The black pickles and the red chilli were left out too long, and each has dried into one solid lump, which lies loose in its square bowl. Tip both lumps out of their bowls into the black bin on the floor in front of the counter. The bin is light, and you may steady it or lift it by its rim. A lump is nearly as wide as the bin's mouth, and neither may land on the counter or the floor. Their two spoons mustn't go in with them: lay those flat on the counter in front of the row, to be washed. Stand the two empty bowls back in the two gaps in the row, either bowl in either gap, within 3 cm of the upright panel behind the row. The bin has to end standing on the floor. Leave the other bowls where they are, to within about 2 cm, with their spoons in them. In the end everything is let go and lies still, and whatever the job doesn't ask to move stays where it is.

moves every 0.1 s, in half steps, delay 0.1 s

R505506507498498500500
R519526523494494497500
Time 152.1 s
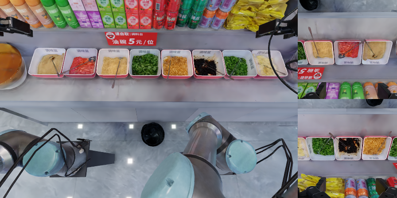C569 R603601347500588547400499501087 L399604347501589546400500501088

R540556547488486497500
R561596578481476494500
R576644606475466493500
R582692631467458490500
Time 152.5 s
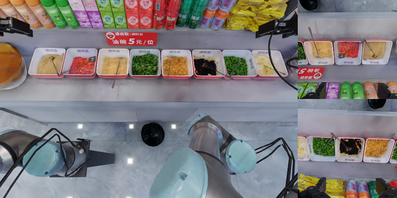C569 R609611355498591541400501492087 L399604347501589546400500501088

R563664607473466491500
R556700614469460490500
R542736616467454488500
R529696592473462491500
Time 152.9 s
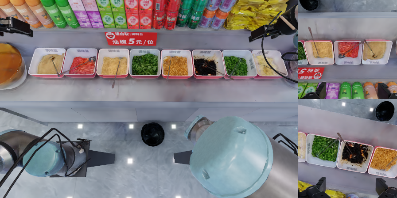C569 R617634370496596529403504475087 L399604347501589546400500501088

R517734593469456490500
R502760585467452488500
R496712564475462491500
R485734557473458491500
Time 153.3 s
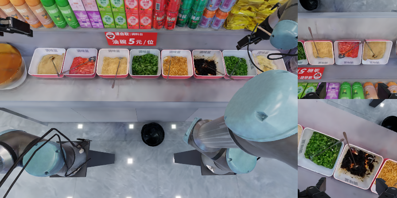C569 R619659379496598517408504460087 L399604347501589546400500501088

R474740543473458491500
R468742532471458490500
R465724520475460491500
R469676510479468493500
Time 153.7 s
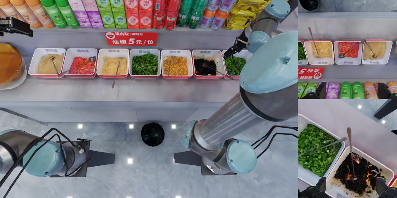C569 R615689385499600505418502443087 L399604347501589546400500501088

R477618503486478496500
R486570500492488497500
R492538499496494500500
R496520500
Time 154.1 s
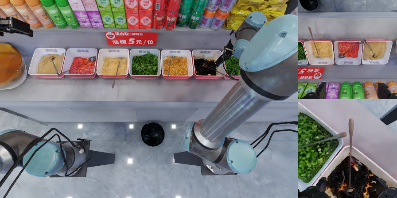C569 R613700385500600501422500438087 L399604347501589546400500501088

R496510498
R498506498
R498504498
hold
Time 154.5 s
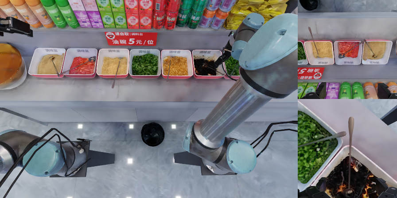C569 R613701385500600500422500437087 L399604347501589546400500501088

hold
hold
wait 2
R500508502500500500460
R500520502500500500460
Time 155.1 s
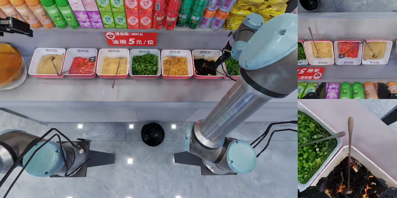C569 R613701385500600500422500437087 L399604347501589546400500501088

R500530502500500500460
R500538500
R498542500500500500463
R498544500500500500478
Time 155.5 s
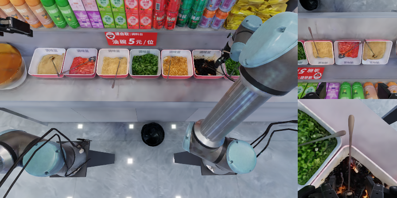C569 R613705385500600500422500437047 L399604347501589546400500501088

R498544500500500500488
R500544500500500500488
R500544500
R500544500
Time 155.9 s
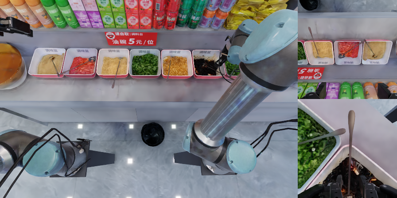C569 R613710385500600500422500437035 L399604347501589546400500501088

R500544500
R500544500
R500544500
R500546500
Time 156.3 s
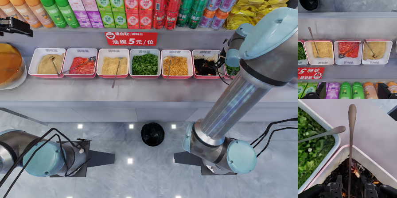C569 R613715385500600500422500437035 L399604347501589546400500501088

R500540500
R500534500
R500526500500500500465
R500520500500500500465
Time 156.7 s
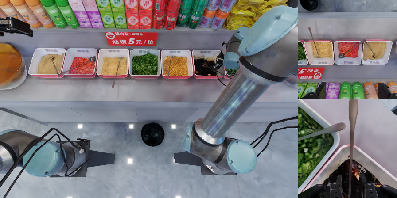C569 R613720385500600500422500437035 L399604347501589546400500501088

R500514500500500500465
R500510500
R500506500500500500480
R500502500500500500494
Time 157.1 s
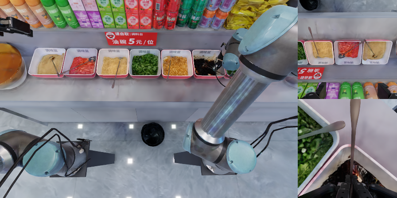C569 R613721385500600500422500437006 L399604347501589546400500501088

R500502500500500500495
R500502498498500500495
R500490498
R500480498
R500468500505500505495
R500458502513500510495
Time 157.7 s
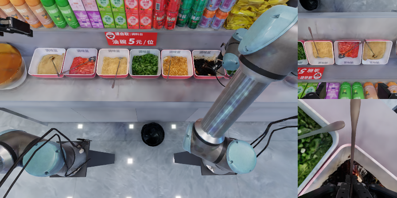C569 R613721384499600499422499437006 L399604347501589546400500501088

R499452506522500515495
R500452504526500519495
R500450504530500522495
R500450504531500524495
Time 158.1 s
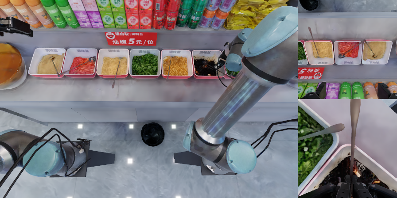C569 R612715385492599509422499437006 L399604347501589546400500501088

R500448504531500524495
R501448504531500524495
R501448504531502524495
R501448504531502524495
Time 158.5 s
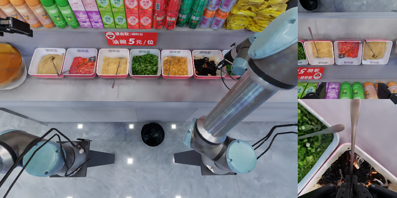C569 R612710385483596520422499437006 L399604347501589546400500501088

R501460504524502517495
R501472504517500512495
R502482502509500507495
R502488502506500503495
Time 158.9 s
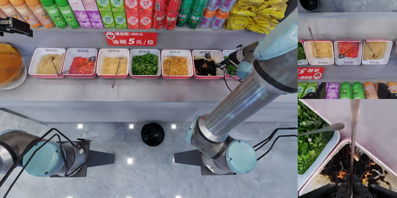C569 R612706386476593529422499437006 L399604347501589546400500501088

R502492502
R502494502
R502494502
R502496500
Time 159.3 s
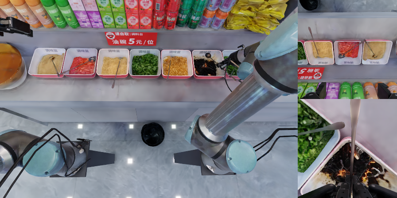C569 R612706386475592530422500437006 L399604347501589546400500501088

hold
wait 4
R499502492500516500495
R498502484500532500495
R497500477500546500495
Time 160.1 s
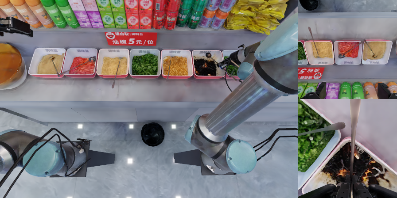C569 R612705385477592531420500440006 L399604347501589546400500501088

R497500471500556500495
R496500469500562500495
R496500467500564500495
R496500467500566500495
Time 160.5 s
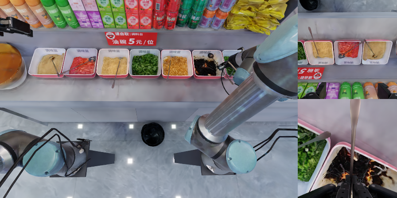C569 R612706381486592536407500463006 L399604347501589546400500501088

R496498467500566500495
R496498467502566500495
R496498467502566500495
R496498465502568500495
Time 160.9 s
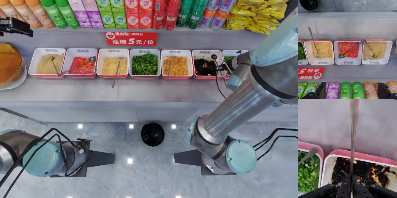C569 R612706378495592538401500486006 L399604347501589546400500501088

R496500465502568500495
R496500465500568500495
R496500465500566500495
R496498465500566500495
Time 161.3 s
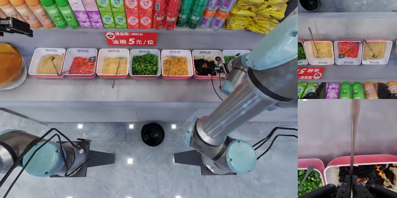C569 R611706374506592538401500515006 L399604347501589546400500501088

R496498465500566500495
R496498465502566500495
R496498465502566500495
R496500465502566500495
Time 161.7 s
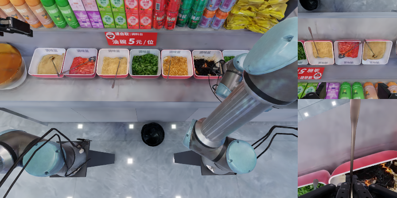C569 R611705369516592535409500541006 L399604347501589546400500501088

R496500465502566500495
R496500465500566500495
R496500465500568500495
R496500465500568500495
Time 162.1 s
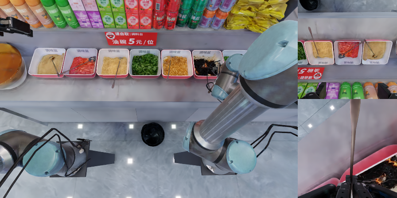C569 R611706364526592529426500567006 L399604347501589546400500501088

R496500465500568500495
R498500468500566500495
R498500468500566500495
R498502469500566500495
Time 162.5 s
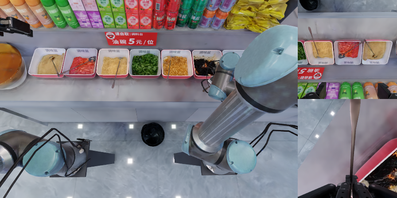C569 R610706361532592521445500583006 L399604347501589546400500501088

R497504471502566498495
R497506473502566498495
R497508475502566498495
R497510477500566500495
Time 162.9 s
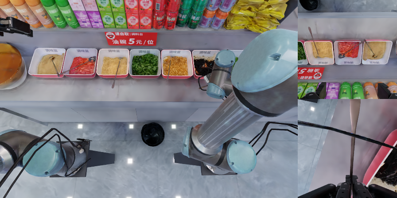C569 R610706357537592511473500596006 L399604347501589546400500501088

R497512477500566500495
R497522479500552500495
R497530479500536500495
R495536479500522500495
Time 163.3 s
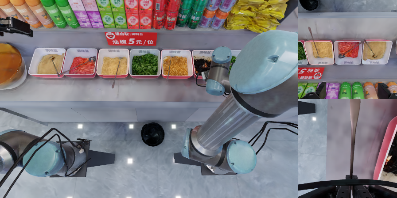C569 R610708354539592503494500600006 L399604347501589546400500501088

R496536481500512500495
R496542485500506500495
R498544488
R497548492
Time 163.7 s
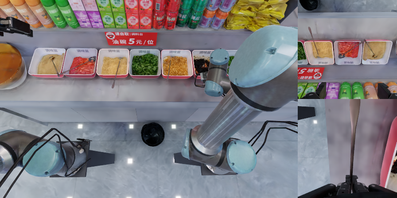C569 R610712352539592501499500600006 L399604347501589546400500501088

R499546496
R499548496
R498548498
R498550498
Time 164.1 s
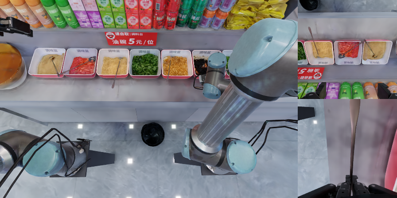C569 R610718352539592501499500600006 L399604347501589546400500501088

R498552498
R498552500
R498548500
R498548500
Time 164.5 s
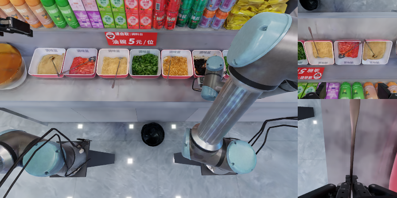C569 R610724352539592501499500600006 L399604347501589546400500501088

R498548500
R500548500
R500546502
R500542502
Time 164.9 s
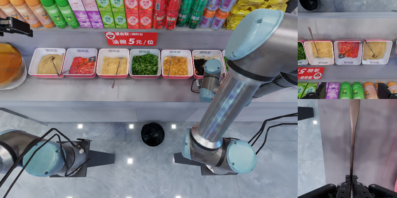C569 R609730352539592501499500600006 L399604347501589546400500501088

R500536502
R500528500
R500522500
R500514500
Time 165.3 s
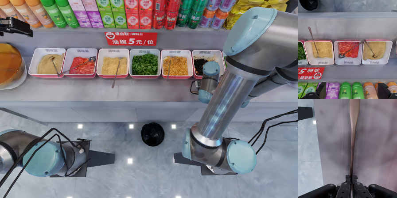C569 R609733352539592501499500600006 L399604347501589546400500501088

R500510502
R500506502500500500528
R500504502500500500528
R500500502500500500528
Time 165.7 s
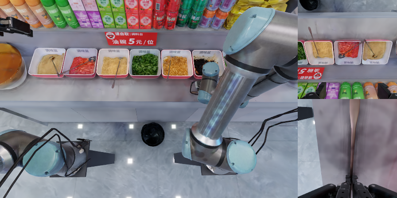C569 R609734352539592501499500600012 L399604347501589546400500501088

R500498502500500500528
R496486501501500504514
R494474503503500508500
R491464505505500511500
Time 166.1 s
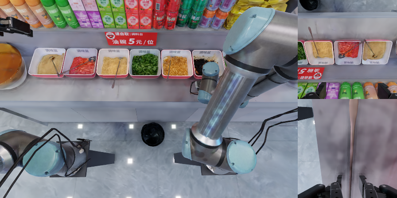C569 R609733352538593501499499600033 L399604347501589546400500501088

R492456503506500513500
R492454503506498515500
R492456503506498513500
R491456507508498515500
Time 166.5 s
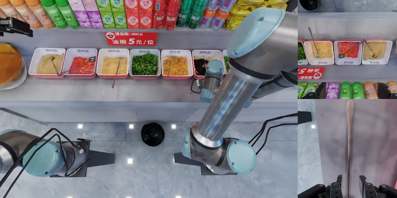C569 R608728353533594504499497600033 L399604347501589546400500501088

R488458513508498515500
R488458517508498515500
R488460519508498515500
R485460520508498515500
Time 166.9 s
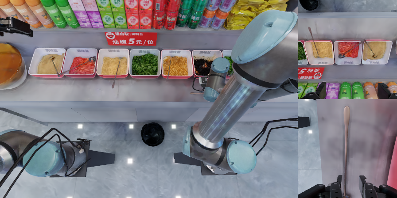C569 R607723354527596507498493600033 L399604347501589546400500501088

R485460522508498517500
R485460526508498517500
R484460528508498517500
R484460530510498517500
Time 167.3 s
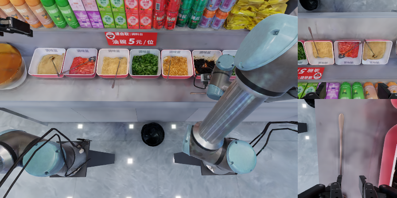C569 R605719357521597510498490600033 L399604347501589546400500501088

R486462529508500515500
R488462529508500515500
R488462529508500515500
R490460531508498515500
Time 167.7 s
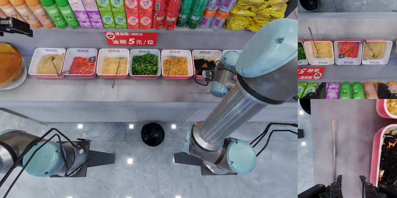C569 R604715360514598513499487599033 L399604347501589546400500501088

R490462529508498515500
R492462529508498515500
R494462532508498515500
R496460532508498513500
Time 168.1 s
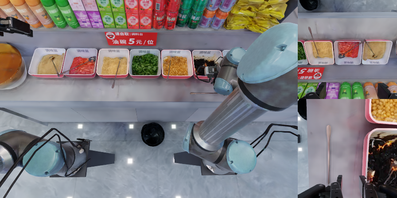C569 R602710364507598517499483599033 L399604347501589546400500501088

R498460532508498513500
R498458532506498513500
R498462530506498513500
R499470522505500509500
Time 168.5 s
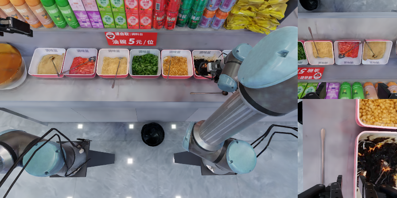C569 R602705368502598520499480598033 L399604347501589546400500501088

R500480516503500506500
R501488510
R499494506
R500496502
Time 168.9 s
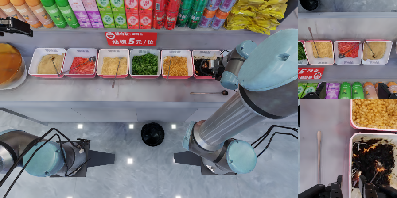C569 R602704369500598521500479598033 L399604347501589546400500501088

hold
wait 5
L509512507498502500500
L539546525490508501500
L585598547480518500500
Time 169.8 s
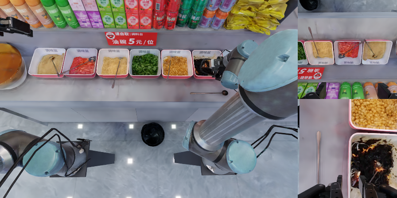C569 R602703369500598521500479598033 L399605348501589545400500502088

L639666562466530502500
L625648552470526500500
L664702546459534503500
L625658530469526502500
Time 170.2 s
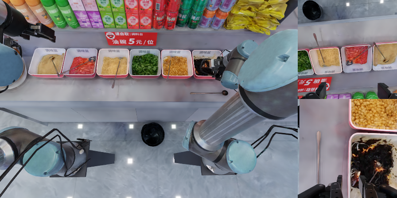C569 R602703369500598521500479598033 L416624355505595532401501514088

L664716512459534505500
L627670504467528504500
L662732476455536508500
L624682473465528508500
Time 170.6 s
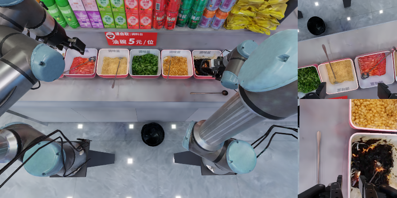C569 R602703369500598521500479598033 L431644357506598519403502525088

L651742434452538512500
L612690441463528509500
L628742397452536514500
L593686413464528512500
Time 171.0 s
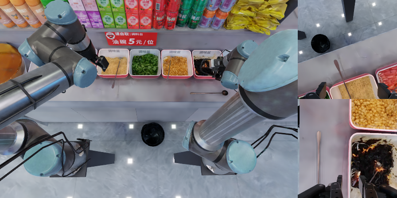C569 R602703369500598521500479598033 L447670351504600500407503537088

L595728367456536517500
L566674391466526514500
L559706348457532519500
L539718317453536524500
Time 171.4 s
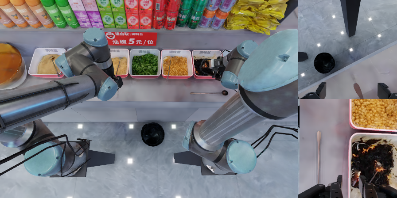C569 R602703369500598521500479598033 L459697335495598482413505550088

L525676346461528521500
L505674329461530523500
L484654333463528524500
L473636343467526524500
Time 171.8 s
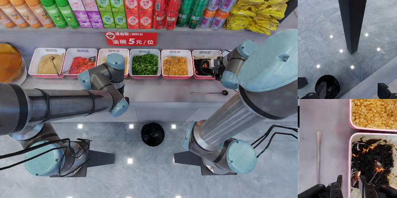C569 R602703369500598521500479598033 L461719315483593467420506559088

L470606371473520521500
L475570412482514514500
L482540447489508509500
L489520472493504505500
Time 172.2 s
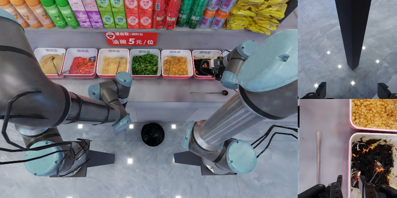C569 R602703369500598521500479598033 L458729303474588460424507564088

L494510485
L497504494
L499502496
hold
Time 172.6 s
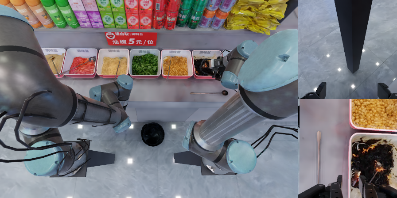C569 R602703369500598521500479598033 L458730301473587459424507565088

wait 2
L506504503
L521514509502504498500
L546530520504508497500
L577550532507516493500
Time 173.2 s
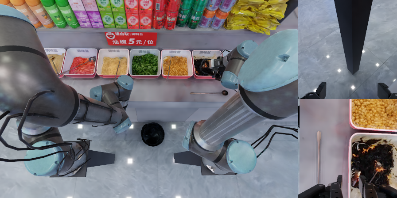C569 R602703369500598521500479598033 L458731301473587459424507565088

L610576540511522491500
L639604546513528490500
L666634545516534486500
L687664539516538484500
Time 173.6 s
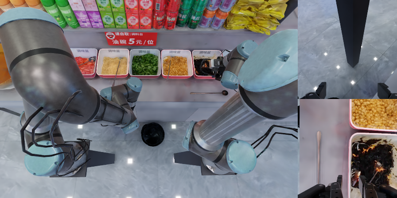C569 R602703369500598521500479598033 L472741306472590466431506572088

L650636527514530488500
L659658518514534486500
L667684505514536486500
L681722490516542482500
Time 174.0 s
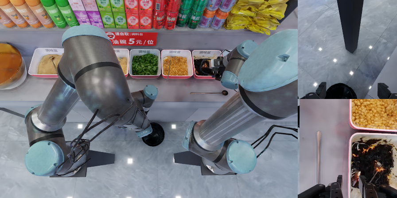C569 R602703369500598521500479598033 L494762309473593476444505583088

L645682488514534486500
L642708473514538484500
L634730458514540482500
L603686464512532485500
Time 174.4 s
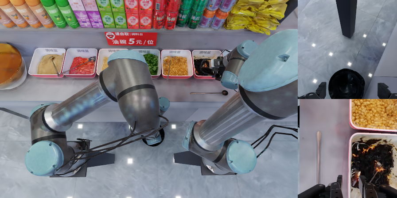C569 R602703369500598521500479598033 L512787306477596486459503591088

L599714450514536484500
L588734438514540482500
L567688448512532485500
L556710436512536483500
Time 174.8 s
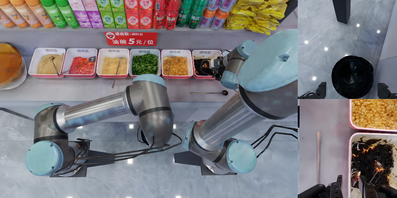C569 R602703369500598521500479598033 L523813300481598494473501596088

L539722428512536481500
L524740420513540479500
L512692435510532483500
L496690435510532483500
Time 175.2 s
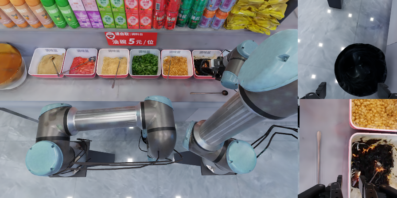C569 R602703369500598521500479598033 L526839291488599501488498599088

L482680437510530483500
L469678438510530483500
L461668443510530483500
L458648450508526485500
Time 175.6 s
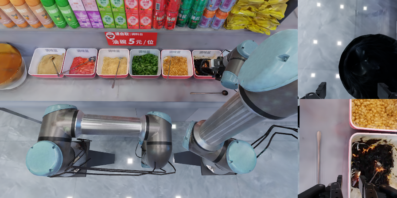C569 R602703369500598521500479598033 L523860284495600506500494600088

L460620463508522487500
L469586474505516491500
L480554485503510492500
L489530493502506496500
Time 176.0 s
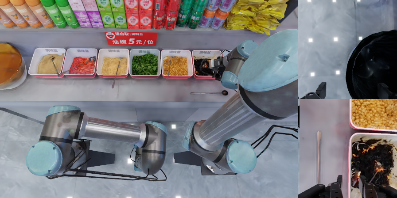C569 R602703369500598521500479598033 L519871280499600508507492599088

L496514498
L500506498
hold
hold
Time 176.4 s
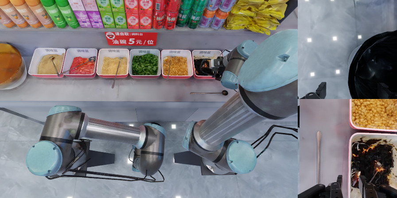C569 R602703369500598521500479598033 L518873279500600509508491599088

L504500500
hold
hold
hold
hold
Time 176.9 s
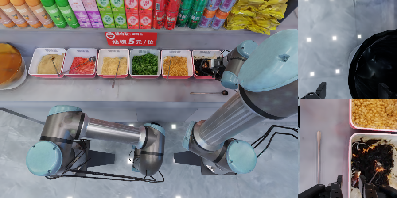C569 R602703369500598521500479598033 L518873279501600509508491599088

hold
L498510502500500500460
L496522501500500500460
L494532503500500500460
L492540503
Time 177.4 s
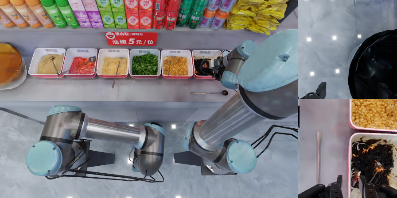C569 R602703369500598521500479598033 L518875280501600509508491599075

L493544505500500500464
L493546505500500500478
L495546505500500500492
L498546504500500500492
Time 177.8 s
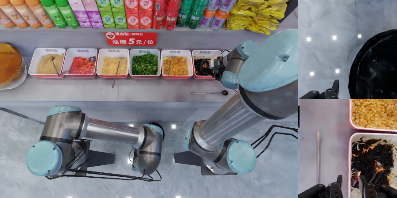C569 R602703369500598521500479598033 L518880280501600509508491599041

L498546504
L498548504
L498548504
L497548506
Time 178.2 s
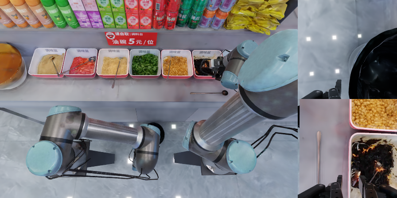C569 R602703369500598521500479598033 L518885280501600509508491599039

L497548506
L499546506
L500542504
L500536504
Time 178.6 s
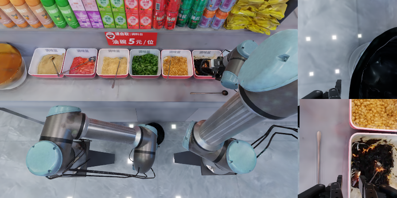C569 R602703369500598521500479598033 L518891281501600509508491599039

L498528502500500502460
L498520502500500502460
L498514502500500502460
L498508502
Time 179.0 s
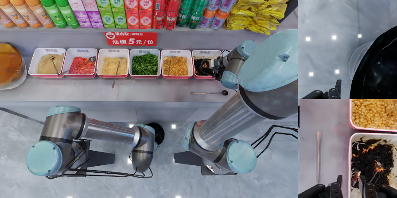C569 R602703369500598521500479598033 L518894281501600509508491599027

L498504500500500500473
L498502500500500500486
L498502500500500500495
L498502500500500500495
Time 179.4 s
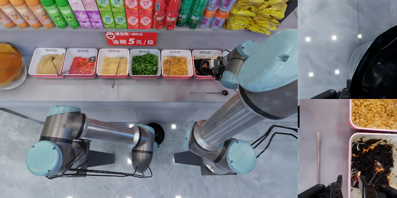C569 R602703369500598521500479598033 L518894281501600509508491599005

L498502500500500500495
hold
L498490500
L498480500
L497472496
L501466490
L508462483
L507462479
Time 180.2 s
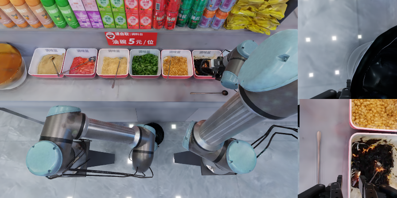C569 R602703369500598521500479598033 L517892281500600509508491599005

L507462477
L507462477
L507462475
L507462475
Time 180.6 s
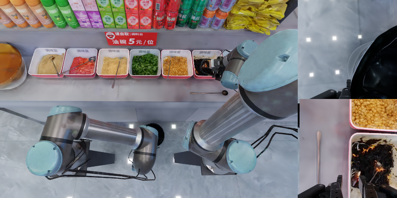C569 R602703369500598521500479598033 L517887278500600509508491599005

L506470481
L506480487
L507486491
L507492495
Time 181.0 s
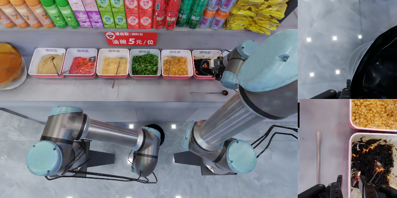C569 R602703369500598521500479598033 L517885276500600509508491599005

L506494497
L506494499
L506496499
L504496499
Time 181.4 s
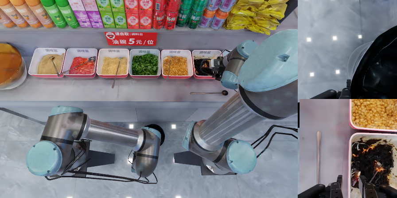C569 R602703369500598521500479598033 L517884276501600509508491599005

hold
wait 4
L500498502498502500495
L504486502499508496495
L509468505497518490495
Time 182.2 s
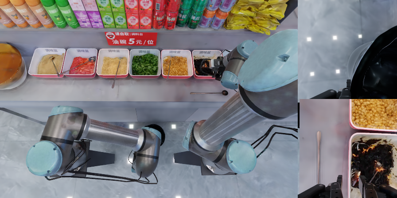C569 R602703369500598521500479598033 L518884276501600509508491599005

L517444508496528483495
L523418511497540477495
L528390516498550469495
L530362520500558464495
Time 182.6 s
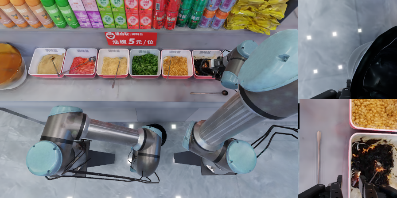C569 R602703369500598521500479598033 L520877277509599507520492598005

L531336524503566458495
L529310526508572453495
L525288529514574449495
L520268531521576448495
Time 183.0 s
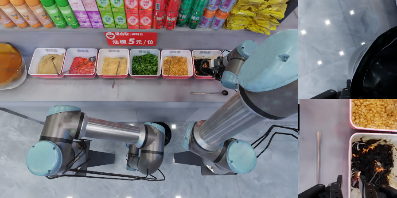C569 R602703369500598521500479598033 L524854280531595502547483586005

L514256532527574447495
L508248533531572447495
L500248532535568448495
L494256530538562452495
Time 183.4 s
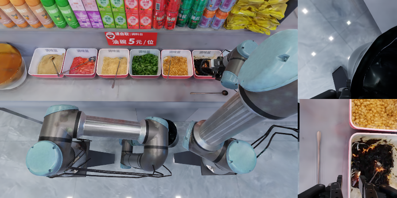C569 R602703369500598521500479598033 L525824283551586500565461566005

L491272527538554456495
L489298523535546462495
L490332519530536467495
L490376515523526477495
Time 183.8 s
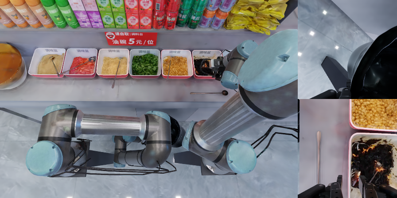C569 R602703369500598521500479598033 L524802286564577500568444547005

L493420509516516486495
L495454505509510491495
L498476504504504497495
L500488502
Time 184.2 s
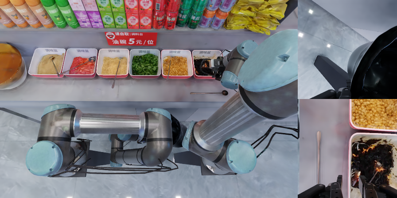C569 R602703369500598521500479598033 L523792287568573500567437539005

L500494502
hold
hold
hold
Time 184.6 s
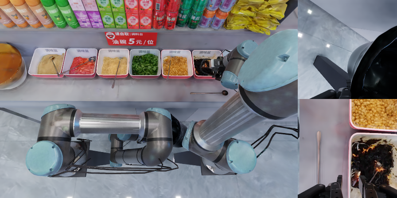C569 R602703369500598521500479598033 L523791287568573500567437539005

L506490503502502498495
L521462511504504499495
L541418523508510497495
L558366537513514496495
L566314553519520494495
L562272566523524493495
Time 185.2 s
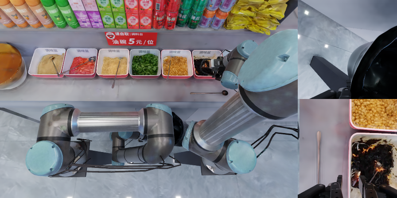C569 R602703369500598521500479598033 L529780290570572500568434533005

L547242574527526491495
L529296558521520493495
L509292560523520493495
L489296555523520493495
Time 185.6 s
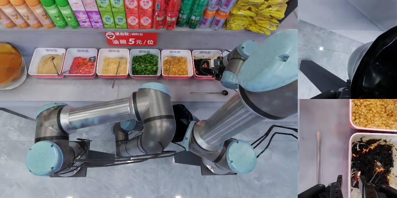C569 R602703369500598521500479598033 L535750299572569501568429518005

L475298553525520493495
L468316548523518493495
L467356536519514494495
L475406523512510498495
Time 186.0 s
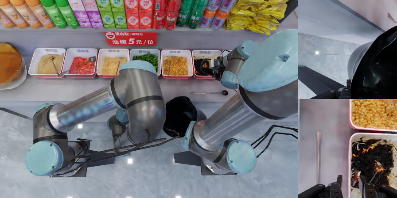C569 R602703369500598521500479598033 L532729305574567502567426507005

L484446512506506499495
L491474505
L496488501
L498496500
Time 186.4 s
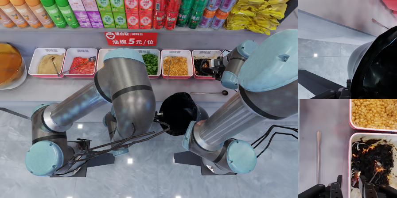C569 R602703369500598521500479598033 L530723306575566502566425503005

hold
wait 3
R500510504
R499520506
R499530508
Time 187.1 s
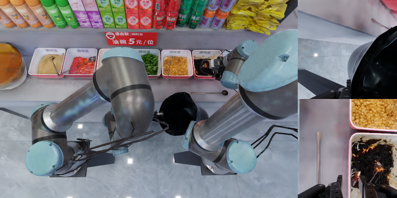C569 R602704369500598521500479598033 L530722306575567502566425503005

R499538508
R501542508
R501544508
R501546508
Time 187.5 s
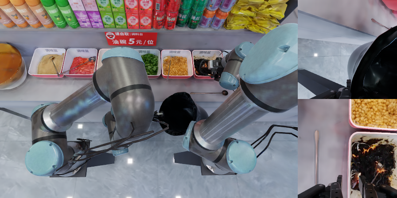C569 R602708371500598521499479598033 L530722306575567502566425504005

R499546508
R499546508
R499546508
R499544508
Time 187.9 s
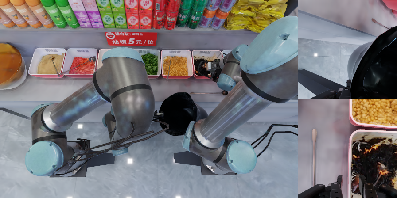C569 R602714371500598521500479598033 L530722306575567502566425504005

R501544510
R501538508
R501534508
R499528506500500500467
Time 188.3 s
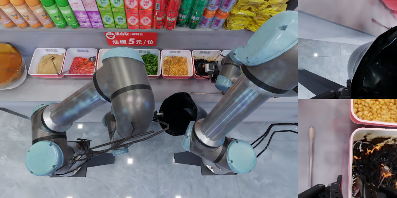C569 R602718372500598521500479598033 L530722306575567502566425503005

R500522504500500500467
R500514504500500500467
R500508502500500500468
R500506502500500500483
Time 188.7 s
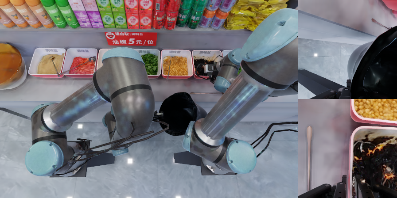C569 R602720373500598521499479598005 L530722306575567502566425503005

R500504500500500500495
R500504500500500500495
R500500500500500500495
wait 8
R500488498
R500478496
R501466492
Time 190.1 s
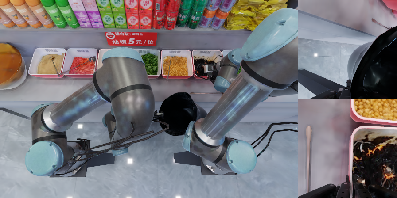C569 R602720373500598521499479598005 L530723306575567502566425503005

R501458492
R501454490
R501452490
R501452490
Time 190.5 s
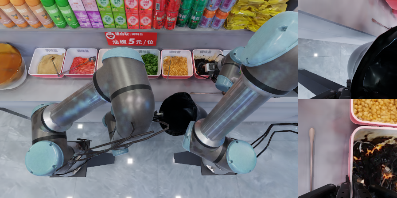C569 R602714372500598521499479598006 L530723306575567502566425503005

R501452490
R501452490
R501452490
R501450488
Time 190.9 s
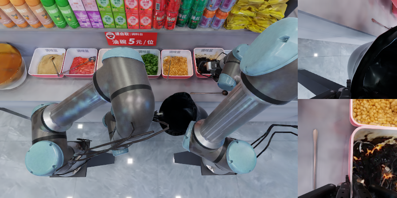C569 R602709370500598521499479598006 L530723306575567502566425503005

R501450488
R499450488
R499452488
R499452488
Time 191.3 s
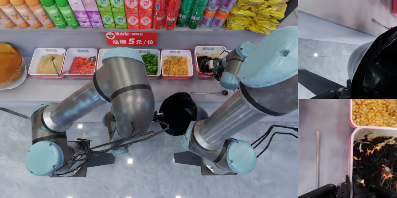C569 R602704369500598521499479598006 L530723306575567502566425503005

R501452488
R501452490
R501450490
R501450490
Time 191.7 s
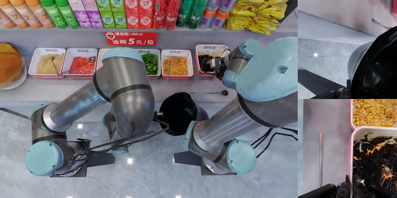C569 R602698367500598521499479598006 L530722306575567502566425503005

R503450492
R501450490
R503450490
R501450490
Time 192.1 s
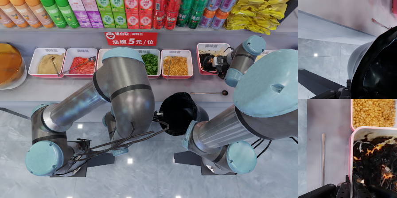C569 R602692366500598521499479598006 L530722306575567502566425503005

R503448490
R501448492
R501448492
R503460494
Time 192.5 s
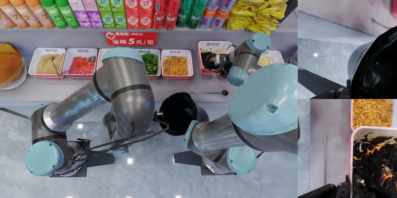C569 R602687364500598521499479598006 L530722306575567502566425503005

R502472496
R502482500
R502490502
R502494502
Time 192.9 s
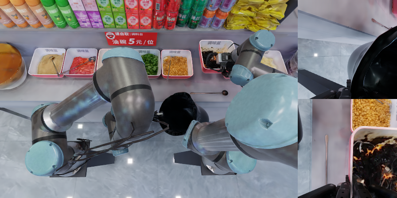C569 R602684364500598521499479598006 L530722306575567502566425503005

R502496502
hold
hold
hold
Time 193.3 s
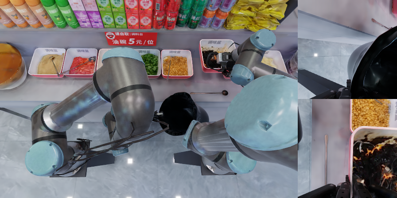C569 R602683364500598521499479598006 L530722306575567502566425503005

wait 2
R496498500
R486494498499504506495
R468486494499510512495
R445474489496518520495
R423462484495526528495
R400448478492534535495
R379434469489542543495
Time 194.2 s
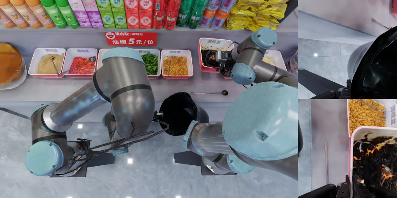C569 R595680363493598520509481598006 L530722306575567502566425503005

R360420458484550548495
R343408446479556554495
R331396435473560557495
R320384421466564560495
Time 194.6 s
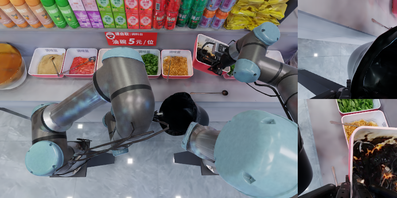C569 R576669357474595516536494593006 L530722306575567502566425503005

R314374408460568562495
R311366396454570563495
R311360384448570562495
R314356374442570561495
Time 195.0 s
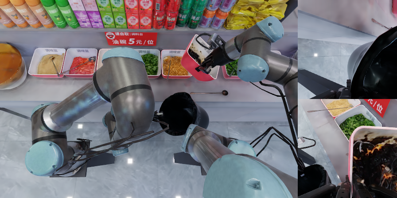C569 R556656347457589511556517581006 L530722306575567502566425503005

R359388400454552547495
R364388394452552544495
R370388391448550542495
R366382381442552543495
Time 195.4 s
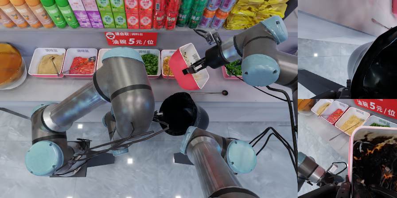C569 R536639333439579506567548556006 L530722306575567502566425503005

R366378375438552543495
R375380374436550542495
R386388379439546539495
R401400389443540533495
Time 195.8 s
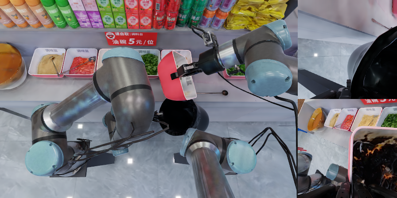C569 R523627320428569502566568530006 L530722306575567502566425503005

R417416403450534528495
R435434419459526521495
R453452442470518516495
R470470462481512510495
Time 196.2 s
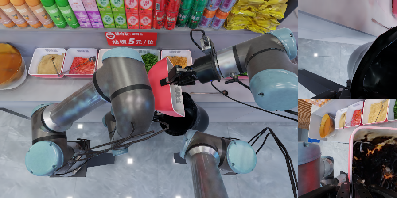C569 R513617308420561499560579506006 L530722306575567502566425503005

R483482478487506506495
R490490487494504503495
R495496493
R497498496
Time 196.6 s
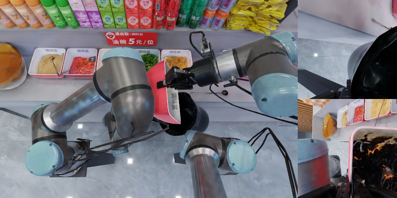C569 R512615306419559499559581502005 L530722306575567502566425503005

R499500496
hold
hold
hold
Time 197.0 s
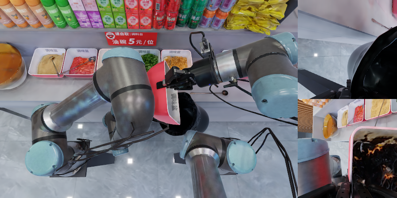C569 R511615306419559499559581502005 L530722306575567502566425503005

hold
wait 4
R502510502499498508495
R504520500500498516495
R506530501499500524495
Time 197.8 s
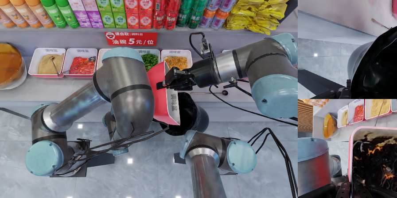C569 R512616306418558498558582502005 L530722306575567502566425503005

R508536501498500530495
R508540501498500532495
R508540501500500534495
R510542501500500534495
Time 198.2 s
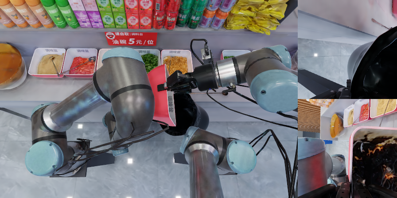C569 R513621306411546498546589502005 L530722306575567502566425503005

R510542501500500534495
R510542501498502534495
R510542501498502532495
R510542501498502530495
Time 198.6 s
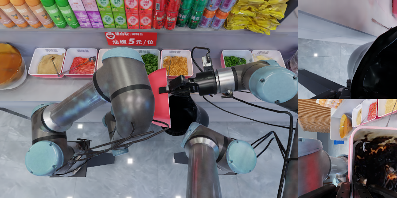C569 R514626306406533498533594501005 L530722306575567502566425503005

R510542499499500528495
R512542499499500528495
R512540499499500528495
R510530499499500522495
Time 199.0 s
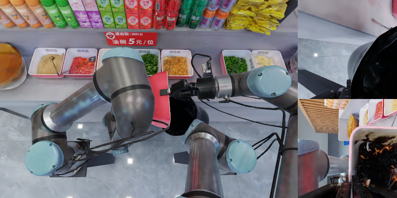C569 R515631306403524498524597501006 L530722306575567502566425503005

R516524498499500524495
R520516498499500524495
R522512499499500524495
R524506499499500524495
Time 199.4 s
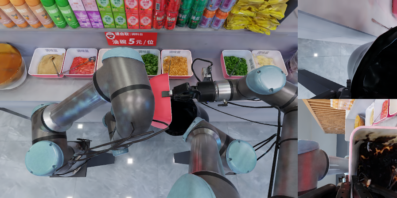C569 R517634306401514498514599501006 L530722306575567502566425503005

R524504499499500524495
R524500499499500522495
R522500499498498520495
R522498499498498520495
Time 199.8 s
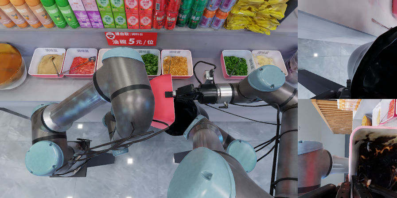C569 R520634306400505498505600501006 L530722306575567502566425503005

R520500498498498518495
R518500498498500516495
R516500498498500514495
R514500498499500512495
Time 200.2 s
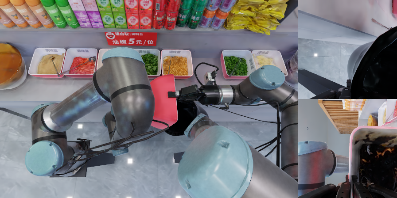C569 R523634306400497498497600500006 L530722306575567502566425503005

R514500498499500512495
R510500499499500510495
R510500499499498510495
R508500499499498508495
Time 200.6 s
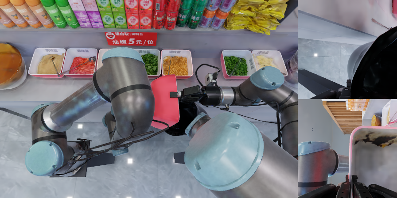C569 R524634306400493498493600500006 L530723306575567502567425504006

R508500499499498508495
R508500499499500508495
R508500499499500508495
R508500499499500508495
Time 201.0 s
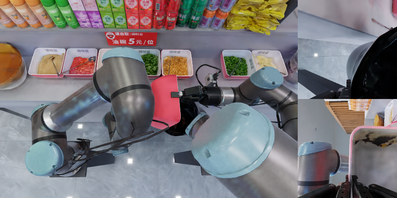C569 R525635307401490498490599500006 L530723306575567502566425503006

R508500499499500506495
R508500497499500506495
R508500497499498506495
R508500497499498506495
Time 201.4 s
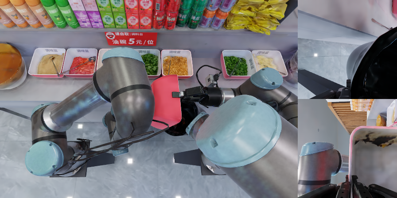C569 R526635307401488498488599500006 L530722306575566502566425503006

R508500499501498508495
R508500499499500506495
R506500499
hold
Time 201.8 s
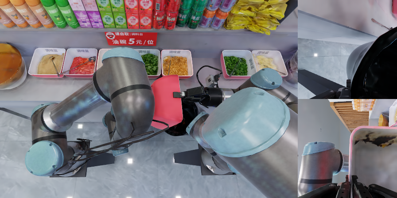C569 R527635307401485498485599500006 L530722306575566502566425503006

hold
hold
hold
hold
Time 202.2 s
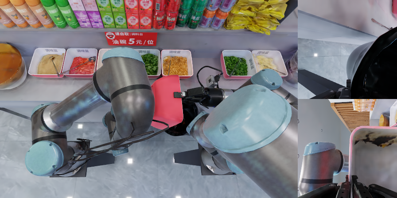C569 R527635306401485498485599500006 L530722306575566502566425503006

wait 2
R492492499501500490495
R486484500500500480495
R480476500502500470495
R478472501502500464495
R476468501501500460495
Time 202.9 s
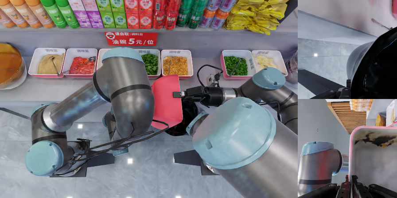C569 R526633306400493498493600500006 L530722306575566502566425503006

R474466501501500458495
R474466499501500458495
R474464499501500458495
R474464499503500458495
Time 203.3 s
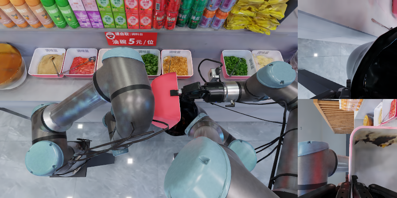C569 R522629306401512498512599500006 L530722306575566502566425503006

R474464499503500456495
R474464501503500456495
R474464501503500456495
R474464501503500458495
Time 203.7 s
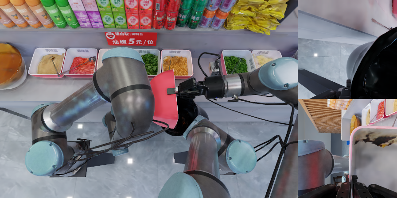C569 R519625306405530497530595500006 L530722306575567502566425503006

R474464501503500460495
R474462501502500464495
R472462501502500468495
R472462501504500470495
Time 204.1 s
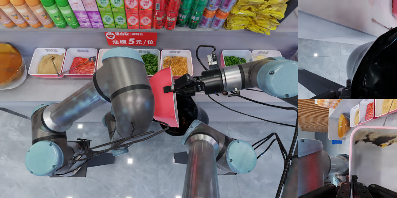C569 R516621306411545497545590500006 L530722306575567502566425503006

R470462500503502472495
R470462500503502472495
R470462500503502472495
R478470501503500478495
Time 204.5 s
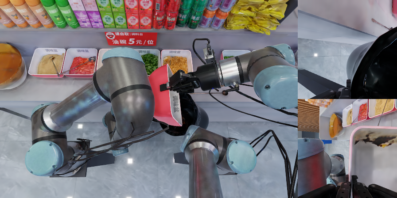C569 R513617306416555498555584501006 L530722306575567502566425503006

R484478500502500486495
R490484501503500492495
R494490501
R498494502
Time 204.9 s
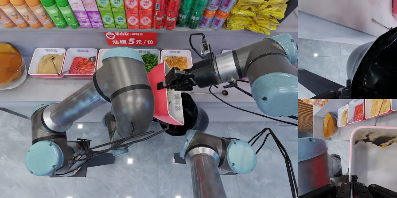C569 R512615306419558498558581501006 L530722306575567502566425503006

R498494502
R500496500
hold
hold
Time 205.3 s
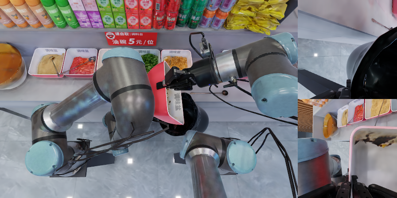C569 R511615306419559498559581502006 L530722306575567502566425503006

hold
R501502504502498500495
R510512513506496497495
R521524529513490492495
R538542549524484487495
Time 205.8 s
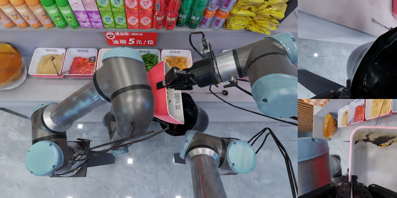C569 R512616307420560499560580505005 L530722306575567502566425503006

R554560567532478482495
R572578584541472475495
R590594600550464470495
R607610612557458465495
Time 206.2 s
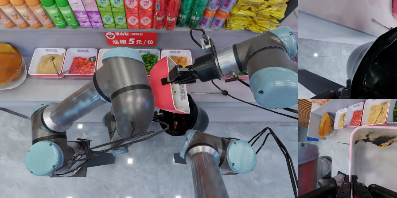C569 R520623317426567501565572525005 L530722306575567502566425503006

R624622622561452459495
R639632630562446455495
R653640632563440449495
R665646631563436445495
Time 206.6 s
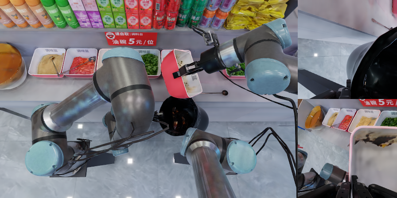C569 R533636330437577505568552552005 L530722306575567502566425503006

R675648629559432443495
R682648621556430440495
R687646614552430438495
R691642604546430437495
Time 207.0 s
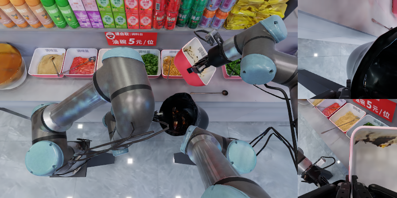C569 R554653346455588511558520579006 L530722306575567502566425503006

R688634592540432436495
R684624579534434438495
R675614566527438441495
R665602555521442444495
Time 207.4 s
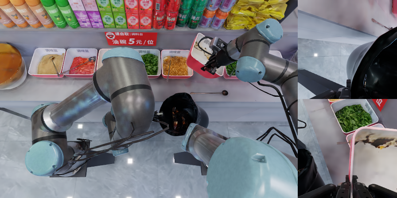C569 R579670358477596518531490594006 L530722306575567502566425503006

R650590543517448448495
R631578532512454453495
R612564524507462459495
R589550515504470466495
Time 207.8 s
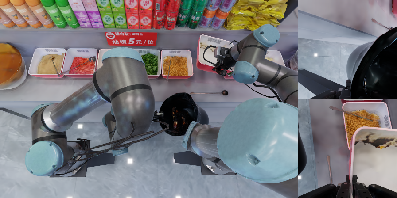C569 R596680363493598521509480598005 L530722306575567502566425503006

R564536508501478476495
R540524503500486486495
R522516501499492492495
R512510499
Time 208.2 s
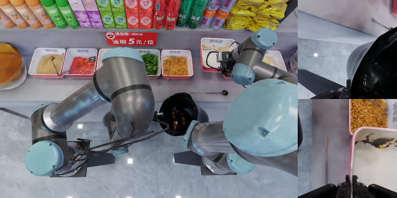C569 R602683364499598521500479598005 L530722306575567502566425503006

R506508499
R502506498
R502506498
R500504498
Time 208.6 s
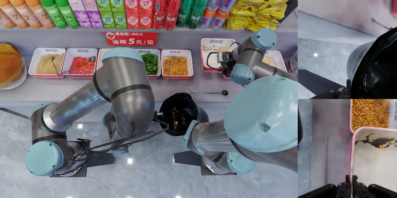C569 R602683364500598521499479598005 L530722306575567502566425503006

R500504498
hold
hold
hold
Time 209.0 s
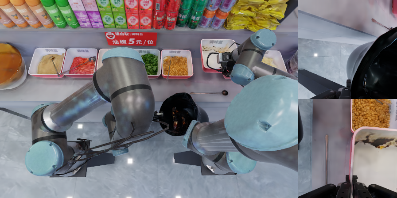C569 R602684364500598520499480598005 L530722306575567502566425503006

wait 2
R500510502
R499520506
R499530508
R499538510502498500495
R499542512
R499544512
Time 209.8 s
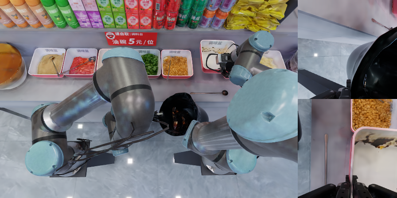C569 R602687364500598521499479598005 L530722306575567502566425503006

R499544512500498502495
R499544512
R497544512
R496544514
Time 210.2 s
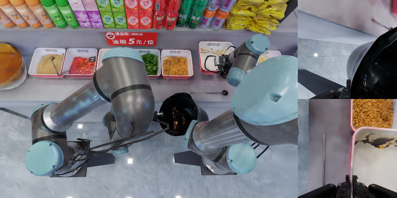C569 R602693366499598521499479598005 L530722306575567502566425503006

R496544514500498502495
R498544514
R499546512
R499546512
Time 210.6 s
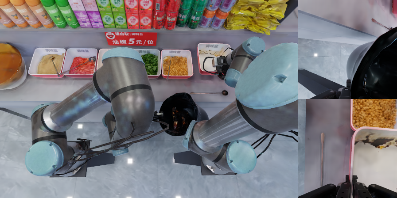C569 R602699368498598521499479598005 L530722306575567502566425503006

R499546512500496502495
R497546512
R497544512
R497544512
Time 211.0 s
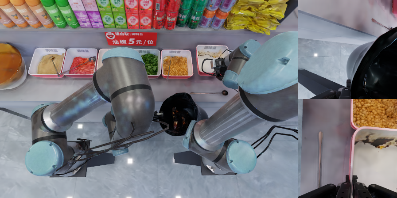C569 R602704369498598521498479598005 L530722306575567502566425503006

R497544512
R499544512
R499546512
R499546512
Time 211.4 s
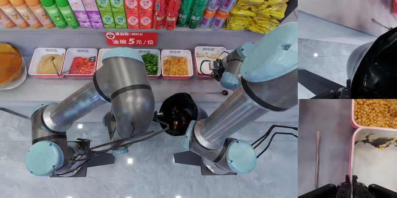C569 R602709370497598520497480598005 L530722306575567502566425503006

R499546512
R499544512
R498544514
R498544514
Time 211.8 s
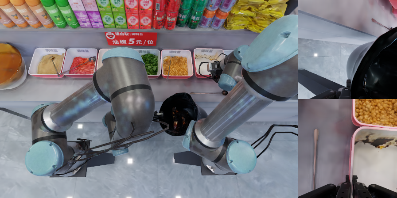C569 R602715371497598520497480598005 L530722306575567502566425503006

R499538512
R499534508
R499526506
R500520504
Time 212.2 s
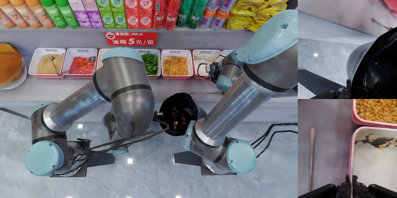C569 R602719372497598520497480598005 L530722306575567502566425503006

R500512502
R500508502
R500504502500498500528
R500502500500498500528
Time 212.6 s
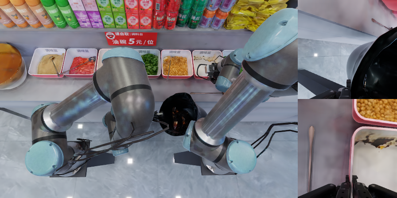C569 R602720372497598521497479598005 L530722306575567502566425503006

R500500500500498500528
R500498500500500500528
R500486498500500500514
R500474496
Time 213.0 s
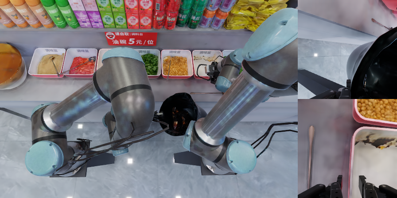C569 R602720372497598521497479598033 L530722306575567502566425503006

R501464494
R501458492
R501456490
R501454488
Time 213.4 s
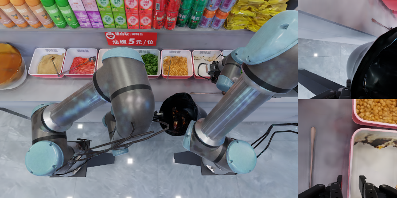C569 R602716372497598521497479598033 L530722306575567502566425503006

R501452488
R501452488
R501452490
R501452490
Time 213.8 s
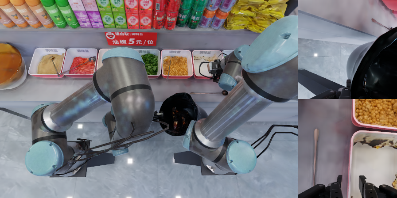C569 R602710370497598521497479598033 L530722306575567502566425503006

R501452490
R501452490
R501452490
R501452490
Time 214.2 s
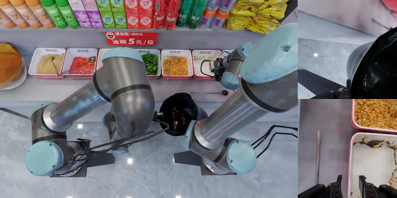C569 R602705369497598520497480598033 L530722306575567502566425503006

R503452490
R503452492
R503462494
R502474496
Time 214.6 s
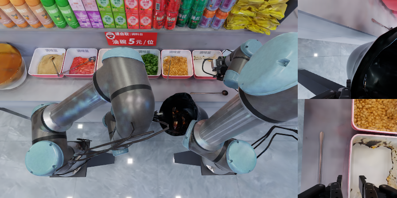C569 R602700368497598520497480598033 L530722306575567502566425503006

R500484498
R500490500
R500494500
R500496500
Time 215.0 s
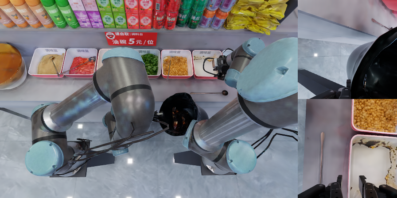C569 R602698368497598520497479598033 L530722306575567502566425503006

R500496500
hold
hold
hold
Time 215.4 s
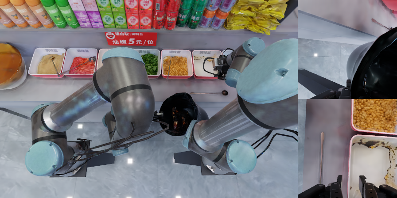C569 R602698368497598521497479598033 L530722306575567502566425503006

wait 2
L497514494496498501495
L489550476483494504494
L474602450465488510494
L454658420445480517494
L426700394431474524494
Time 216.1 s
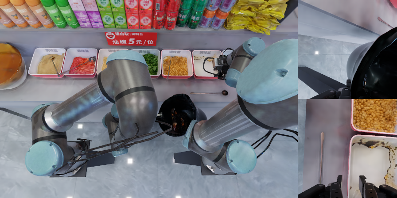C569 R602698368497598521497479598033 L528733301572569497568429515006

L400724379422468531495
L413676403438474525494
L399668403440474527494
L400644413448476526494
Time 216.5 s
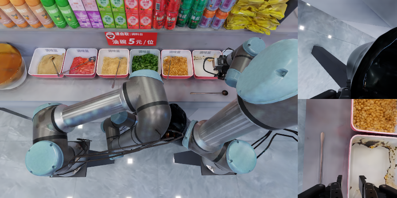C569 R602698368497598521497479598033 L517756289566574485572445542006

L410618426457480523495
L434584447470486516494
L458550467481492510495
L476526481489496507495
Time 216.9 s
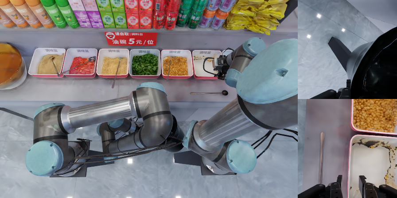C569 R602698368497598521497479598033 L509767282561576478573457553006

L487514490496498503495
L493506495
L496504498
hold
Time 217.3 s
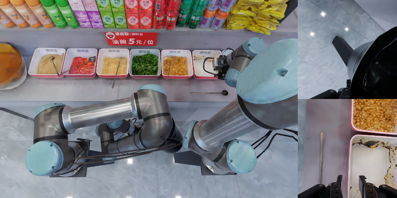C569 R602698368497598521497479598033 L507768281560576477573459555005

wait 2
L502508500500498502495
L508536501497494506495
L516576500492486515495
L524626499489478525495
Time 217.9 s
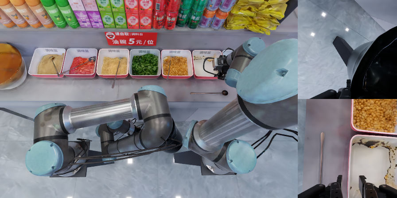C569 R602698368497598521497479598033 L508772281559578478572461557005

L532676498486468534495
L539720495485460542495
L541756493486452549495
L533706494489460539495
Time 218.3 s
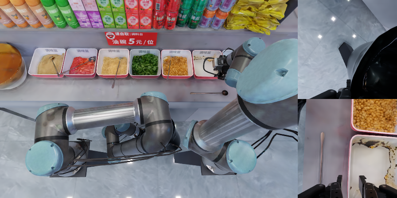C569 R602698368497598521497479598033 L512792281551584480569475568005

L531722492493456543495
L530736490494450546495
L530762488500442550495
L521710491501452540495
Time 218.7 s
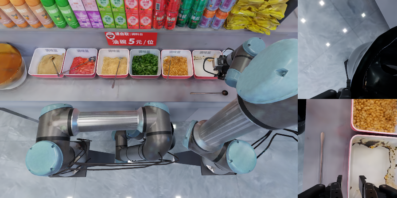C569 R602698368497598521497479598033 L516824279535593487555491583005

L520714488505450541495
L516714488509448539495
L512722487513444540495
L508720487519442539495
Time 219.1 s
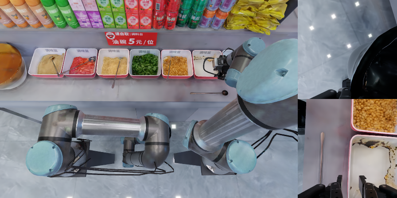C569 R602698368497598521497479598033 L518851278521598496537496593005

L503704488522444537495
L501680490524448531495
L499650492523454525495
L499616494522464519495
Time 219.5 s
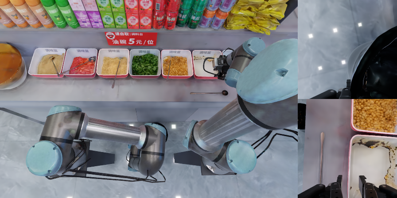C569 R602698368497598521497479598033 L518873277507599508517491598005

L499582496517474512495
L498552498511484507495
L498530498505490505495
L500514500504494502495
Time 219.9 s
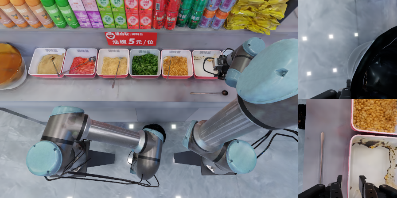C569 R602698368497598521497479598033 L518881276502599514509486599005

L500506500
hold
hold
hold
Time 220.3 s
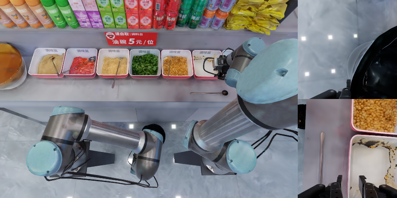C569 R602698368497598521497479598033 L518881276501599514508486599005

hold
hold
L499508506
L501516512
L500524520
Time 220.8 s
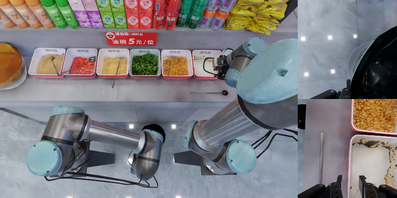C569 R602698368497598521497479598033 L518882277501599515508485599005

L499530524498500500495
L499532526
L499534526
L499536522
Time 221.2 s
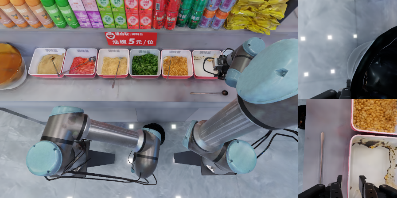C569 R602698368497598521497479598033 L518885279501599514507486599005

L500536520
L498534514
L499530508
L500524504
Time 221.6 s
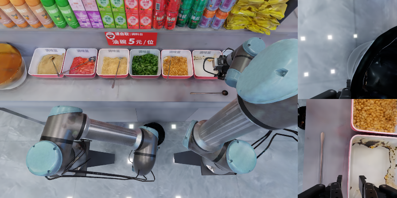C569 R602698368497598521497479598033 L518890281501599514507486599005

L500520502
L500514500
L500508500
L498504500498502502534
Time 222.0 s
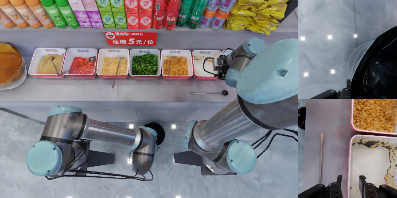C569 R602698368497598521497479598033 L518892282501599514507486599005

L498502500498502502534
L498498500498500500534
L500496500498500500534
L500484498500500500523
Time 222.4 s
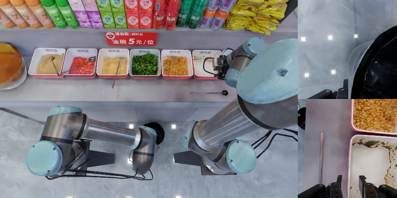C569 R602698368497598521497479598033 L518892282501599513508487599030

L500474496500500500509
L503462494
L505456493
L503452492
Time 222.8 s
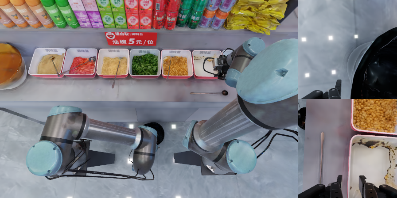C569 R602698368497598521497479598033 L517889281501599513508487599039

L503450492
L503450492
L505450493
L505448493
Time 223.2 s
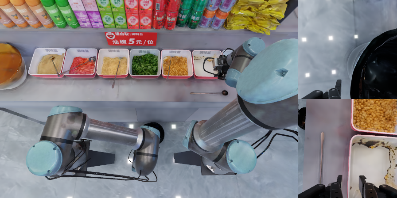C569 R602698368497598521497479598033 L517883280501599513508487599039

L505448493
L503448492
L503448492
L503450492
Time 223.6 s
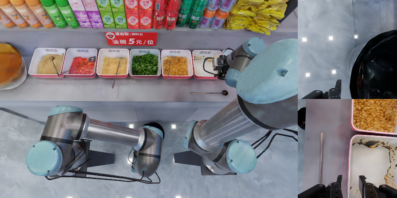C569 R602698368497598521497479598033 L517878280501599513508487599039

L503450492
L503450492
L505448493
L505460495
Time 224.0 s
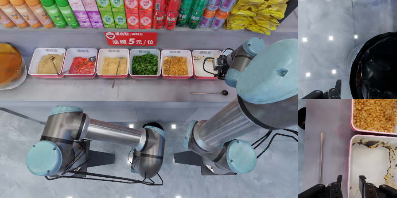C569 R602698368497598521497479598033 L517872279501599513508487599039

L505472495
L504482497
L504490497
L504494499
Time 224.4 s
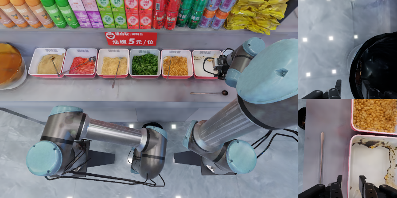C569 R602698368497598521497479598033 L517869279501599513508487599039

L504494499
L504496499
L502496498
hold
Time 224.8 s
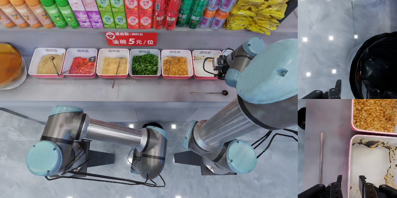C569 R602698368497598521497479598033 L518869278501599513508487599039

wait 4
L504498502
L514484504
L529462508498496500500
L549434514496494500500
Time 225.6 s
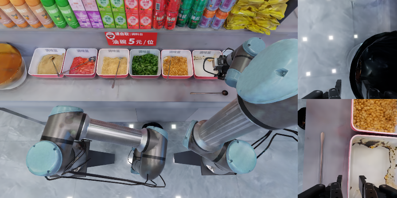C569 R602698368497598521497479598033 L519868279501599513508487599039

L568404521496490500500
L585372529494488499500
L596338538492486499500
L601306549492484499500
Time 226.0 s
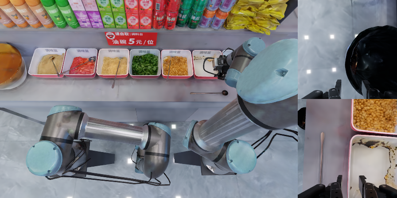C569 R602698368497598521497479598033 L529853282501599511503489599039

L599276563490482499500
L574320552492486499500
L565300562492484499500
L551276573492482499500
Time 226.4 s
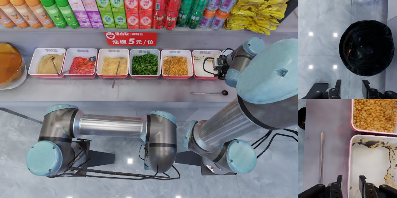C569 R602698368497598521497479598033 L539832288501600508497492600039

L540240588490480499500
L525286572492484499500
L506266579490482499500
L483248585490480497500
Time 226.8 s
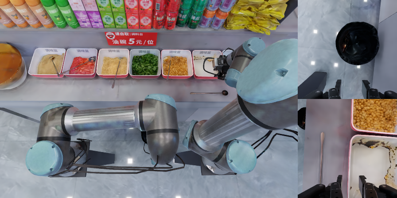C569 R602698368497598521497479598033 L544801298501600504489496599039

L479298568492484497500
L458274575492482497500
L432258578490480497500
L440306561492484497500
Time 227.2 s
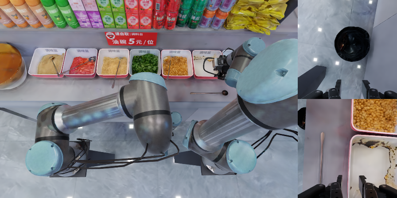C569 R602698368497598521497479598033 L541777306502600502482499598039

L413288564492482497500
L388280561491480495500
L404326546492484497500
L378314543493482495500
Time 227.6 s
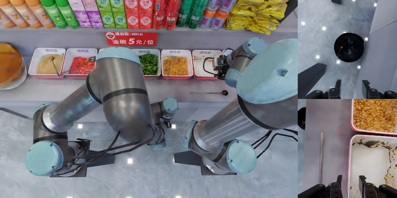C569 R602698368497598521497479598033 L531751314504600498474503597039

L357314535491480495500
L329308529491478495500
L359350519493482495500
L346358509493482495500
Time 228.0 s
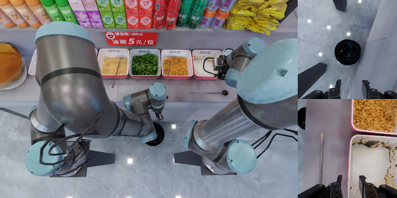C569 R602698368497598521497479598033 L512727318506600495466507594039

L339372498493482495500
L326378490493482495500
L319388482493482493500
L324406474493482493500
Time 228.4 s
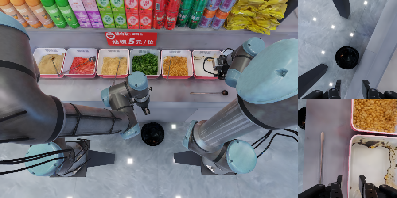C569 R602698368497598521497479598033 L492712318509599493459510591039

L337424468495484493500
L355442466495486495500
L377458467495488495500
L403470472496490498500
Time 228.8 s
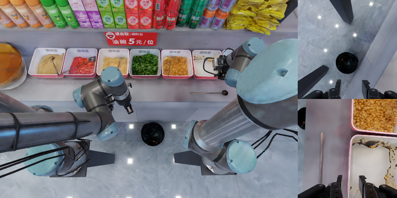C569 R602698368497598521497479598033 L474703314512599492454513588039

L428482477496492498500
L456490484
L473494491
L487498494
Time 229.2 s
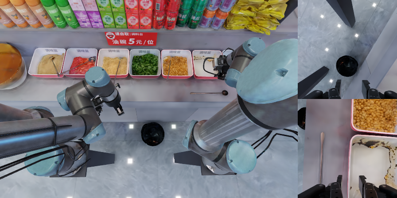C569 R602698368497598521497479598033 L468702312513599491452514586039

L492500497
L496500498
hold
hold
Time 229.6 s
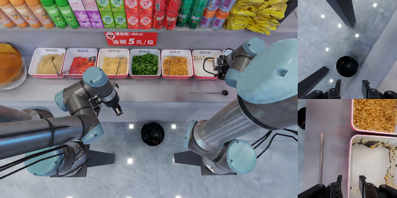C569 R602698368497598521497479598033 L467702312513599491451515586039

L497500508
L492496533502498502500
L483492574504494502500
L467488623508488503500
L438484672509484505500
L405484712511480507500
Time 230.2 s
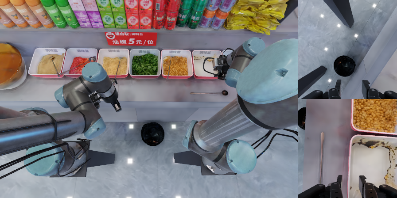C569 R602698368497598521497479598033 L464701321513599493449513585039

L361484743511476509500
L379488695509482509500
L342490702507480511500
L306494702505480511500
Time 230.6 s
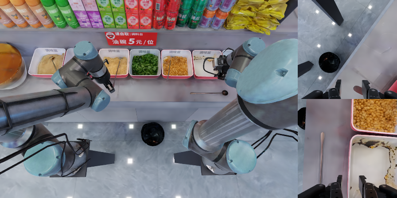C569 R602698368497598521497479598033 L450699347510600498441508581039

L337496657505484509500
L299500660503482510500
L270502649503482510500
L311504614501484508500
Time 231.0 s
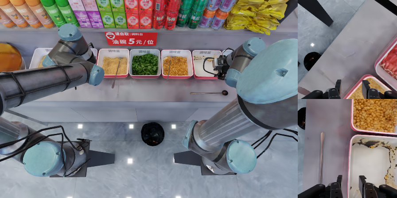C569 R602698368497598521497479598033 L425698370505600500434503575039

L289506605501484510500
L289506589499486510500
L297508574499486508500
L332506556499490506500
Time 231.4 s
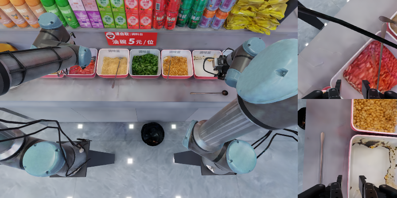C569 R602698368497598521497479598033 L403699380502600500430501572039

L383506536500492504500
L429504521
L462502511
L483502506
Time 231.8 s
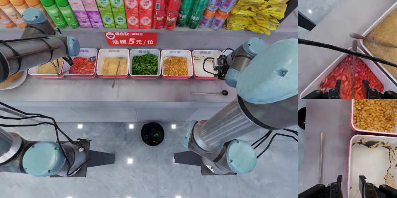C569 R602698368497598521497479598033 L389699384501600500428500569039

L491502505
L498502504
hold
hold
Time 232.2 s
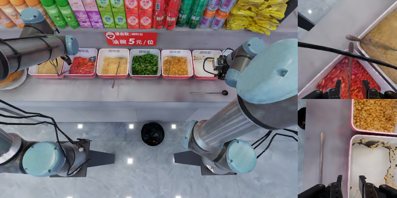C569 R602698368497598521497479598033 L388700384500600500428500569039

hold
hold
hold
hold
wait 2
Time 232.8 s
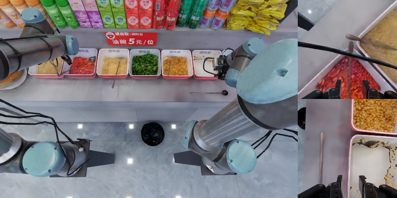C569 R602698368497598521497479598033 L389700384500600500428500569039

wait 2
L498510498
L500520498
L500530498500502500500
L500538498
L500544498
L500546498
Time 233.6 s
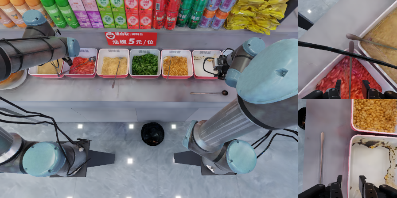C569 R602698368497598521497479598033 L389703384500600500428500569039

L500546498
L500546498
L500546500
L500546500
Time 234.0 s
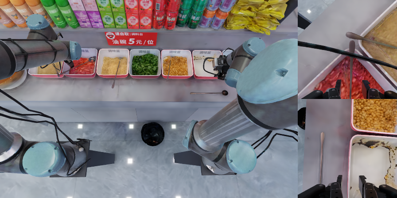C569 R602698368497598521497479598033 L389708384500600500428500570039

L500546500
L500548500
L500548500
L500548500
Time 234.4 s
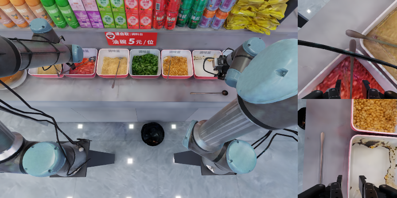C569 R602698368497598521497479598033 L389713384500600500428500570039

L500542498
L500536498
L500528498500502500461
L500522500500502500461
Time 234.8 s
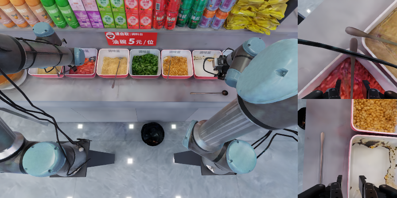C569 R602698368497598521497479598033 L389718384500600500428500570039

L500514500500502500461
L500510500
L500504500498500500473
L500502500498500500487
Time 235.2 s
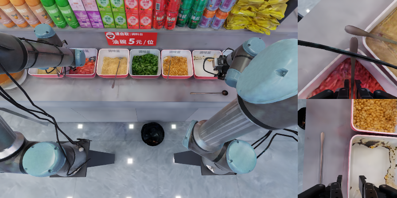C569 R602698368497598521497479598033 L389719384500600500429500570006

L500500500498500500494
L500498500500500500494
L500488500500500500494
L500478500
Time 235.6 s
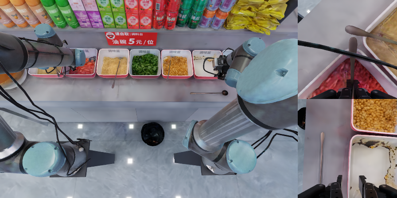C569 R602698368497598521497479598033 L389719384500600500429500570006

L500468502509500493494
L502460502516500486494
L501456504521500480494
L502456502525500477494
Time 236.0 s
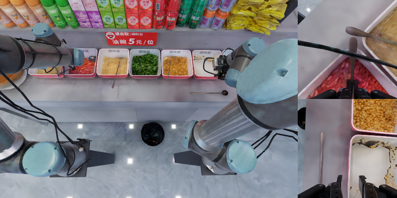C569 R602698368497598521497479598033 L389715384505600504429500570006

L502454502525500475494
L502454502527500475494
L500452502527500475494
L500452502528500473494
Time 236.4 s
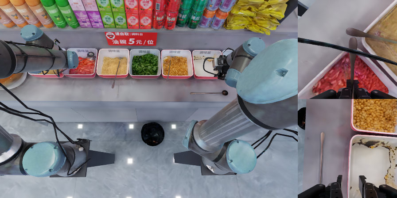C569 R602698368497598521497479598033 L390710384515598515429500570006

L500452502528500473494
L502452502528500473494
L500464502523500481494
L500474502516500488494
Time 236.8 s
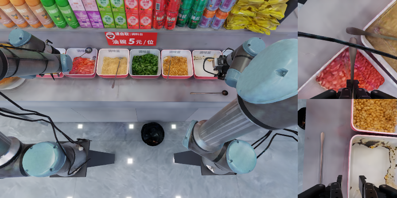C569 R602698368497598521497479598033 L390706385525594524429501570006

L500484502509500493494
L500490502504500497494
L500494500
L500496500
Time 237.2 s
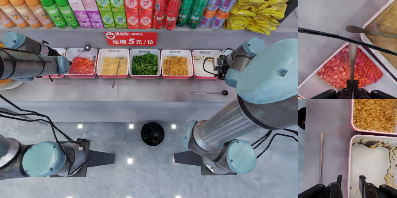C569 R602698368497598521497479598033 L390704385527592527429500570006

hold
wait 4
L505500491500508500494
L511500479500514500494
L516500470500520500494
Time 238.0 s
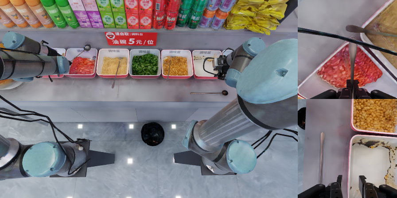C569 R602698368497598521497479598033 L390704384528592528430500571006

L519500462500524500494
L521500458500528500494
L521500458500528500494
L524502457500528500494
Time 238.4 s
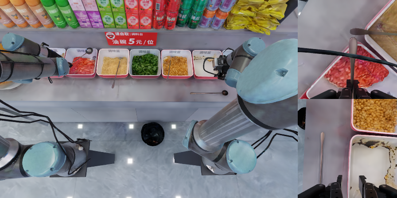C569 R602698368497598521497479598033 L392704379531592524438500579006

L524502457500528500494
L524502457500528500494
L526500455500528500494
L526500455500530500494
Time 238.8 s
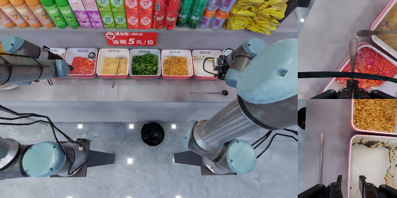C569 R602698368497598521497479598033 L395704374533592521448500585006

L524500457498528500494
L524500457498528500494
L524502457498528500494
L524502457500528500494
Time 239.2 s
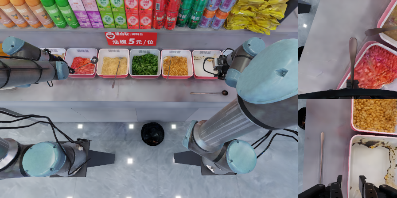C569 R602698368497598521497479598033 L398704370535592517457500590006

L524502457500530500494
L524500455500530500494
L524500457500528500494
L524500457500528500494
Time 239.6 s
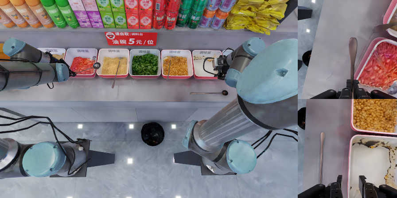C569 R602698368497598521497479598033 L400704364537592513468500595006

L524500457500528500494
L524502457500530500494
L524504457500530500494
L524508457498532500494
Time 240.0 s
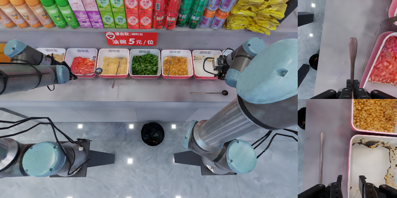C569 R602698368497598521497479598033 L403704359538592508480500598006

L523512459498534500494
L521518460498532500494
L521524462500530500494
L516530468500522500494
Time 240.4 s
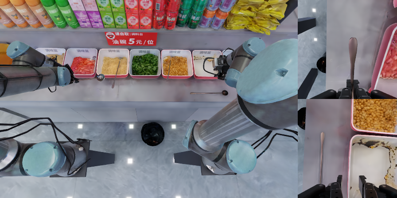C569 R602698368497598521497479598033 L405705354539592503493500600006

L516536472500514500494
L511542479500508500494
L510546485
L505548489
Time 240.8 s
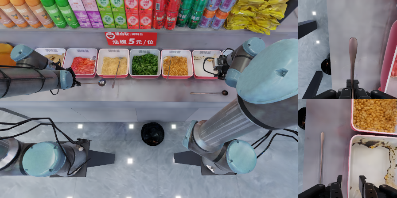C569 R602698368497598521497479598033 L407709351539592501499500600006

L505548493
L503550494
L502550496
L502552498
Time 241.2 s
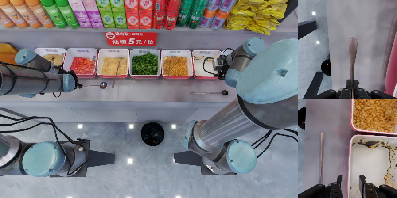C569 R602698368497598521497479598033 L407715351539592501499499600006

L500550498
L500550498
L500550498
L500552498
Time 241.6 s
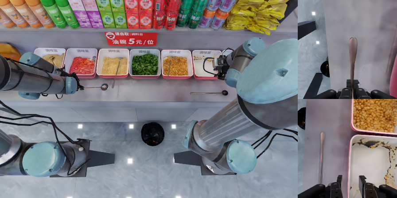C569 R602698368497598521497479598033 L407721351539592501499499600006

L500550498
L500550498
L500550498
L500552498
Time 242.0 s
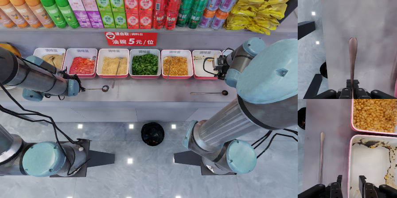C569 R602698368497598521497479598033 L407726351539592501499499600006

L500550498
L500544498
L502538500
L502528500
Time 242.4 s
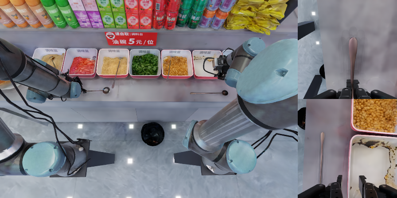C569 R602698368497598521497479598033 L407732350539592501499500600006

L502522502
L502516502
L500510502
L500506500498500500527
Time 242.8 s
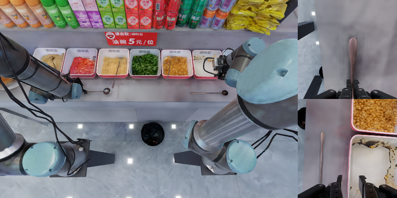C569 R602698368497598521497479598033 L407734350539592501499500600006

L500504500498500500527
L500500500498500500527
L500500500500500500527
L498488502502500502517
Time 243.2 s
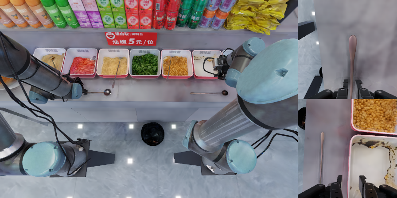C569 R602698368497598521497479598033 L407734350539592500499500600030

L496476503503500506500
L494464503507498511500
L494458501506498513500
L492454503506498513500
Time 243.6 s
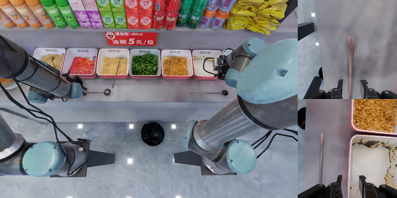C569 R602698368497598521497479598033 L407731351536593502499498600033

L491454505508498515500
L491454509508500515500
L489454511508500515500
L488456515508500515500
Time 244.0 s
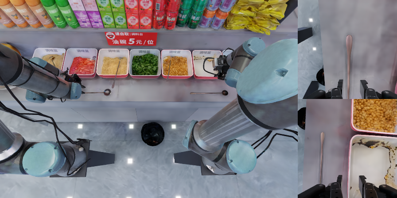C569 R602698368497598521497479598033 L406725352530595505499495600033

L488458519508498515500
L485458522508498515500
L485460524508498517500
L485460526508498517500
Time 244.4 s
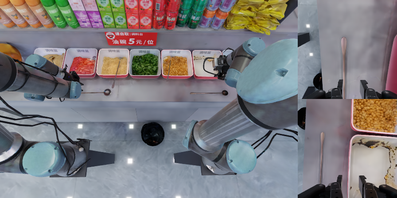C569 R602698368497598521497479598033 L404720354524597508499492600033

L484460528508498517500
L484458530510498517500
L486460529508498515500
L486460529508498515500
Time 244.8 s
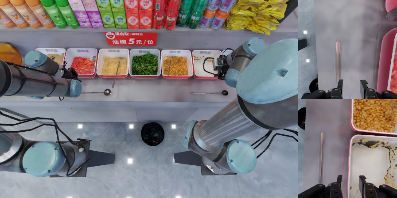C569 R602698368497598521497479598033 L402716358517598512499488599033

L488460529508498515500
L488460531508500515500
L490460531508500515500
L492460531508500515500
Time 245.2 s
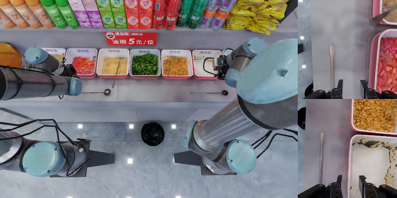C569 R602698368497598521497479598033 L401711361511598515499485599033

L494460532508498515500
L496460532508498513500
L498460532508498513500
L498460534508498513500
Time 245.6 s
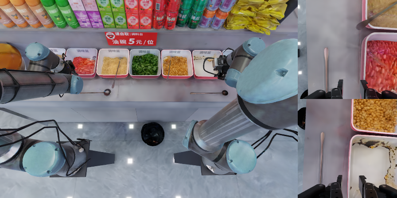C569 R602698368497598521497479598033 L400707364505598518499482598033

L498460532508500513500
L499468526507500511500
L500478518505500507500
L501486510
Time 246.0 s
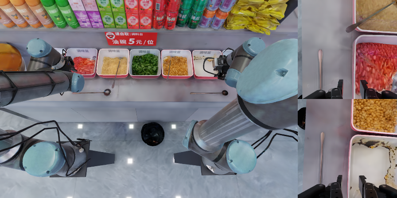C569 R602698368497598521497479598033 L400704367501598520500480598033

L501492506
L501494504
L500496502
hold
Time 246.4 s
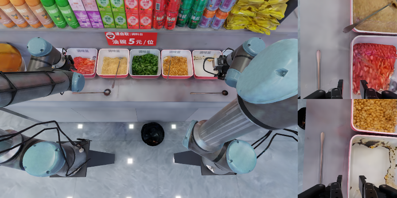C569 R602698368497598521497479598033 L400703368500598521500479598033

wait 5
R494500501
R472500501
R437500500
R394500497498500502500
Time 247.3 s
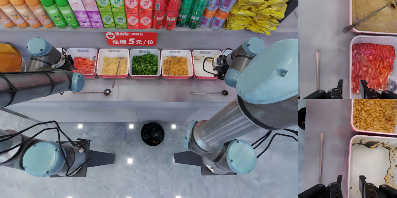C569 R601698368497598521497479598033 L400702368500598521500479598033

R350500489
R309500476496498501500
R273500458
R248498436
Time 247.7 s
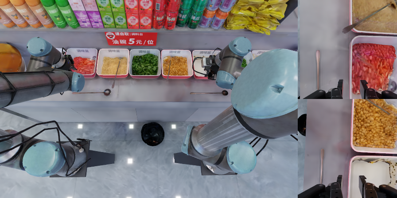C569 R578698366496598519497481598033 L400702368500598521500479598033

R300498443
R290498422
R281498398
R261498367
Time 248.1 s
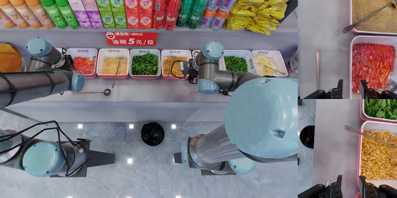C569 R555698359496598519496481598033 L400702368500598521500479598033

R309498386
R307498363
R312496340502500502500
R308496311
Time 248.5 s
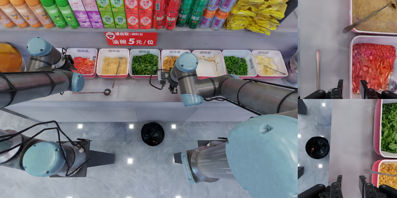C569 R527698341496598519496481598033 L400702368500598521500479598033

R350496344
R360496329504498502500
R375496319503498504500
R383496304505498505500
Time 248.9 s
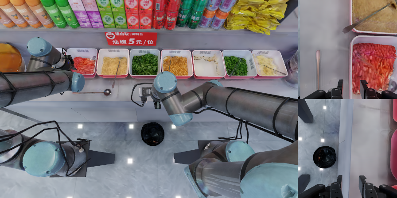C569 R511697323495598519496480598033 L400702368500598521500479598033

R396496300505498507500
R413496308505498507500
R435496329505500507500
R453496359503500506500
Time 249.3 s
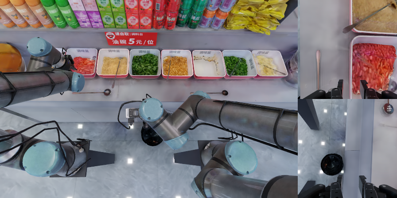C569 R498697300493597522496478597033 L400702368500598521500479598033

R469496395
R482498433
R491498461
R497500479
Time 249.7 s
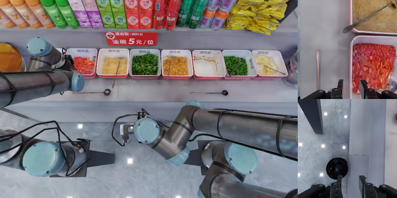C569 R495696288491597522496477597033 L400702368500598521500479598033

R497500490
R499500494
hold
hold
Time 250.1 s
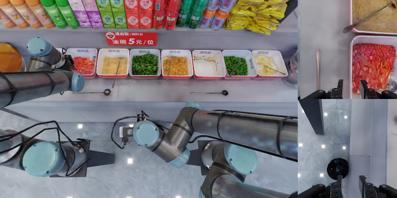C569 R494696287491597522497477597033 L400702368500598521500479598033

hold
R498502502
R493506507
R482514516
R469524526500502498500
R453538538498504498500
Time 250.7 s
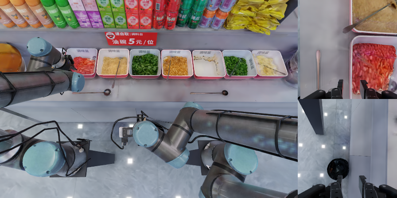C569 R493697287491597522496477597033 L400702368500598521500479598033

R440552549498506498500
R428570560496506500500
R419590569496508500500
R412612576496508500500
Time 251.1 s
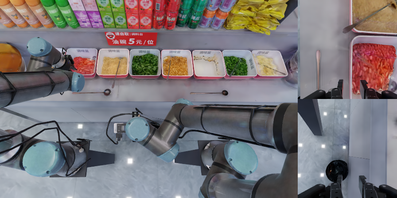C569 R486704293492597522498478598033 L400702368500598521500479598033

R408636579494510499500
R409660581494510497500
R413686582494512497500
R420712579494512497500
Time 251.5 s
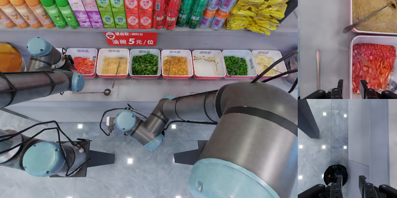C569 R474723304494598520503481598033 L400702368500598521500479598033

R431738572494512497500
R451690552496510498500
R464708546494510497500
R479726538494510499500
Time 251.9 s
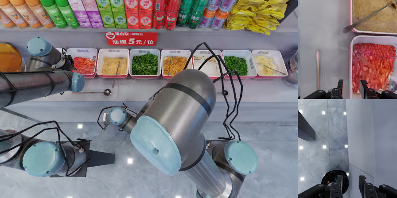C569 R467748311496598518507482598033 L400702368500598521500479598033

R492760531494512499500
R499712522496510500500
R513732512494510497500
R531748498494510497500
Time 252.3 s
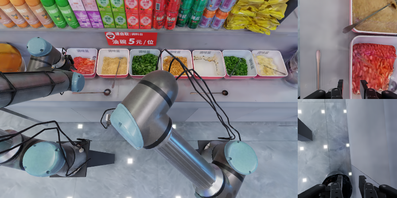C569 R466776314497599516511484598033 L400702368500598521500479598033

R529698496496508498500
R546722484496508498500
R564738470494510497500
R556692473496508500500
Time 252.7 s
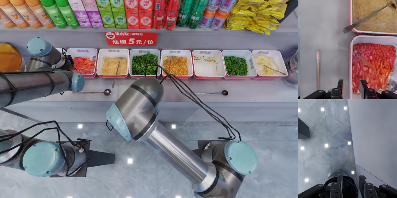C569 R469799313499599515514486598033 L400702368500598521500479598033

R574710459496508500500
R590720445496510500500
R610736429494510497500
R592686441496508498500
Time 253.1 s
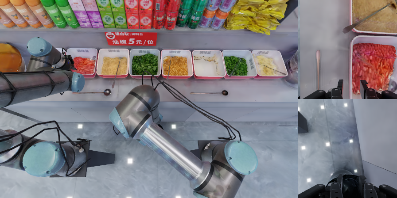C569 R478825307499599513517487598033 L400702368500598521500479598033

R603684430496508498500
R613678421496508500500
R624680411496508500500
R631674401494508499500
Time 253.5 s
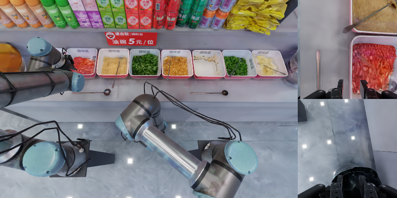C569 R493850297501599511521489597033 L400702368500598521500479598033

R629658399496508500500
R623636404496508498500
R607612415496506498500
R589588430496506498500
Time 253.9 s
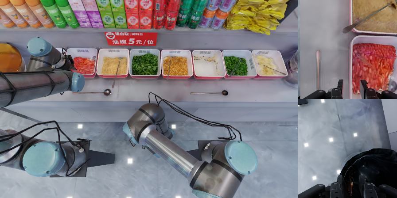C569 R507867286502600509523490597033 L400702368500598521500479598033

R565562450
R542540467
R525522481
R513512490
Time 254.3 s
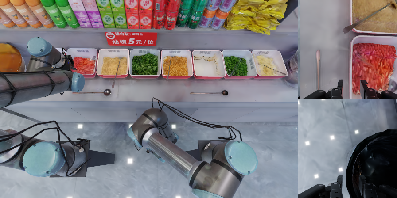C569 R513872281503600508525491597033 L400702368500598521500479598033

R507506495
R504504499
R502504498
R502502500
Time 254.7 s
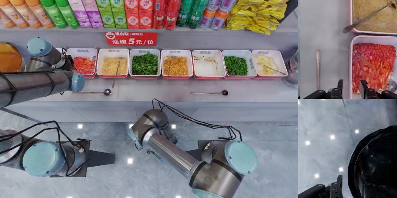C569 R514873281503600508525491596033 L400702368500598521500479598033

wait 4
R498510502500500500506
R494522503500500500506
R493532505500500500506
R493538507500500500506
R493542507
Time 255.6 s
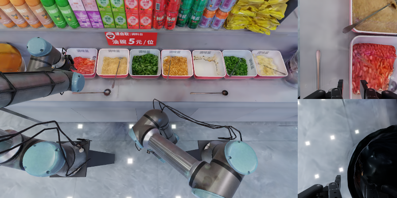C569 R513876282502600508525491596039 L400702368500598521500479598033

R495544505
R497546506
R500546504
R500548504
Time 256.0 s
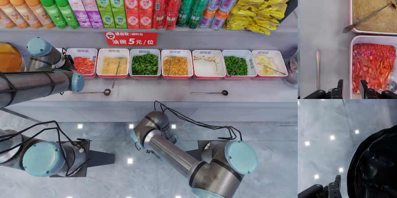C569 R513881282502600508525491596039 L400702368500598521500479598033

R501548504
R501548504
R501548504
R502546502
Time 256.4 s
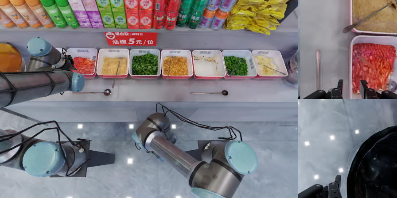C569 R513887283502600508525491596039 L400702368500598521500479598033

R502546502
R502540502
R502536502
R500528502500500500461
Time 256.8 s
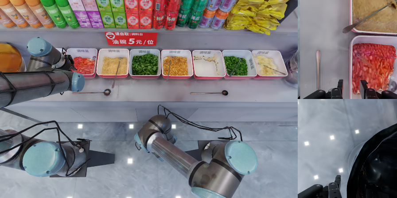C569 R513892283502600508525491596039 L400702368500598521500479598033

R500520500500500500461
R500514500500500500461
R500508500
R500504500500500500476
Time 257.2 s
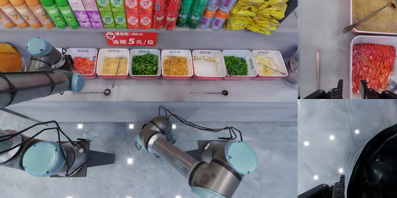C569 R513894283502600508525491596009 L400702368500598521500479598033

R500500500500500500491
R500498500500500500493
R500496500500500500493
R500496500500500500493
R500496500
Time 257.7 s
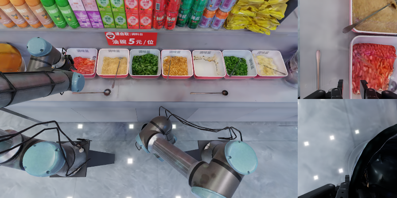C569 R513894283502600508525491596007 L400702368500598521500479598033

R500484498
R498474498
R497466492
R496460487
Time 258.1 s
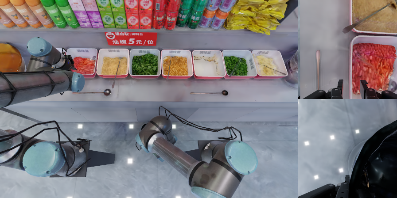C569 R513893283502600508525492596007 L400702368500598521500479598033

R496460481
R497460477
R497460475
R497460475
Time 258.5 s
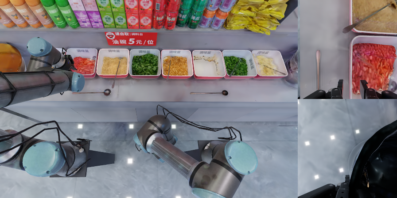C569 R513888280502600508525492596007 L400702368500598521500479598033

R498468482
R498478488
R497486494
R498492498
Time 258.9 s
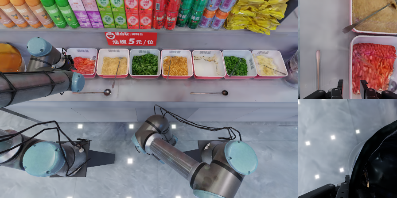C569 R513885278502600508525492596007 L400702368500598521500479598033

R498496502
R498496502
R498498502
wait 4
R492494503500496502493
R472478511501488506493
R441452521505474511493
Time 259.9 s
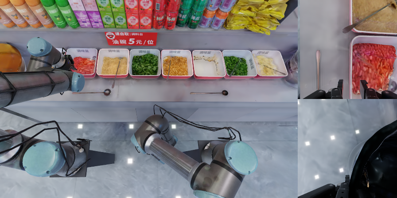C569 R512883278501600509524491597007 L400702368500598521500479598033

R404420530506458519493
R368384538511442526493
R338348542514426530493
R315314542522412535493
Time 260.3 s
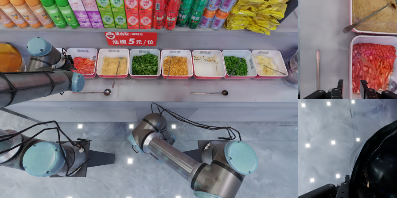C569 R498871283490599512503489599007 L400702368500598521500479598033

R353346532519430529493
R348324525522424531493
R344304519528418532493
R335274512534408534493
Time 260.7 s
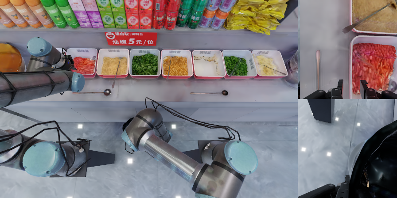C569 R479850286473595514473478594007 L400702368500598521500479598033

R368316506529426528493
R371304498533424528493
R380302491537426529493
R385294484539426529493
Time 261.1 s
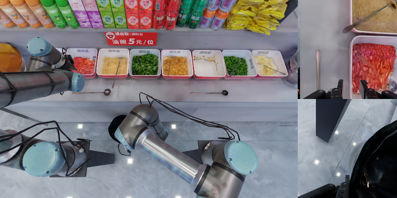C569 R462826287456589515449461577007 L400702368500598521500479598033

R394298481539430529493
R414322479535440525493
R438362480528454520493
R459408487519470512493
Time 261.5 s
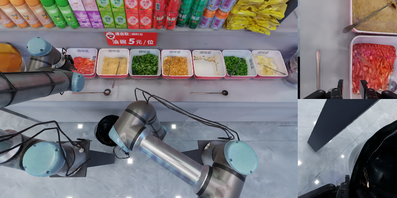C569 R452806285444582515437447557007 L400702368500598521500479598033

R477446491511482507493
R487472494505490505493
R494486497504494502493
R496492498
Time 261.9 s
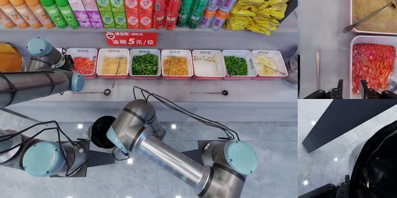C569 R449800284441579514435443550007 L400702368500598521500479598033

R498496500
hold
hold
hold
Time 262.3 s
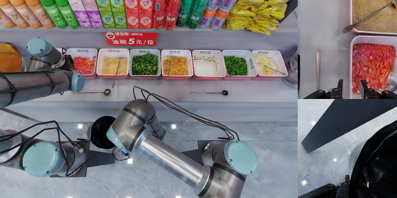C569 R449799284440579514435442548007 L400702368500598521500479598033

R485490506500498500493
R443456523504490502493
R385402546509476507493
R324336571515460510493
R345352563513466510493
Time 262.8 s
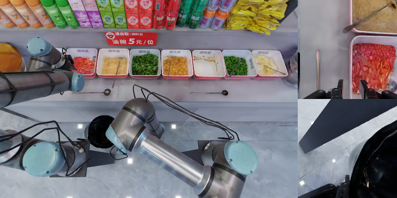C569 R441792287438578512433440543007 L400702368500598521500479598033

R317298574519456512493
R366342556513468510493
R343286563518460514493
R383332548515468512493
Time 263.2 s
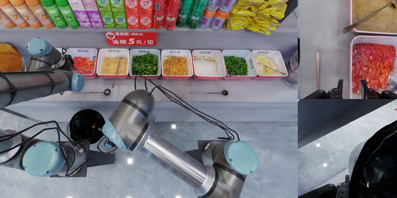C569 R421771294433574507430434527007 L400702368500598521500479598033

R367280552518462514493
R402328540515470510493
R396290542517466512493
R405284537519466512493
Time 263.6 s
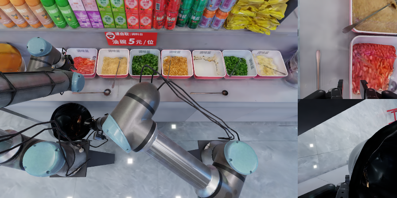C569 R406748300429570501431429512007 L400702368500598521500479598033

R420306530517470512493
R443354521511478509493
R466408512507488507493
R483450508504494502493
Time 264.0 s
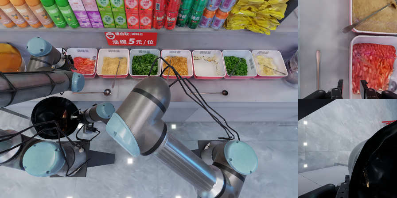C569 R397726303425567497433425499007 L400702368500598521500479598033

R491476505
R496488503
R498494504
R498498502
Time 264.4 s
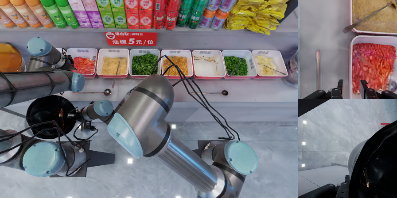C569 R397723303425566497434425498007 L400702368500598521500479598033

hold
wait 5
L500510502
L501522506
L501532508
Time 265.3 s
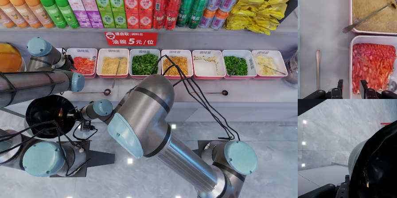C569 R396723304425566497434425498007 L400703368500598521500479598033

L501538508
L499542510
L499542510
L499544508
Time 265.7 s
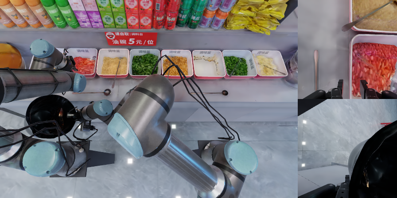C569 R396723304425566497434425498007 L400708370500598521500479598033

L499544508
L499544508
L499544510
L501544510
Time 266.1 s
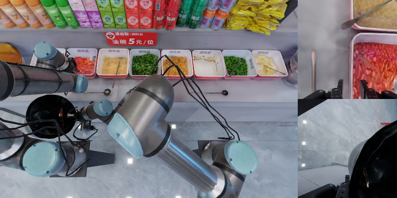C569 R396723304425567497433425498007 L400713370500598521500479598033

L501544510
L501538510
L501534508
L499526506500500500467
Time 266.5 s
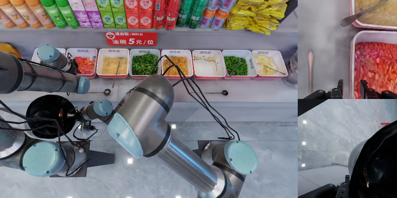C569 R396724304425567497433425498007 L400718371500598521500479598033

L499520506500500500467
L500512504500500500467
L500506502
L500502502500500500480
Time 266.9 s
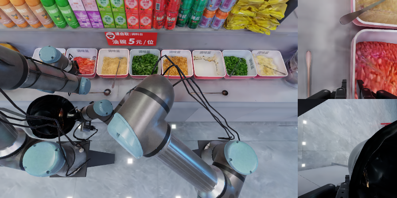C569 R396724304425567497433425498007 L400719372500598521500479598006

L500500500500500500494
L500500500500500500495
L500498500500500500495
L500488498
L500476496
L501464494
L501456494
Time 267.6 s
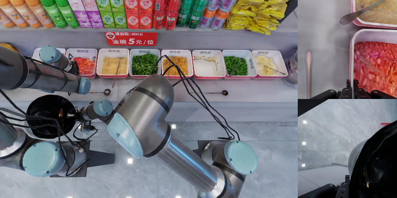C569 R396724304425567497433425498007 L400718371500598521500479598006

L501452492
L501450490
L501450490
L501450490
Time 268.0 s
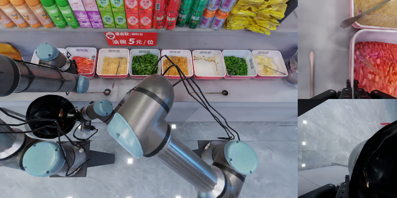C569 R396724304425567497433425498007 L400713370500598521500479598006

L501450490
L501450490
L499450488
L499450488
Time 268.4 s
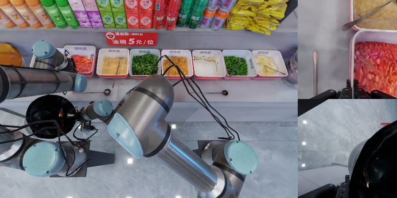C569 R396724304425567497433425498007 L400707369500598521500479598006

L499450488
L501450488
L501450488
L501450488
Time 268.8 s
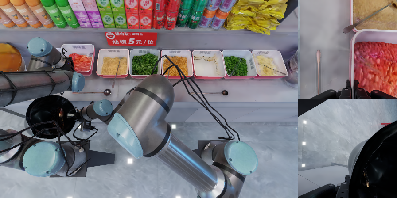C569 R396724304425567497433425498007 L400701367500598521500479598006

L501450490
L499450490
L501448492
L501448492
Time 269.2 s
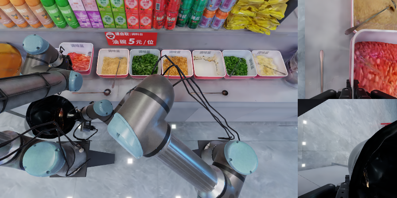C569 R396724304425567497433425498007 L400696366500598520500480598006

L501448492
L501448492
L501448492
L501448490
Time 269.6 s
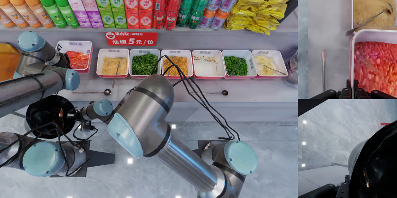C569 R396724304425567497433425498007 L400690364500598520500480598006

L501448490
L501448490
L501460494
L500470498
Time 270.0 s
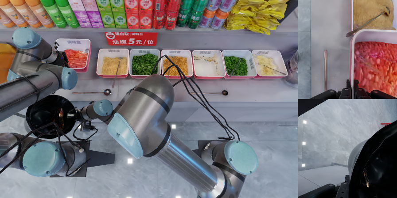C569 R396724304425567497433425498007 L400685363500598520500480598006

L500480500
L500488502
L500492502
L500494502
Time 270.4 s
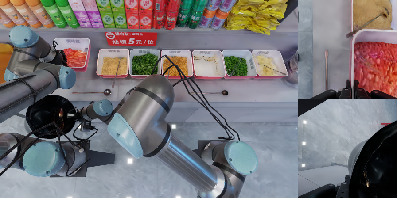C569 R396724304425567497433425498007 L400684363500598520500480598006

L500494502
L500496502
hold
hold
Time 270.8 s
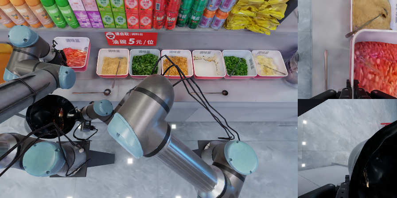C569 R396723304425567497433425498007 L400683363500598521500479598006

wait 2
L502498496498498498494
L504490486495490491494
L508476469490476483494
L512458449483462472494
L519438426477446461494
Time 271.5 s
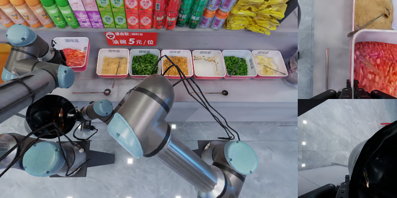C569 R396723304425567497433425498007 L400681361503598519494481598006

L528416405470430452494
L535394383462416445494
L543372366455404438494
L550352353448396435494
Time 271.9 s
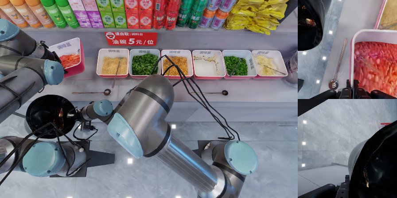C569 R396723304425567497433425498007 L403671349519598510463498593006

L560334342442392432494
L567322337438390432494
L571314337434390431494
L572314342434394433494
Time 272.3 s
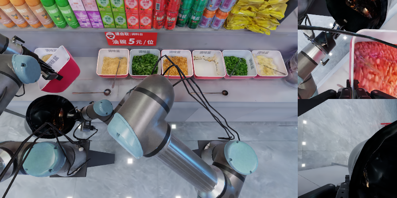C569 R396723304425567497433425498007 L411648328547588501428537559006

L571318352433402437494
L567332365437412442494
L561350385444426449494
L550376407453440458494
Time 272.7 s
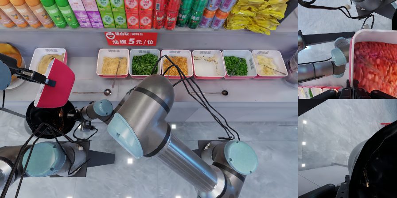C569 R396723304425567497433425498007 L419628312566575501426565517006

L539410432465456470495
L526442457476472479495
L515466476485484488495
L508482487493492493495
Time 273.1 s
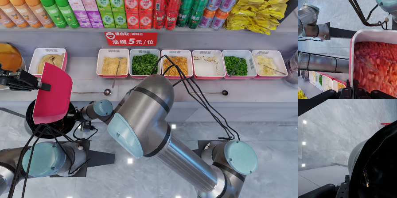C569 R396723304425567497433425498007 L423620305573568503432573499006

L505490495497496496495
L502496496
hold
hold
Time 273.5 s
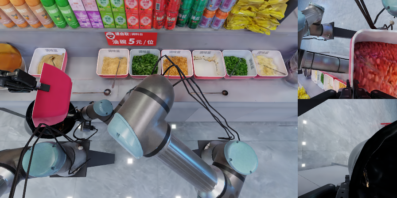C569 R396723304425567497433425498007 L423619305574567503433574498006

hold
hold
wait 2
L494510501499500492495
L488518501500500482495
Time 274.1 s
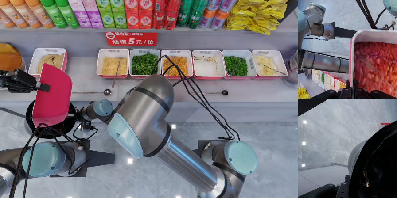C569 R396723304425567497433425498007 L423619305575567504433575497006

L482524500499500474495
L478530499500500468495
L474532499500500464495
L474532501503500462495
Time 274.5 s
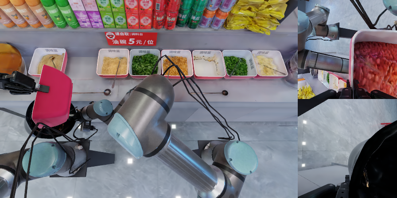C569 R396723304425567497433425498007 L421622305582556503444583498006

L472532501503500462495
L472532501503498460495
L474532501503498462495
L474532501501498462495
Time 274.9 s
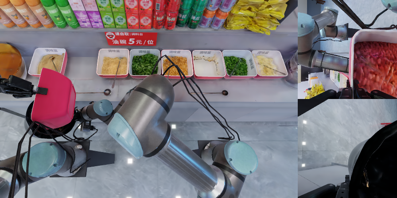C569 R396723304425567497433425498007 L418626305590544504456590498006

L474534499500500464495
L474534499500500468495
L474536499502500470495
L474536499502500470495
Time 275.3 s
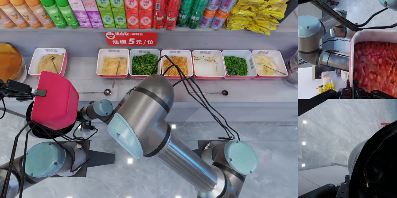C569 R396723304425567497433425498007 L415630304595531504469595499006

L474534499502500470495
L472532499500500470495
L478524499501500478495
L476516499501500476495
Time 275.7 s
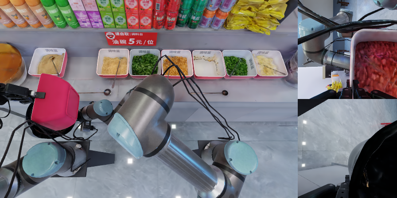C569 R396723304425567497433425498007 L412634304598519504481598499006

L474510499501500478495
L474506499501500478495
L472502499501500478495
L474500499501500478495
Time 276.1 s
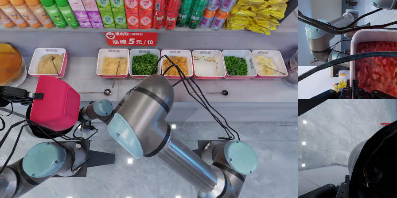C569 R396723304425567497433425498007 L408635304600509505491600500006

L474500499500500480495
L476500499500500482495
L478500497500500482495
L480500498500502484495
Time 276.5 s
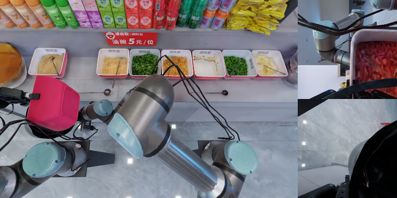C569 R396723304425567497433425498007 L406635304600501505499600500006

L482500498500502486495
L484500498500502486495
L484500498499502488495
L486500498499500490495
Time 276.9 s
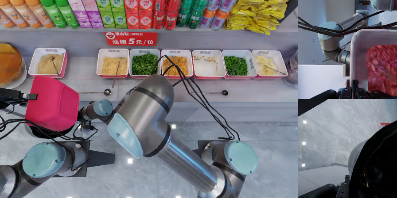C569 R396723304425567497433425498007 L404635304600496505504600500006

L488500499501500492495
L488500499501500492495
R500498500500500502491 L490500499501500492495
R500498502500500502492 L490502499501502492495
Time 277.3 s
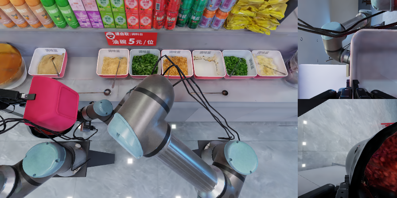C569 R396723304425567497433425498008 L402635304600492505508600501006

R500498500500500502492 L490502499499502492495
L490502499499502494495
L490500499499502494495
R502504500 L490500499501500494495
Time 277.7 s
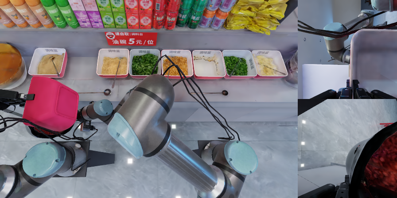C569 R396723304425566497434425498008 L401636304599489505511599500006

R502504500 L492500499501500494495
L492500499501500492495
L492500499501500492495
L490500499499502492495
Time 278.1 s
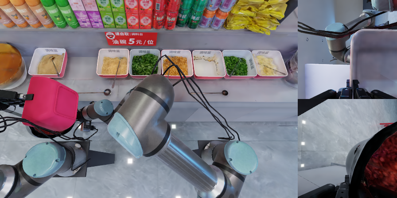C569 R397723304425566497434425499008 L401636304599487505513599501006

L492500499
L494500497
hold
hold
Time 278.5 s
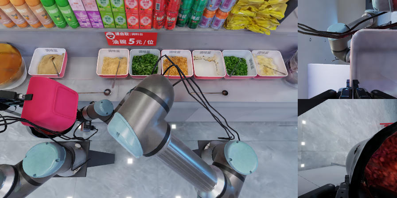C569 R397723304425566497434425499008 L400636304599484504516599500006

hold
hold
hold
hold
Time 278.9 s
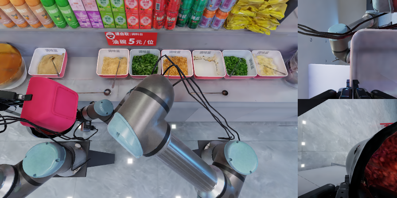C569 R397724304425566497434425499008 L400636304599485504515599500006

hold
L510494501501500510495
L520490502500500520495
L530484504500500530495
L536480502500498536495
L538480503499498540495
L540478501499498540495
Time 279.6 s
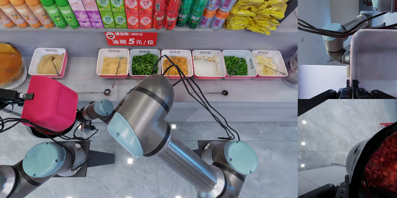C569 R397724304425566497434425499008 L403633304600499504501600500006

L540478501499498540495
L540478501499500540495
L540478501499500540495
L540478503499500542495
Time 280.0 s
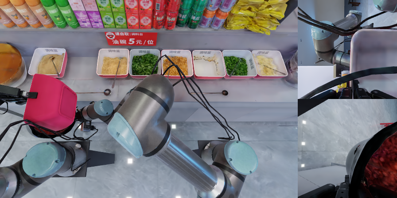C569 R397724304425566497434425499008 L408631304599514504486599499006

L540476503499500542495
L538476503499498542495
L538476503499498540495
L538476503499498540495
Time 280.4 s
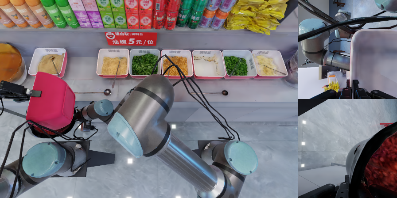C569 R397723304425566497434425499008 L413628304594533504467594498006

L538476503499498540495
L536474500499500540495
L536472500499500538495
L534470502500500536495
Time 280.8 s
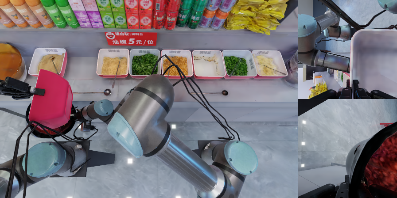C569 R397723304425566497434425499008 L417625305588548503452588498006

L532470502500500534495
L532468502500500532495
L530466502500500532495
L530464502500500532495
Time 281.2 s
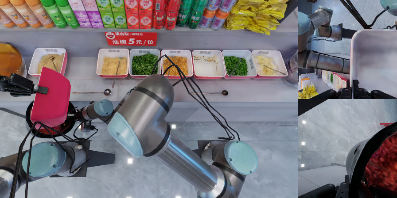C569 R397723304425566497434425499008 L421622305580560502440580497006

L524472503501498524495
L516480502502498516495
L510486501503498508495
L506492501
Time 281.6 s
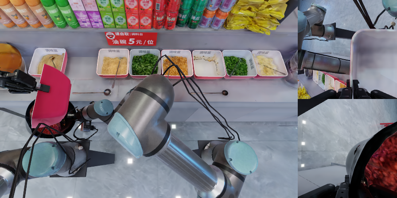C569 R397723304425566497434425499008 L423619305575566503434575497006

L504494500
L502496500
hold
hold
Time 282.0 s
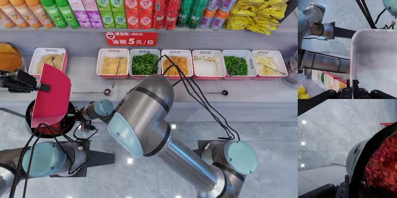C569 R397723304425566497434425499008 L423619305574567504433574497006

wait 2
L497506506502504502495
L492522517507512507495
L482548534516522516495
L469578557527536526495
L456608579540552537495
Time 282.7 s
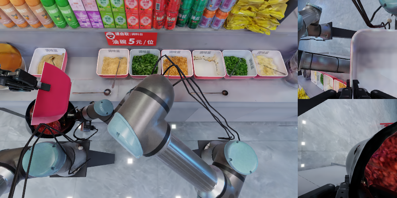C569 R397723304425566497434425499008 L422622307572570503430572505006

L447636602549566546495
L439658621558580554495
L432674639561592560495
L431684651565602564495
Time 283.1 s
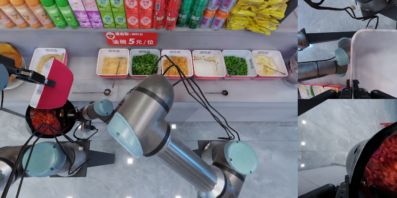C569 R397723304425566497434425499008 L414641322554584501425548545006

L432686657564608566495
L434682659562612568495
L440672658558610570495
L445658650552606567495
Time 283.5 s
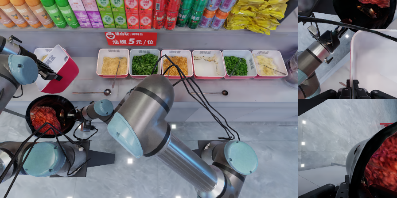C569 R397723304425566497434425499008 L407660339533594505442516580006

L454640639546600566495
L461620622539590561495
L469598605532578554494
L476578582525564545495
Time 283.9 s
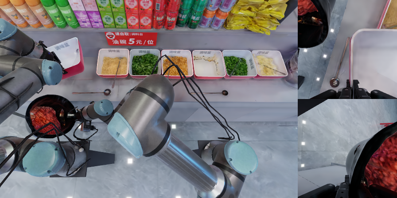C569 R397723304425566497434425499008 L402677357509598516482486597006

L483554558518546532495
L489536537511530522495
L493522521506516513495
L497512510503508506495
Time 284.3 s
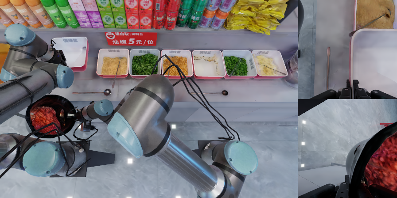C569 R397723304425566497434425499008 L400682362501598521498479598006

L498508504
L498504502
L498504500
hold
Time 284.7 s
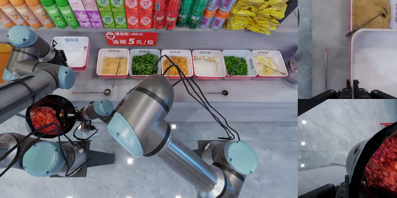C569 R397723304425566497434425499008 L400683363501598521500479598006

hold
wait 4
L500510502
L501520506
L501530508500502502495
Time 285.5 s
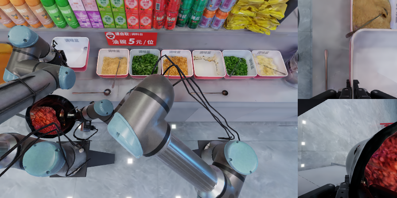C569 R397723304425566497434425499008 L400684363500598521500479598006

L501538510
L501542512
L501542512
L501544512
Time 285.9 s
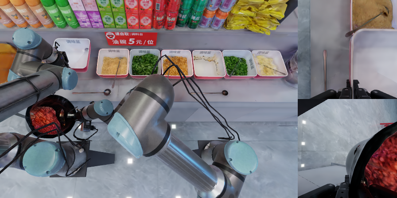C569 R397723304425566497434425499008 L400689364500598521501479598006

L499544512
L499544512
L499544512
L499544512
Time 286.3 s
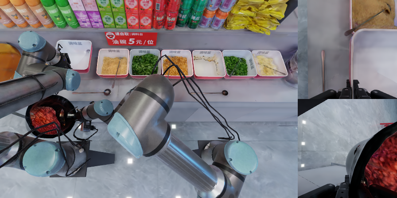C569 R397723304425566497434425499008 L400693365500598521501479598006

L499544512500502500495
L499544512
L501544512
L501544512
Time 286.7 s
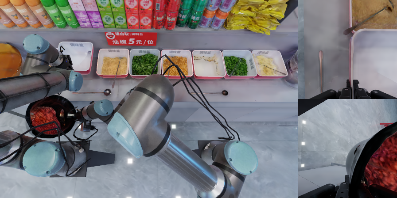C569 R397723304425566497434425499008 L400699367500598521502479598006

L501544512
L501544512500502502495
L501544512
L499544512
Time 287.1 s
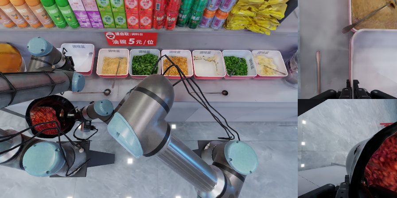C569 R397723304425566497434425499008 L400704368500598521502479598006

L499544512
L501544512
L501544512
L501544512
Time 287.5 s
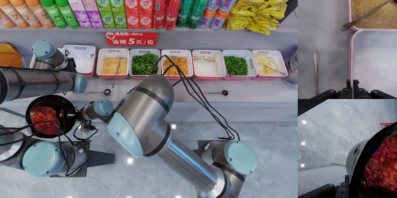C569 R397723304425566497434425499008 L400710370499598521503480598006

L501544512
L501544512
L499544512
L499538510
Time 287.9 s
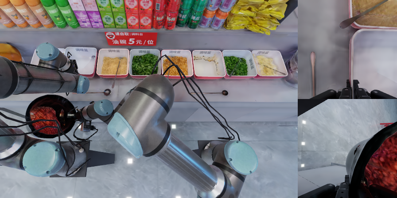C569 R397723304425566497434425499008 L400715371499598520503480598006

L499534508
L499524506
L499518506
L500512504
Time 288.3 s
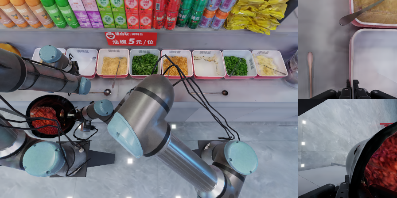C569 R397723304425566497434425499008 L400719371499598521503479598006

L500508504
L500504502500500500528
L500500502500500500528
L500498500500500500528
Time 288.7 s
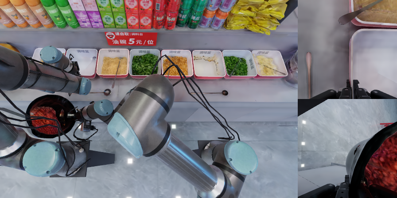C569 R397723304425566497434425499008 L400719371499598521503479598006

L500498500500500500528
L500486498500500500517
L500474496
L501464494
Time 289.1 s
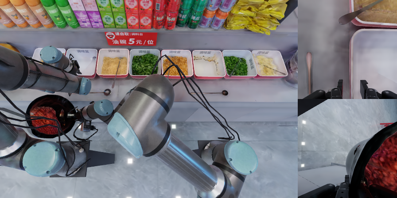C569 R397723304425566497434425499008 L400718371499598521503479598033

L501458492
L501456490
L501454490
L499454490
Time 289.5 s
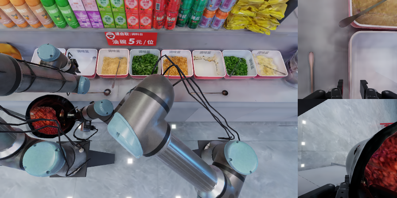C569 R397723304425566497434425499008 L400713370499598521503479598033

L499454490
L499454490
L501454488
L501452488
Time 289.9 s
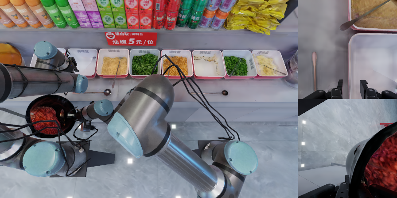C569 R397723304425566497434425499008 L400708369499598521503479598033

L501452488
L501452488
L499452490
L499452490
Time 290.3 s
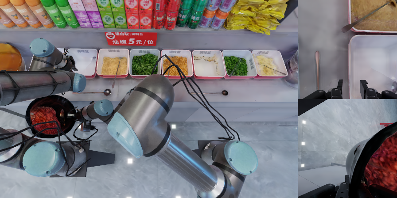C569 R397723304425566497434425499008 L400703368499598521503479598033

L501452490
L501462494
L500474496
L500484498
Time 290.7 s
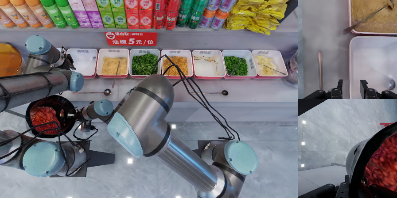C569 R397723304425566497434425499008 L400698367499598521503479598033

L500492500
L502494502
L502496502
L502496502
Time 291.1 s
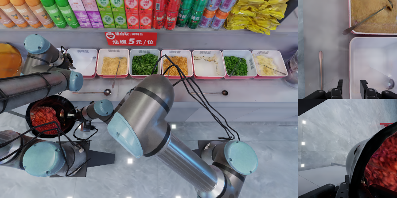C569 R397723304425566497434425499008 L400697367499598521503479598033

hold
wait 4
R509522495497504496492
R532582484487514488492
R571664464477530475492
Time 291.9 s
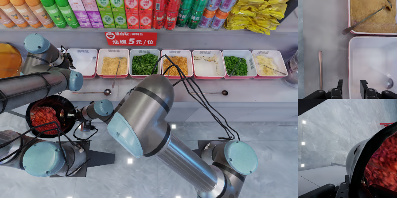C569 R398726303426567497433426501008 L400697367499598521503479598033

R622756439464546461492
R610724445470542466492
R654770426465552457492
R622700443476540469492
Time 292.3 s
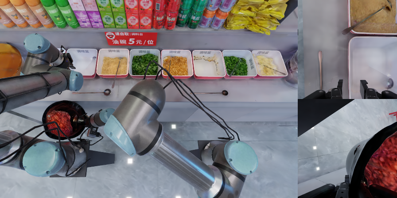C569 R409750298435576500426436520008 L400697367499598521503479598033

R666738426473550460492
R632680442480540469492
R675708425476550463492
R638656441483538472492
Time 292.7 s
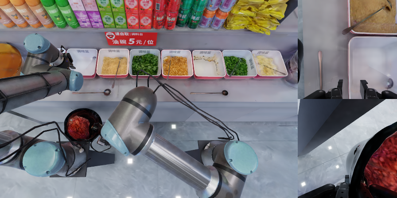C569 R428778289448586503423452543008 L400697367499598521503479598033

R668672430482544468492
R674662431486544468492
R659640439488540470492
R619602454491530479492
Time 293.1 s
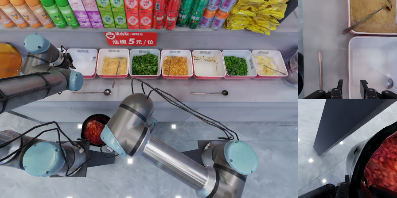C569 R445795282459591505427464557008 L400697367499598521503479598033

R576562469496518487492
R542534483497510494492
R523518491499504496492
R513510494
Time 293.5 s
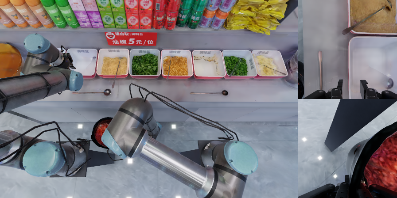C569 R454802279464593506429469564008 L400697367499598521503479598033

R509506495
R506504497
R504504499
hold
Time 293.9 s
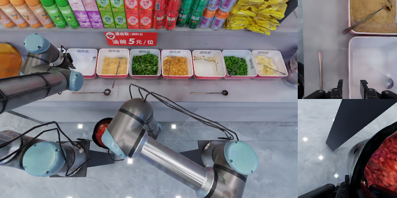C569 R455803279465593506429469564008 L400697367499598521503479598033

hold
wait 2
R501506504500504500492
R511532507498512498492
R528572516495528493492
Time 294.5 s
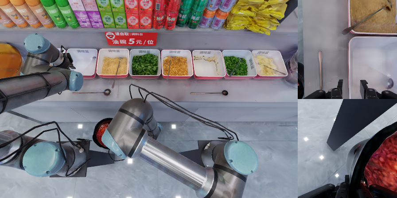C569 R455804279465594506430470564008 L400697367499598521503479598033

R552618523491544489492
R579662528488562484492
R607702527486576480492
R636730523487588478492
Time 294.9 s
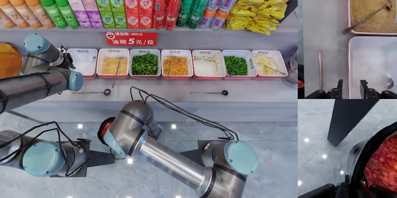C569 R463822282473596509445477580008 L400697367499598521503479598033

R613684516490570483492
R632694508492576483492
R651698499492580481492
R675712487495588479492
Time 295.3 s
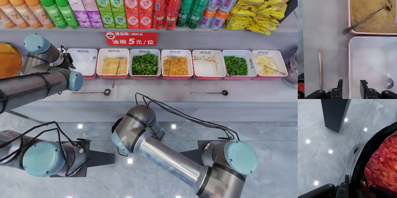C569 R479847283484598512472484595008 L400697367499598521503479598033

R645668488496572483492
R654664479498572484492
R655650471500570486492
R655642467502568486492
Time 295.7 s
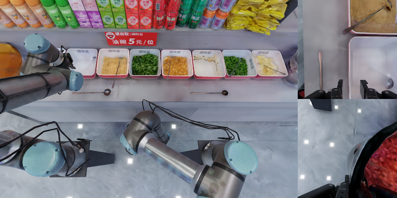C569 R498867281495599514502487599008 L400697367499598521503479598033

R645626466502560486492
R615596470501546490492
R577562479501532492492
R546536488500518496492
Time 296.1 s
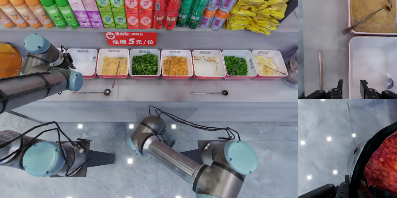C569 R512879277502599514521486597008 L400697367499598521503479598033

R525518495500510498492
R512508498
R506504499
hold
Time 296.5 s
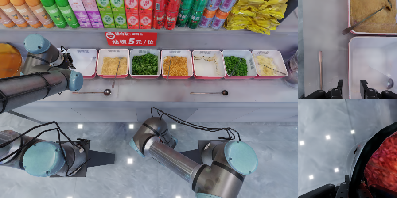C569 R515881277503599514524486596008 L400697367499598521503479598033

hold
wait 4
R499508508
R498516514
R500524520
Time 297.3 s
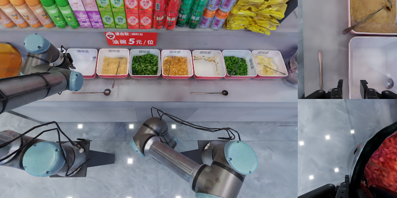C569 R515882277503599514525485596008 L400697367499598521503479598033

R501530522
R501532524
R501534524
R500536520
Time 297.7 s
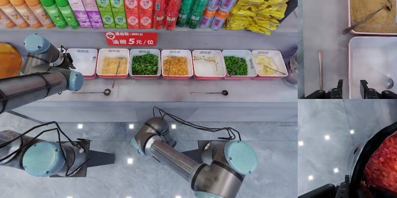C569 R515886280503599514525485596008 L400697367499598521503479598033

R500538518
R501534512
R501532506
R502524502
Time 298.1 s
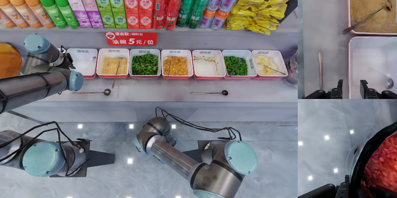C569 R515890282503599514525485596008 L400697367499598521503479598033

R500520500
R500514500
R500508500
R500504498500500500532
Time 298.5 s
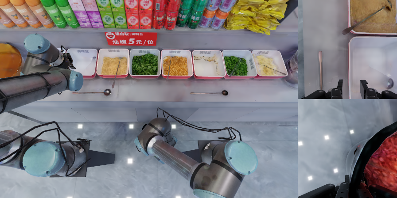C569 R515892282503599514525485596008 L400697367499598521503479598033

R500502498500500500532
R500500498500500500532
R500498498500500500532
R500486496500500500519
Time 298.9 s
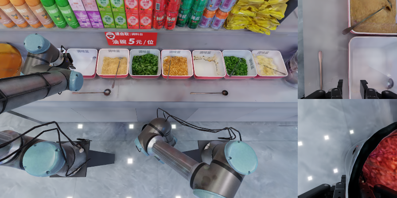C569 R515892283503599515525485596037 L400697367499598521503479598033

R501474494500500500505
R499464494
R497456496
R495454495
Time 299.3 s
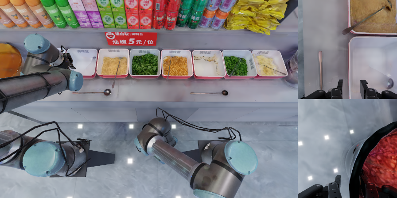C569 R515889282503599515525485596039 L400697367499598521503479598033

R495452495
R495452495
R497452494
R497450494
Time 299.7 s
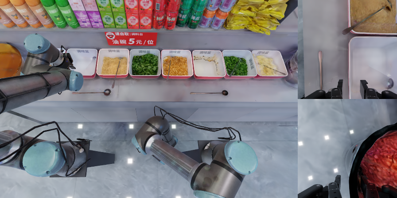C569 R515884281503599515525485596039 L400697367499598521503479598033

R497450494
R497450496
R495450495
R495450495
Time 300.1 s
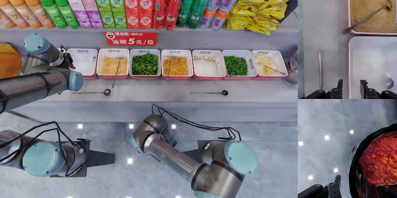C569 R514877280503599515525485596039 L400697367499598521503479598033

R495450495
R497452496
R497452496
R497462496
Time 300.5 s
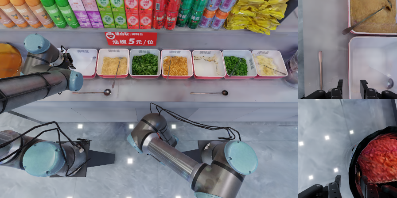C569 R514871279503599515525485596039 L400697367499598521503479598033

R496474498
R496484500
R498492500
R498494502
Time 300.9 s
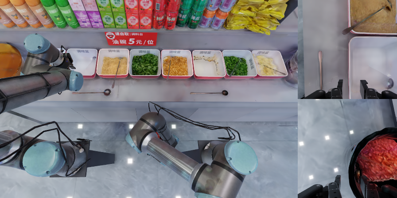C569 R514869279503599515525485596039 L400697367499598521503479598033

R498496502
hold
hold
hold
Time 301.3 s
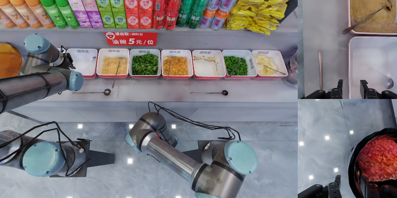C569 R514869279503599515525485596039 L400697367499598521503479598033

hold
hold
hold
hold
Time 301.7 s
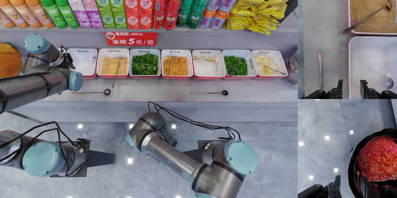C569 R514869279503599515525485596039 L400697367499598521503479598033

hold
hold
hold
hold
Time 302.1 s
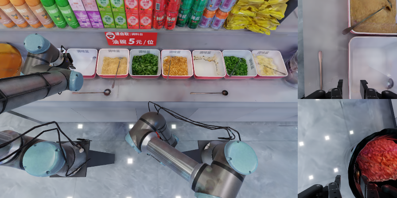C569 R514869279503599515525485596039 L400697367499598521503479598033

hold
hold
hold
hold
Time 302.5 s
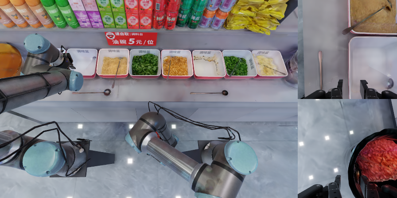C569 R514869279503599515525485596039 L400697367499598521503479598033

done
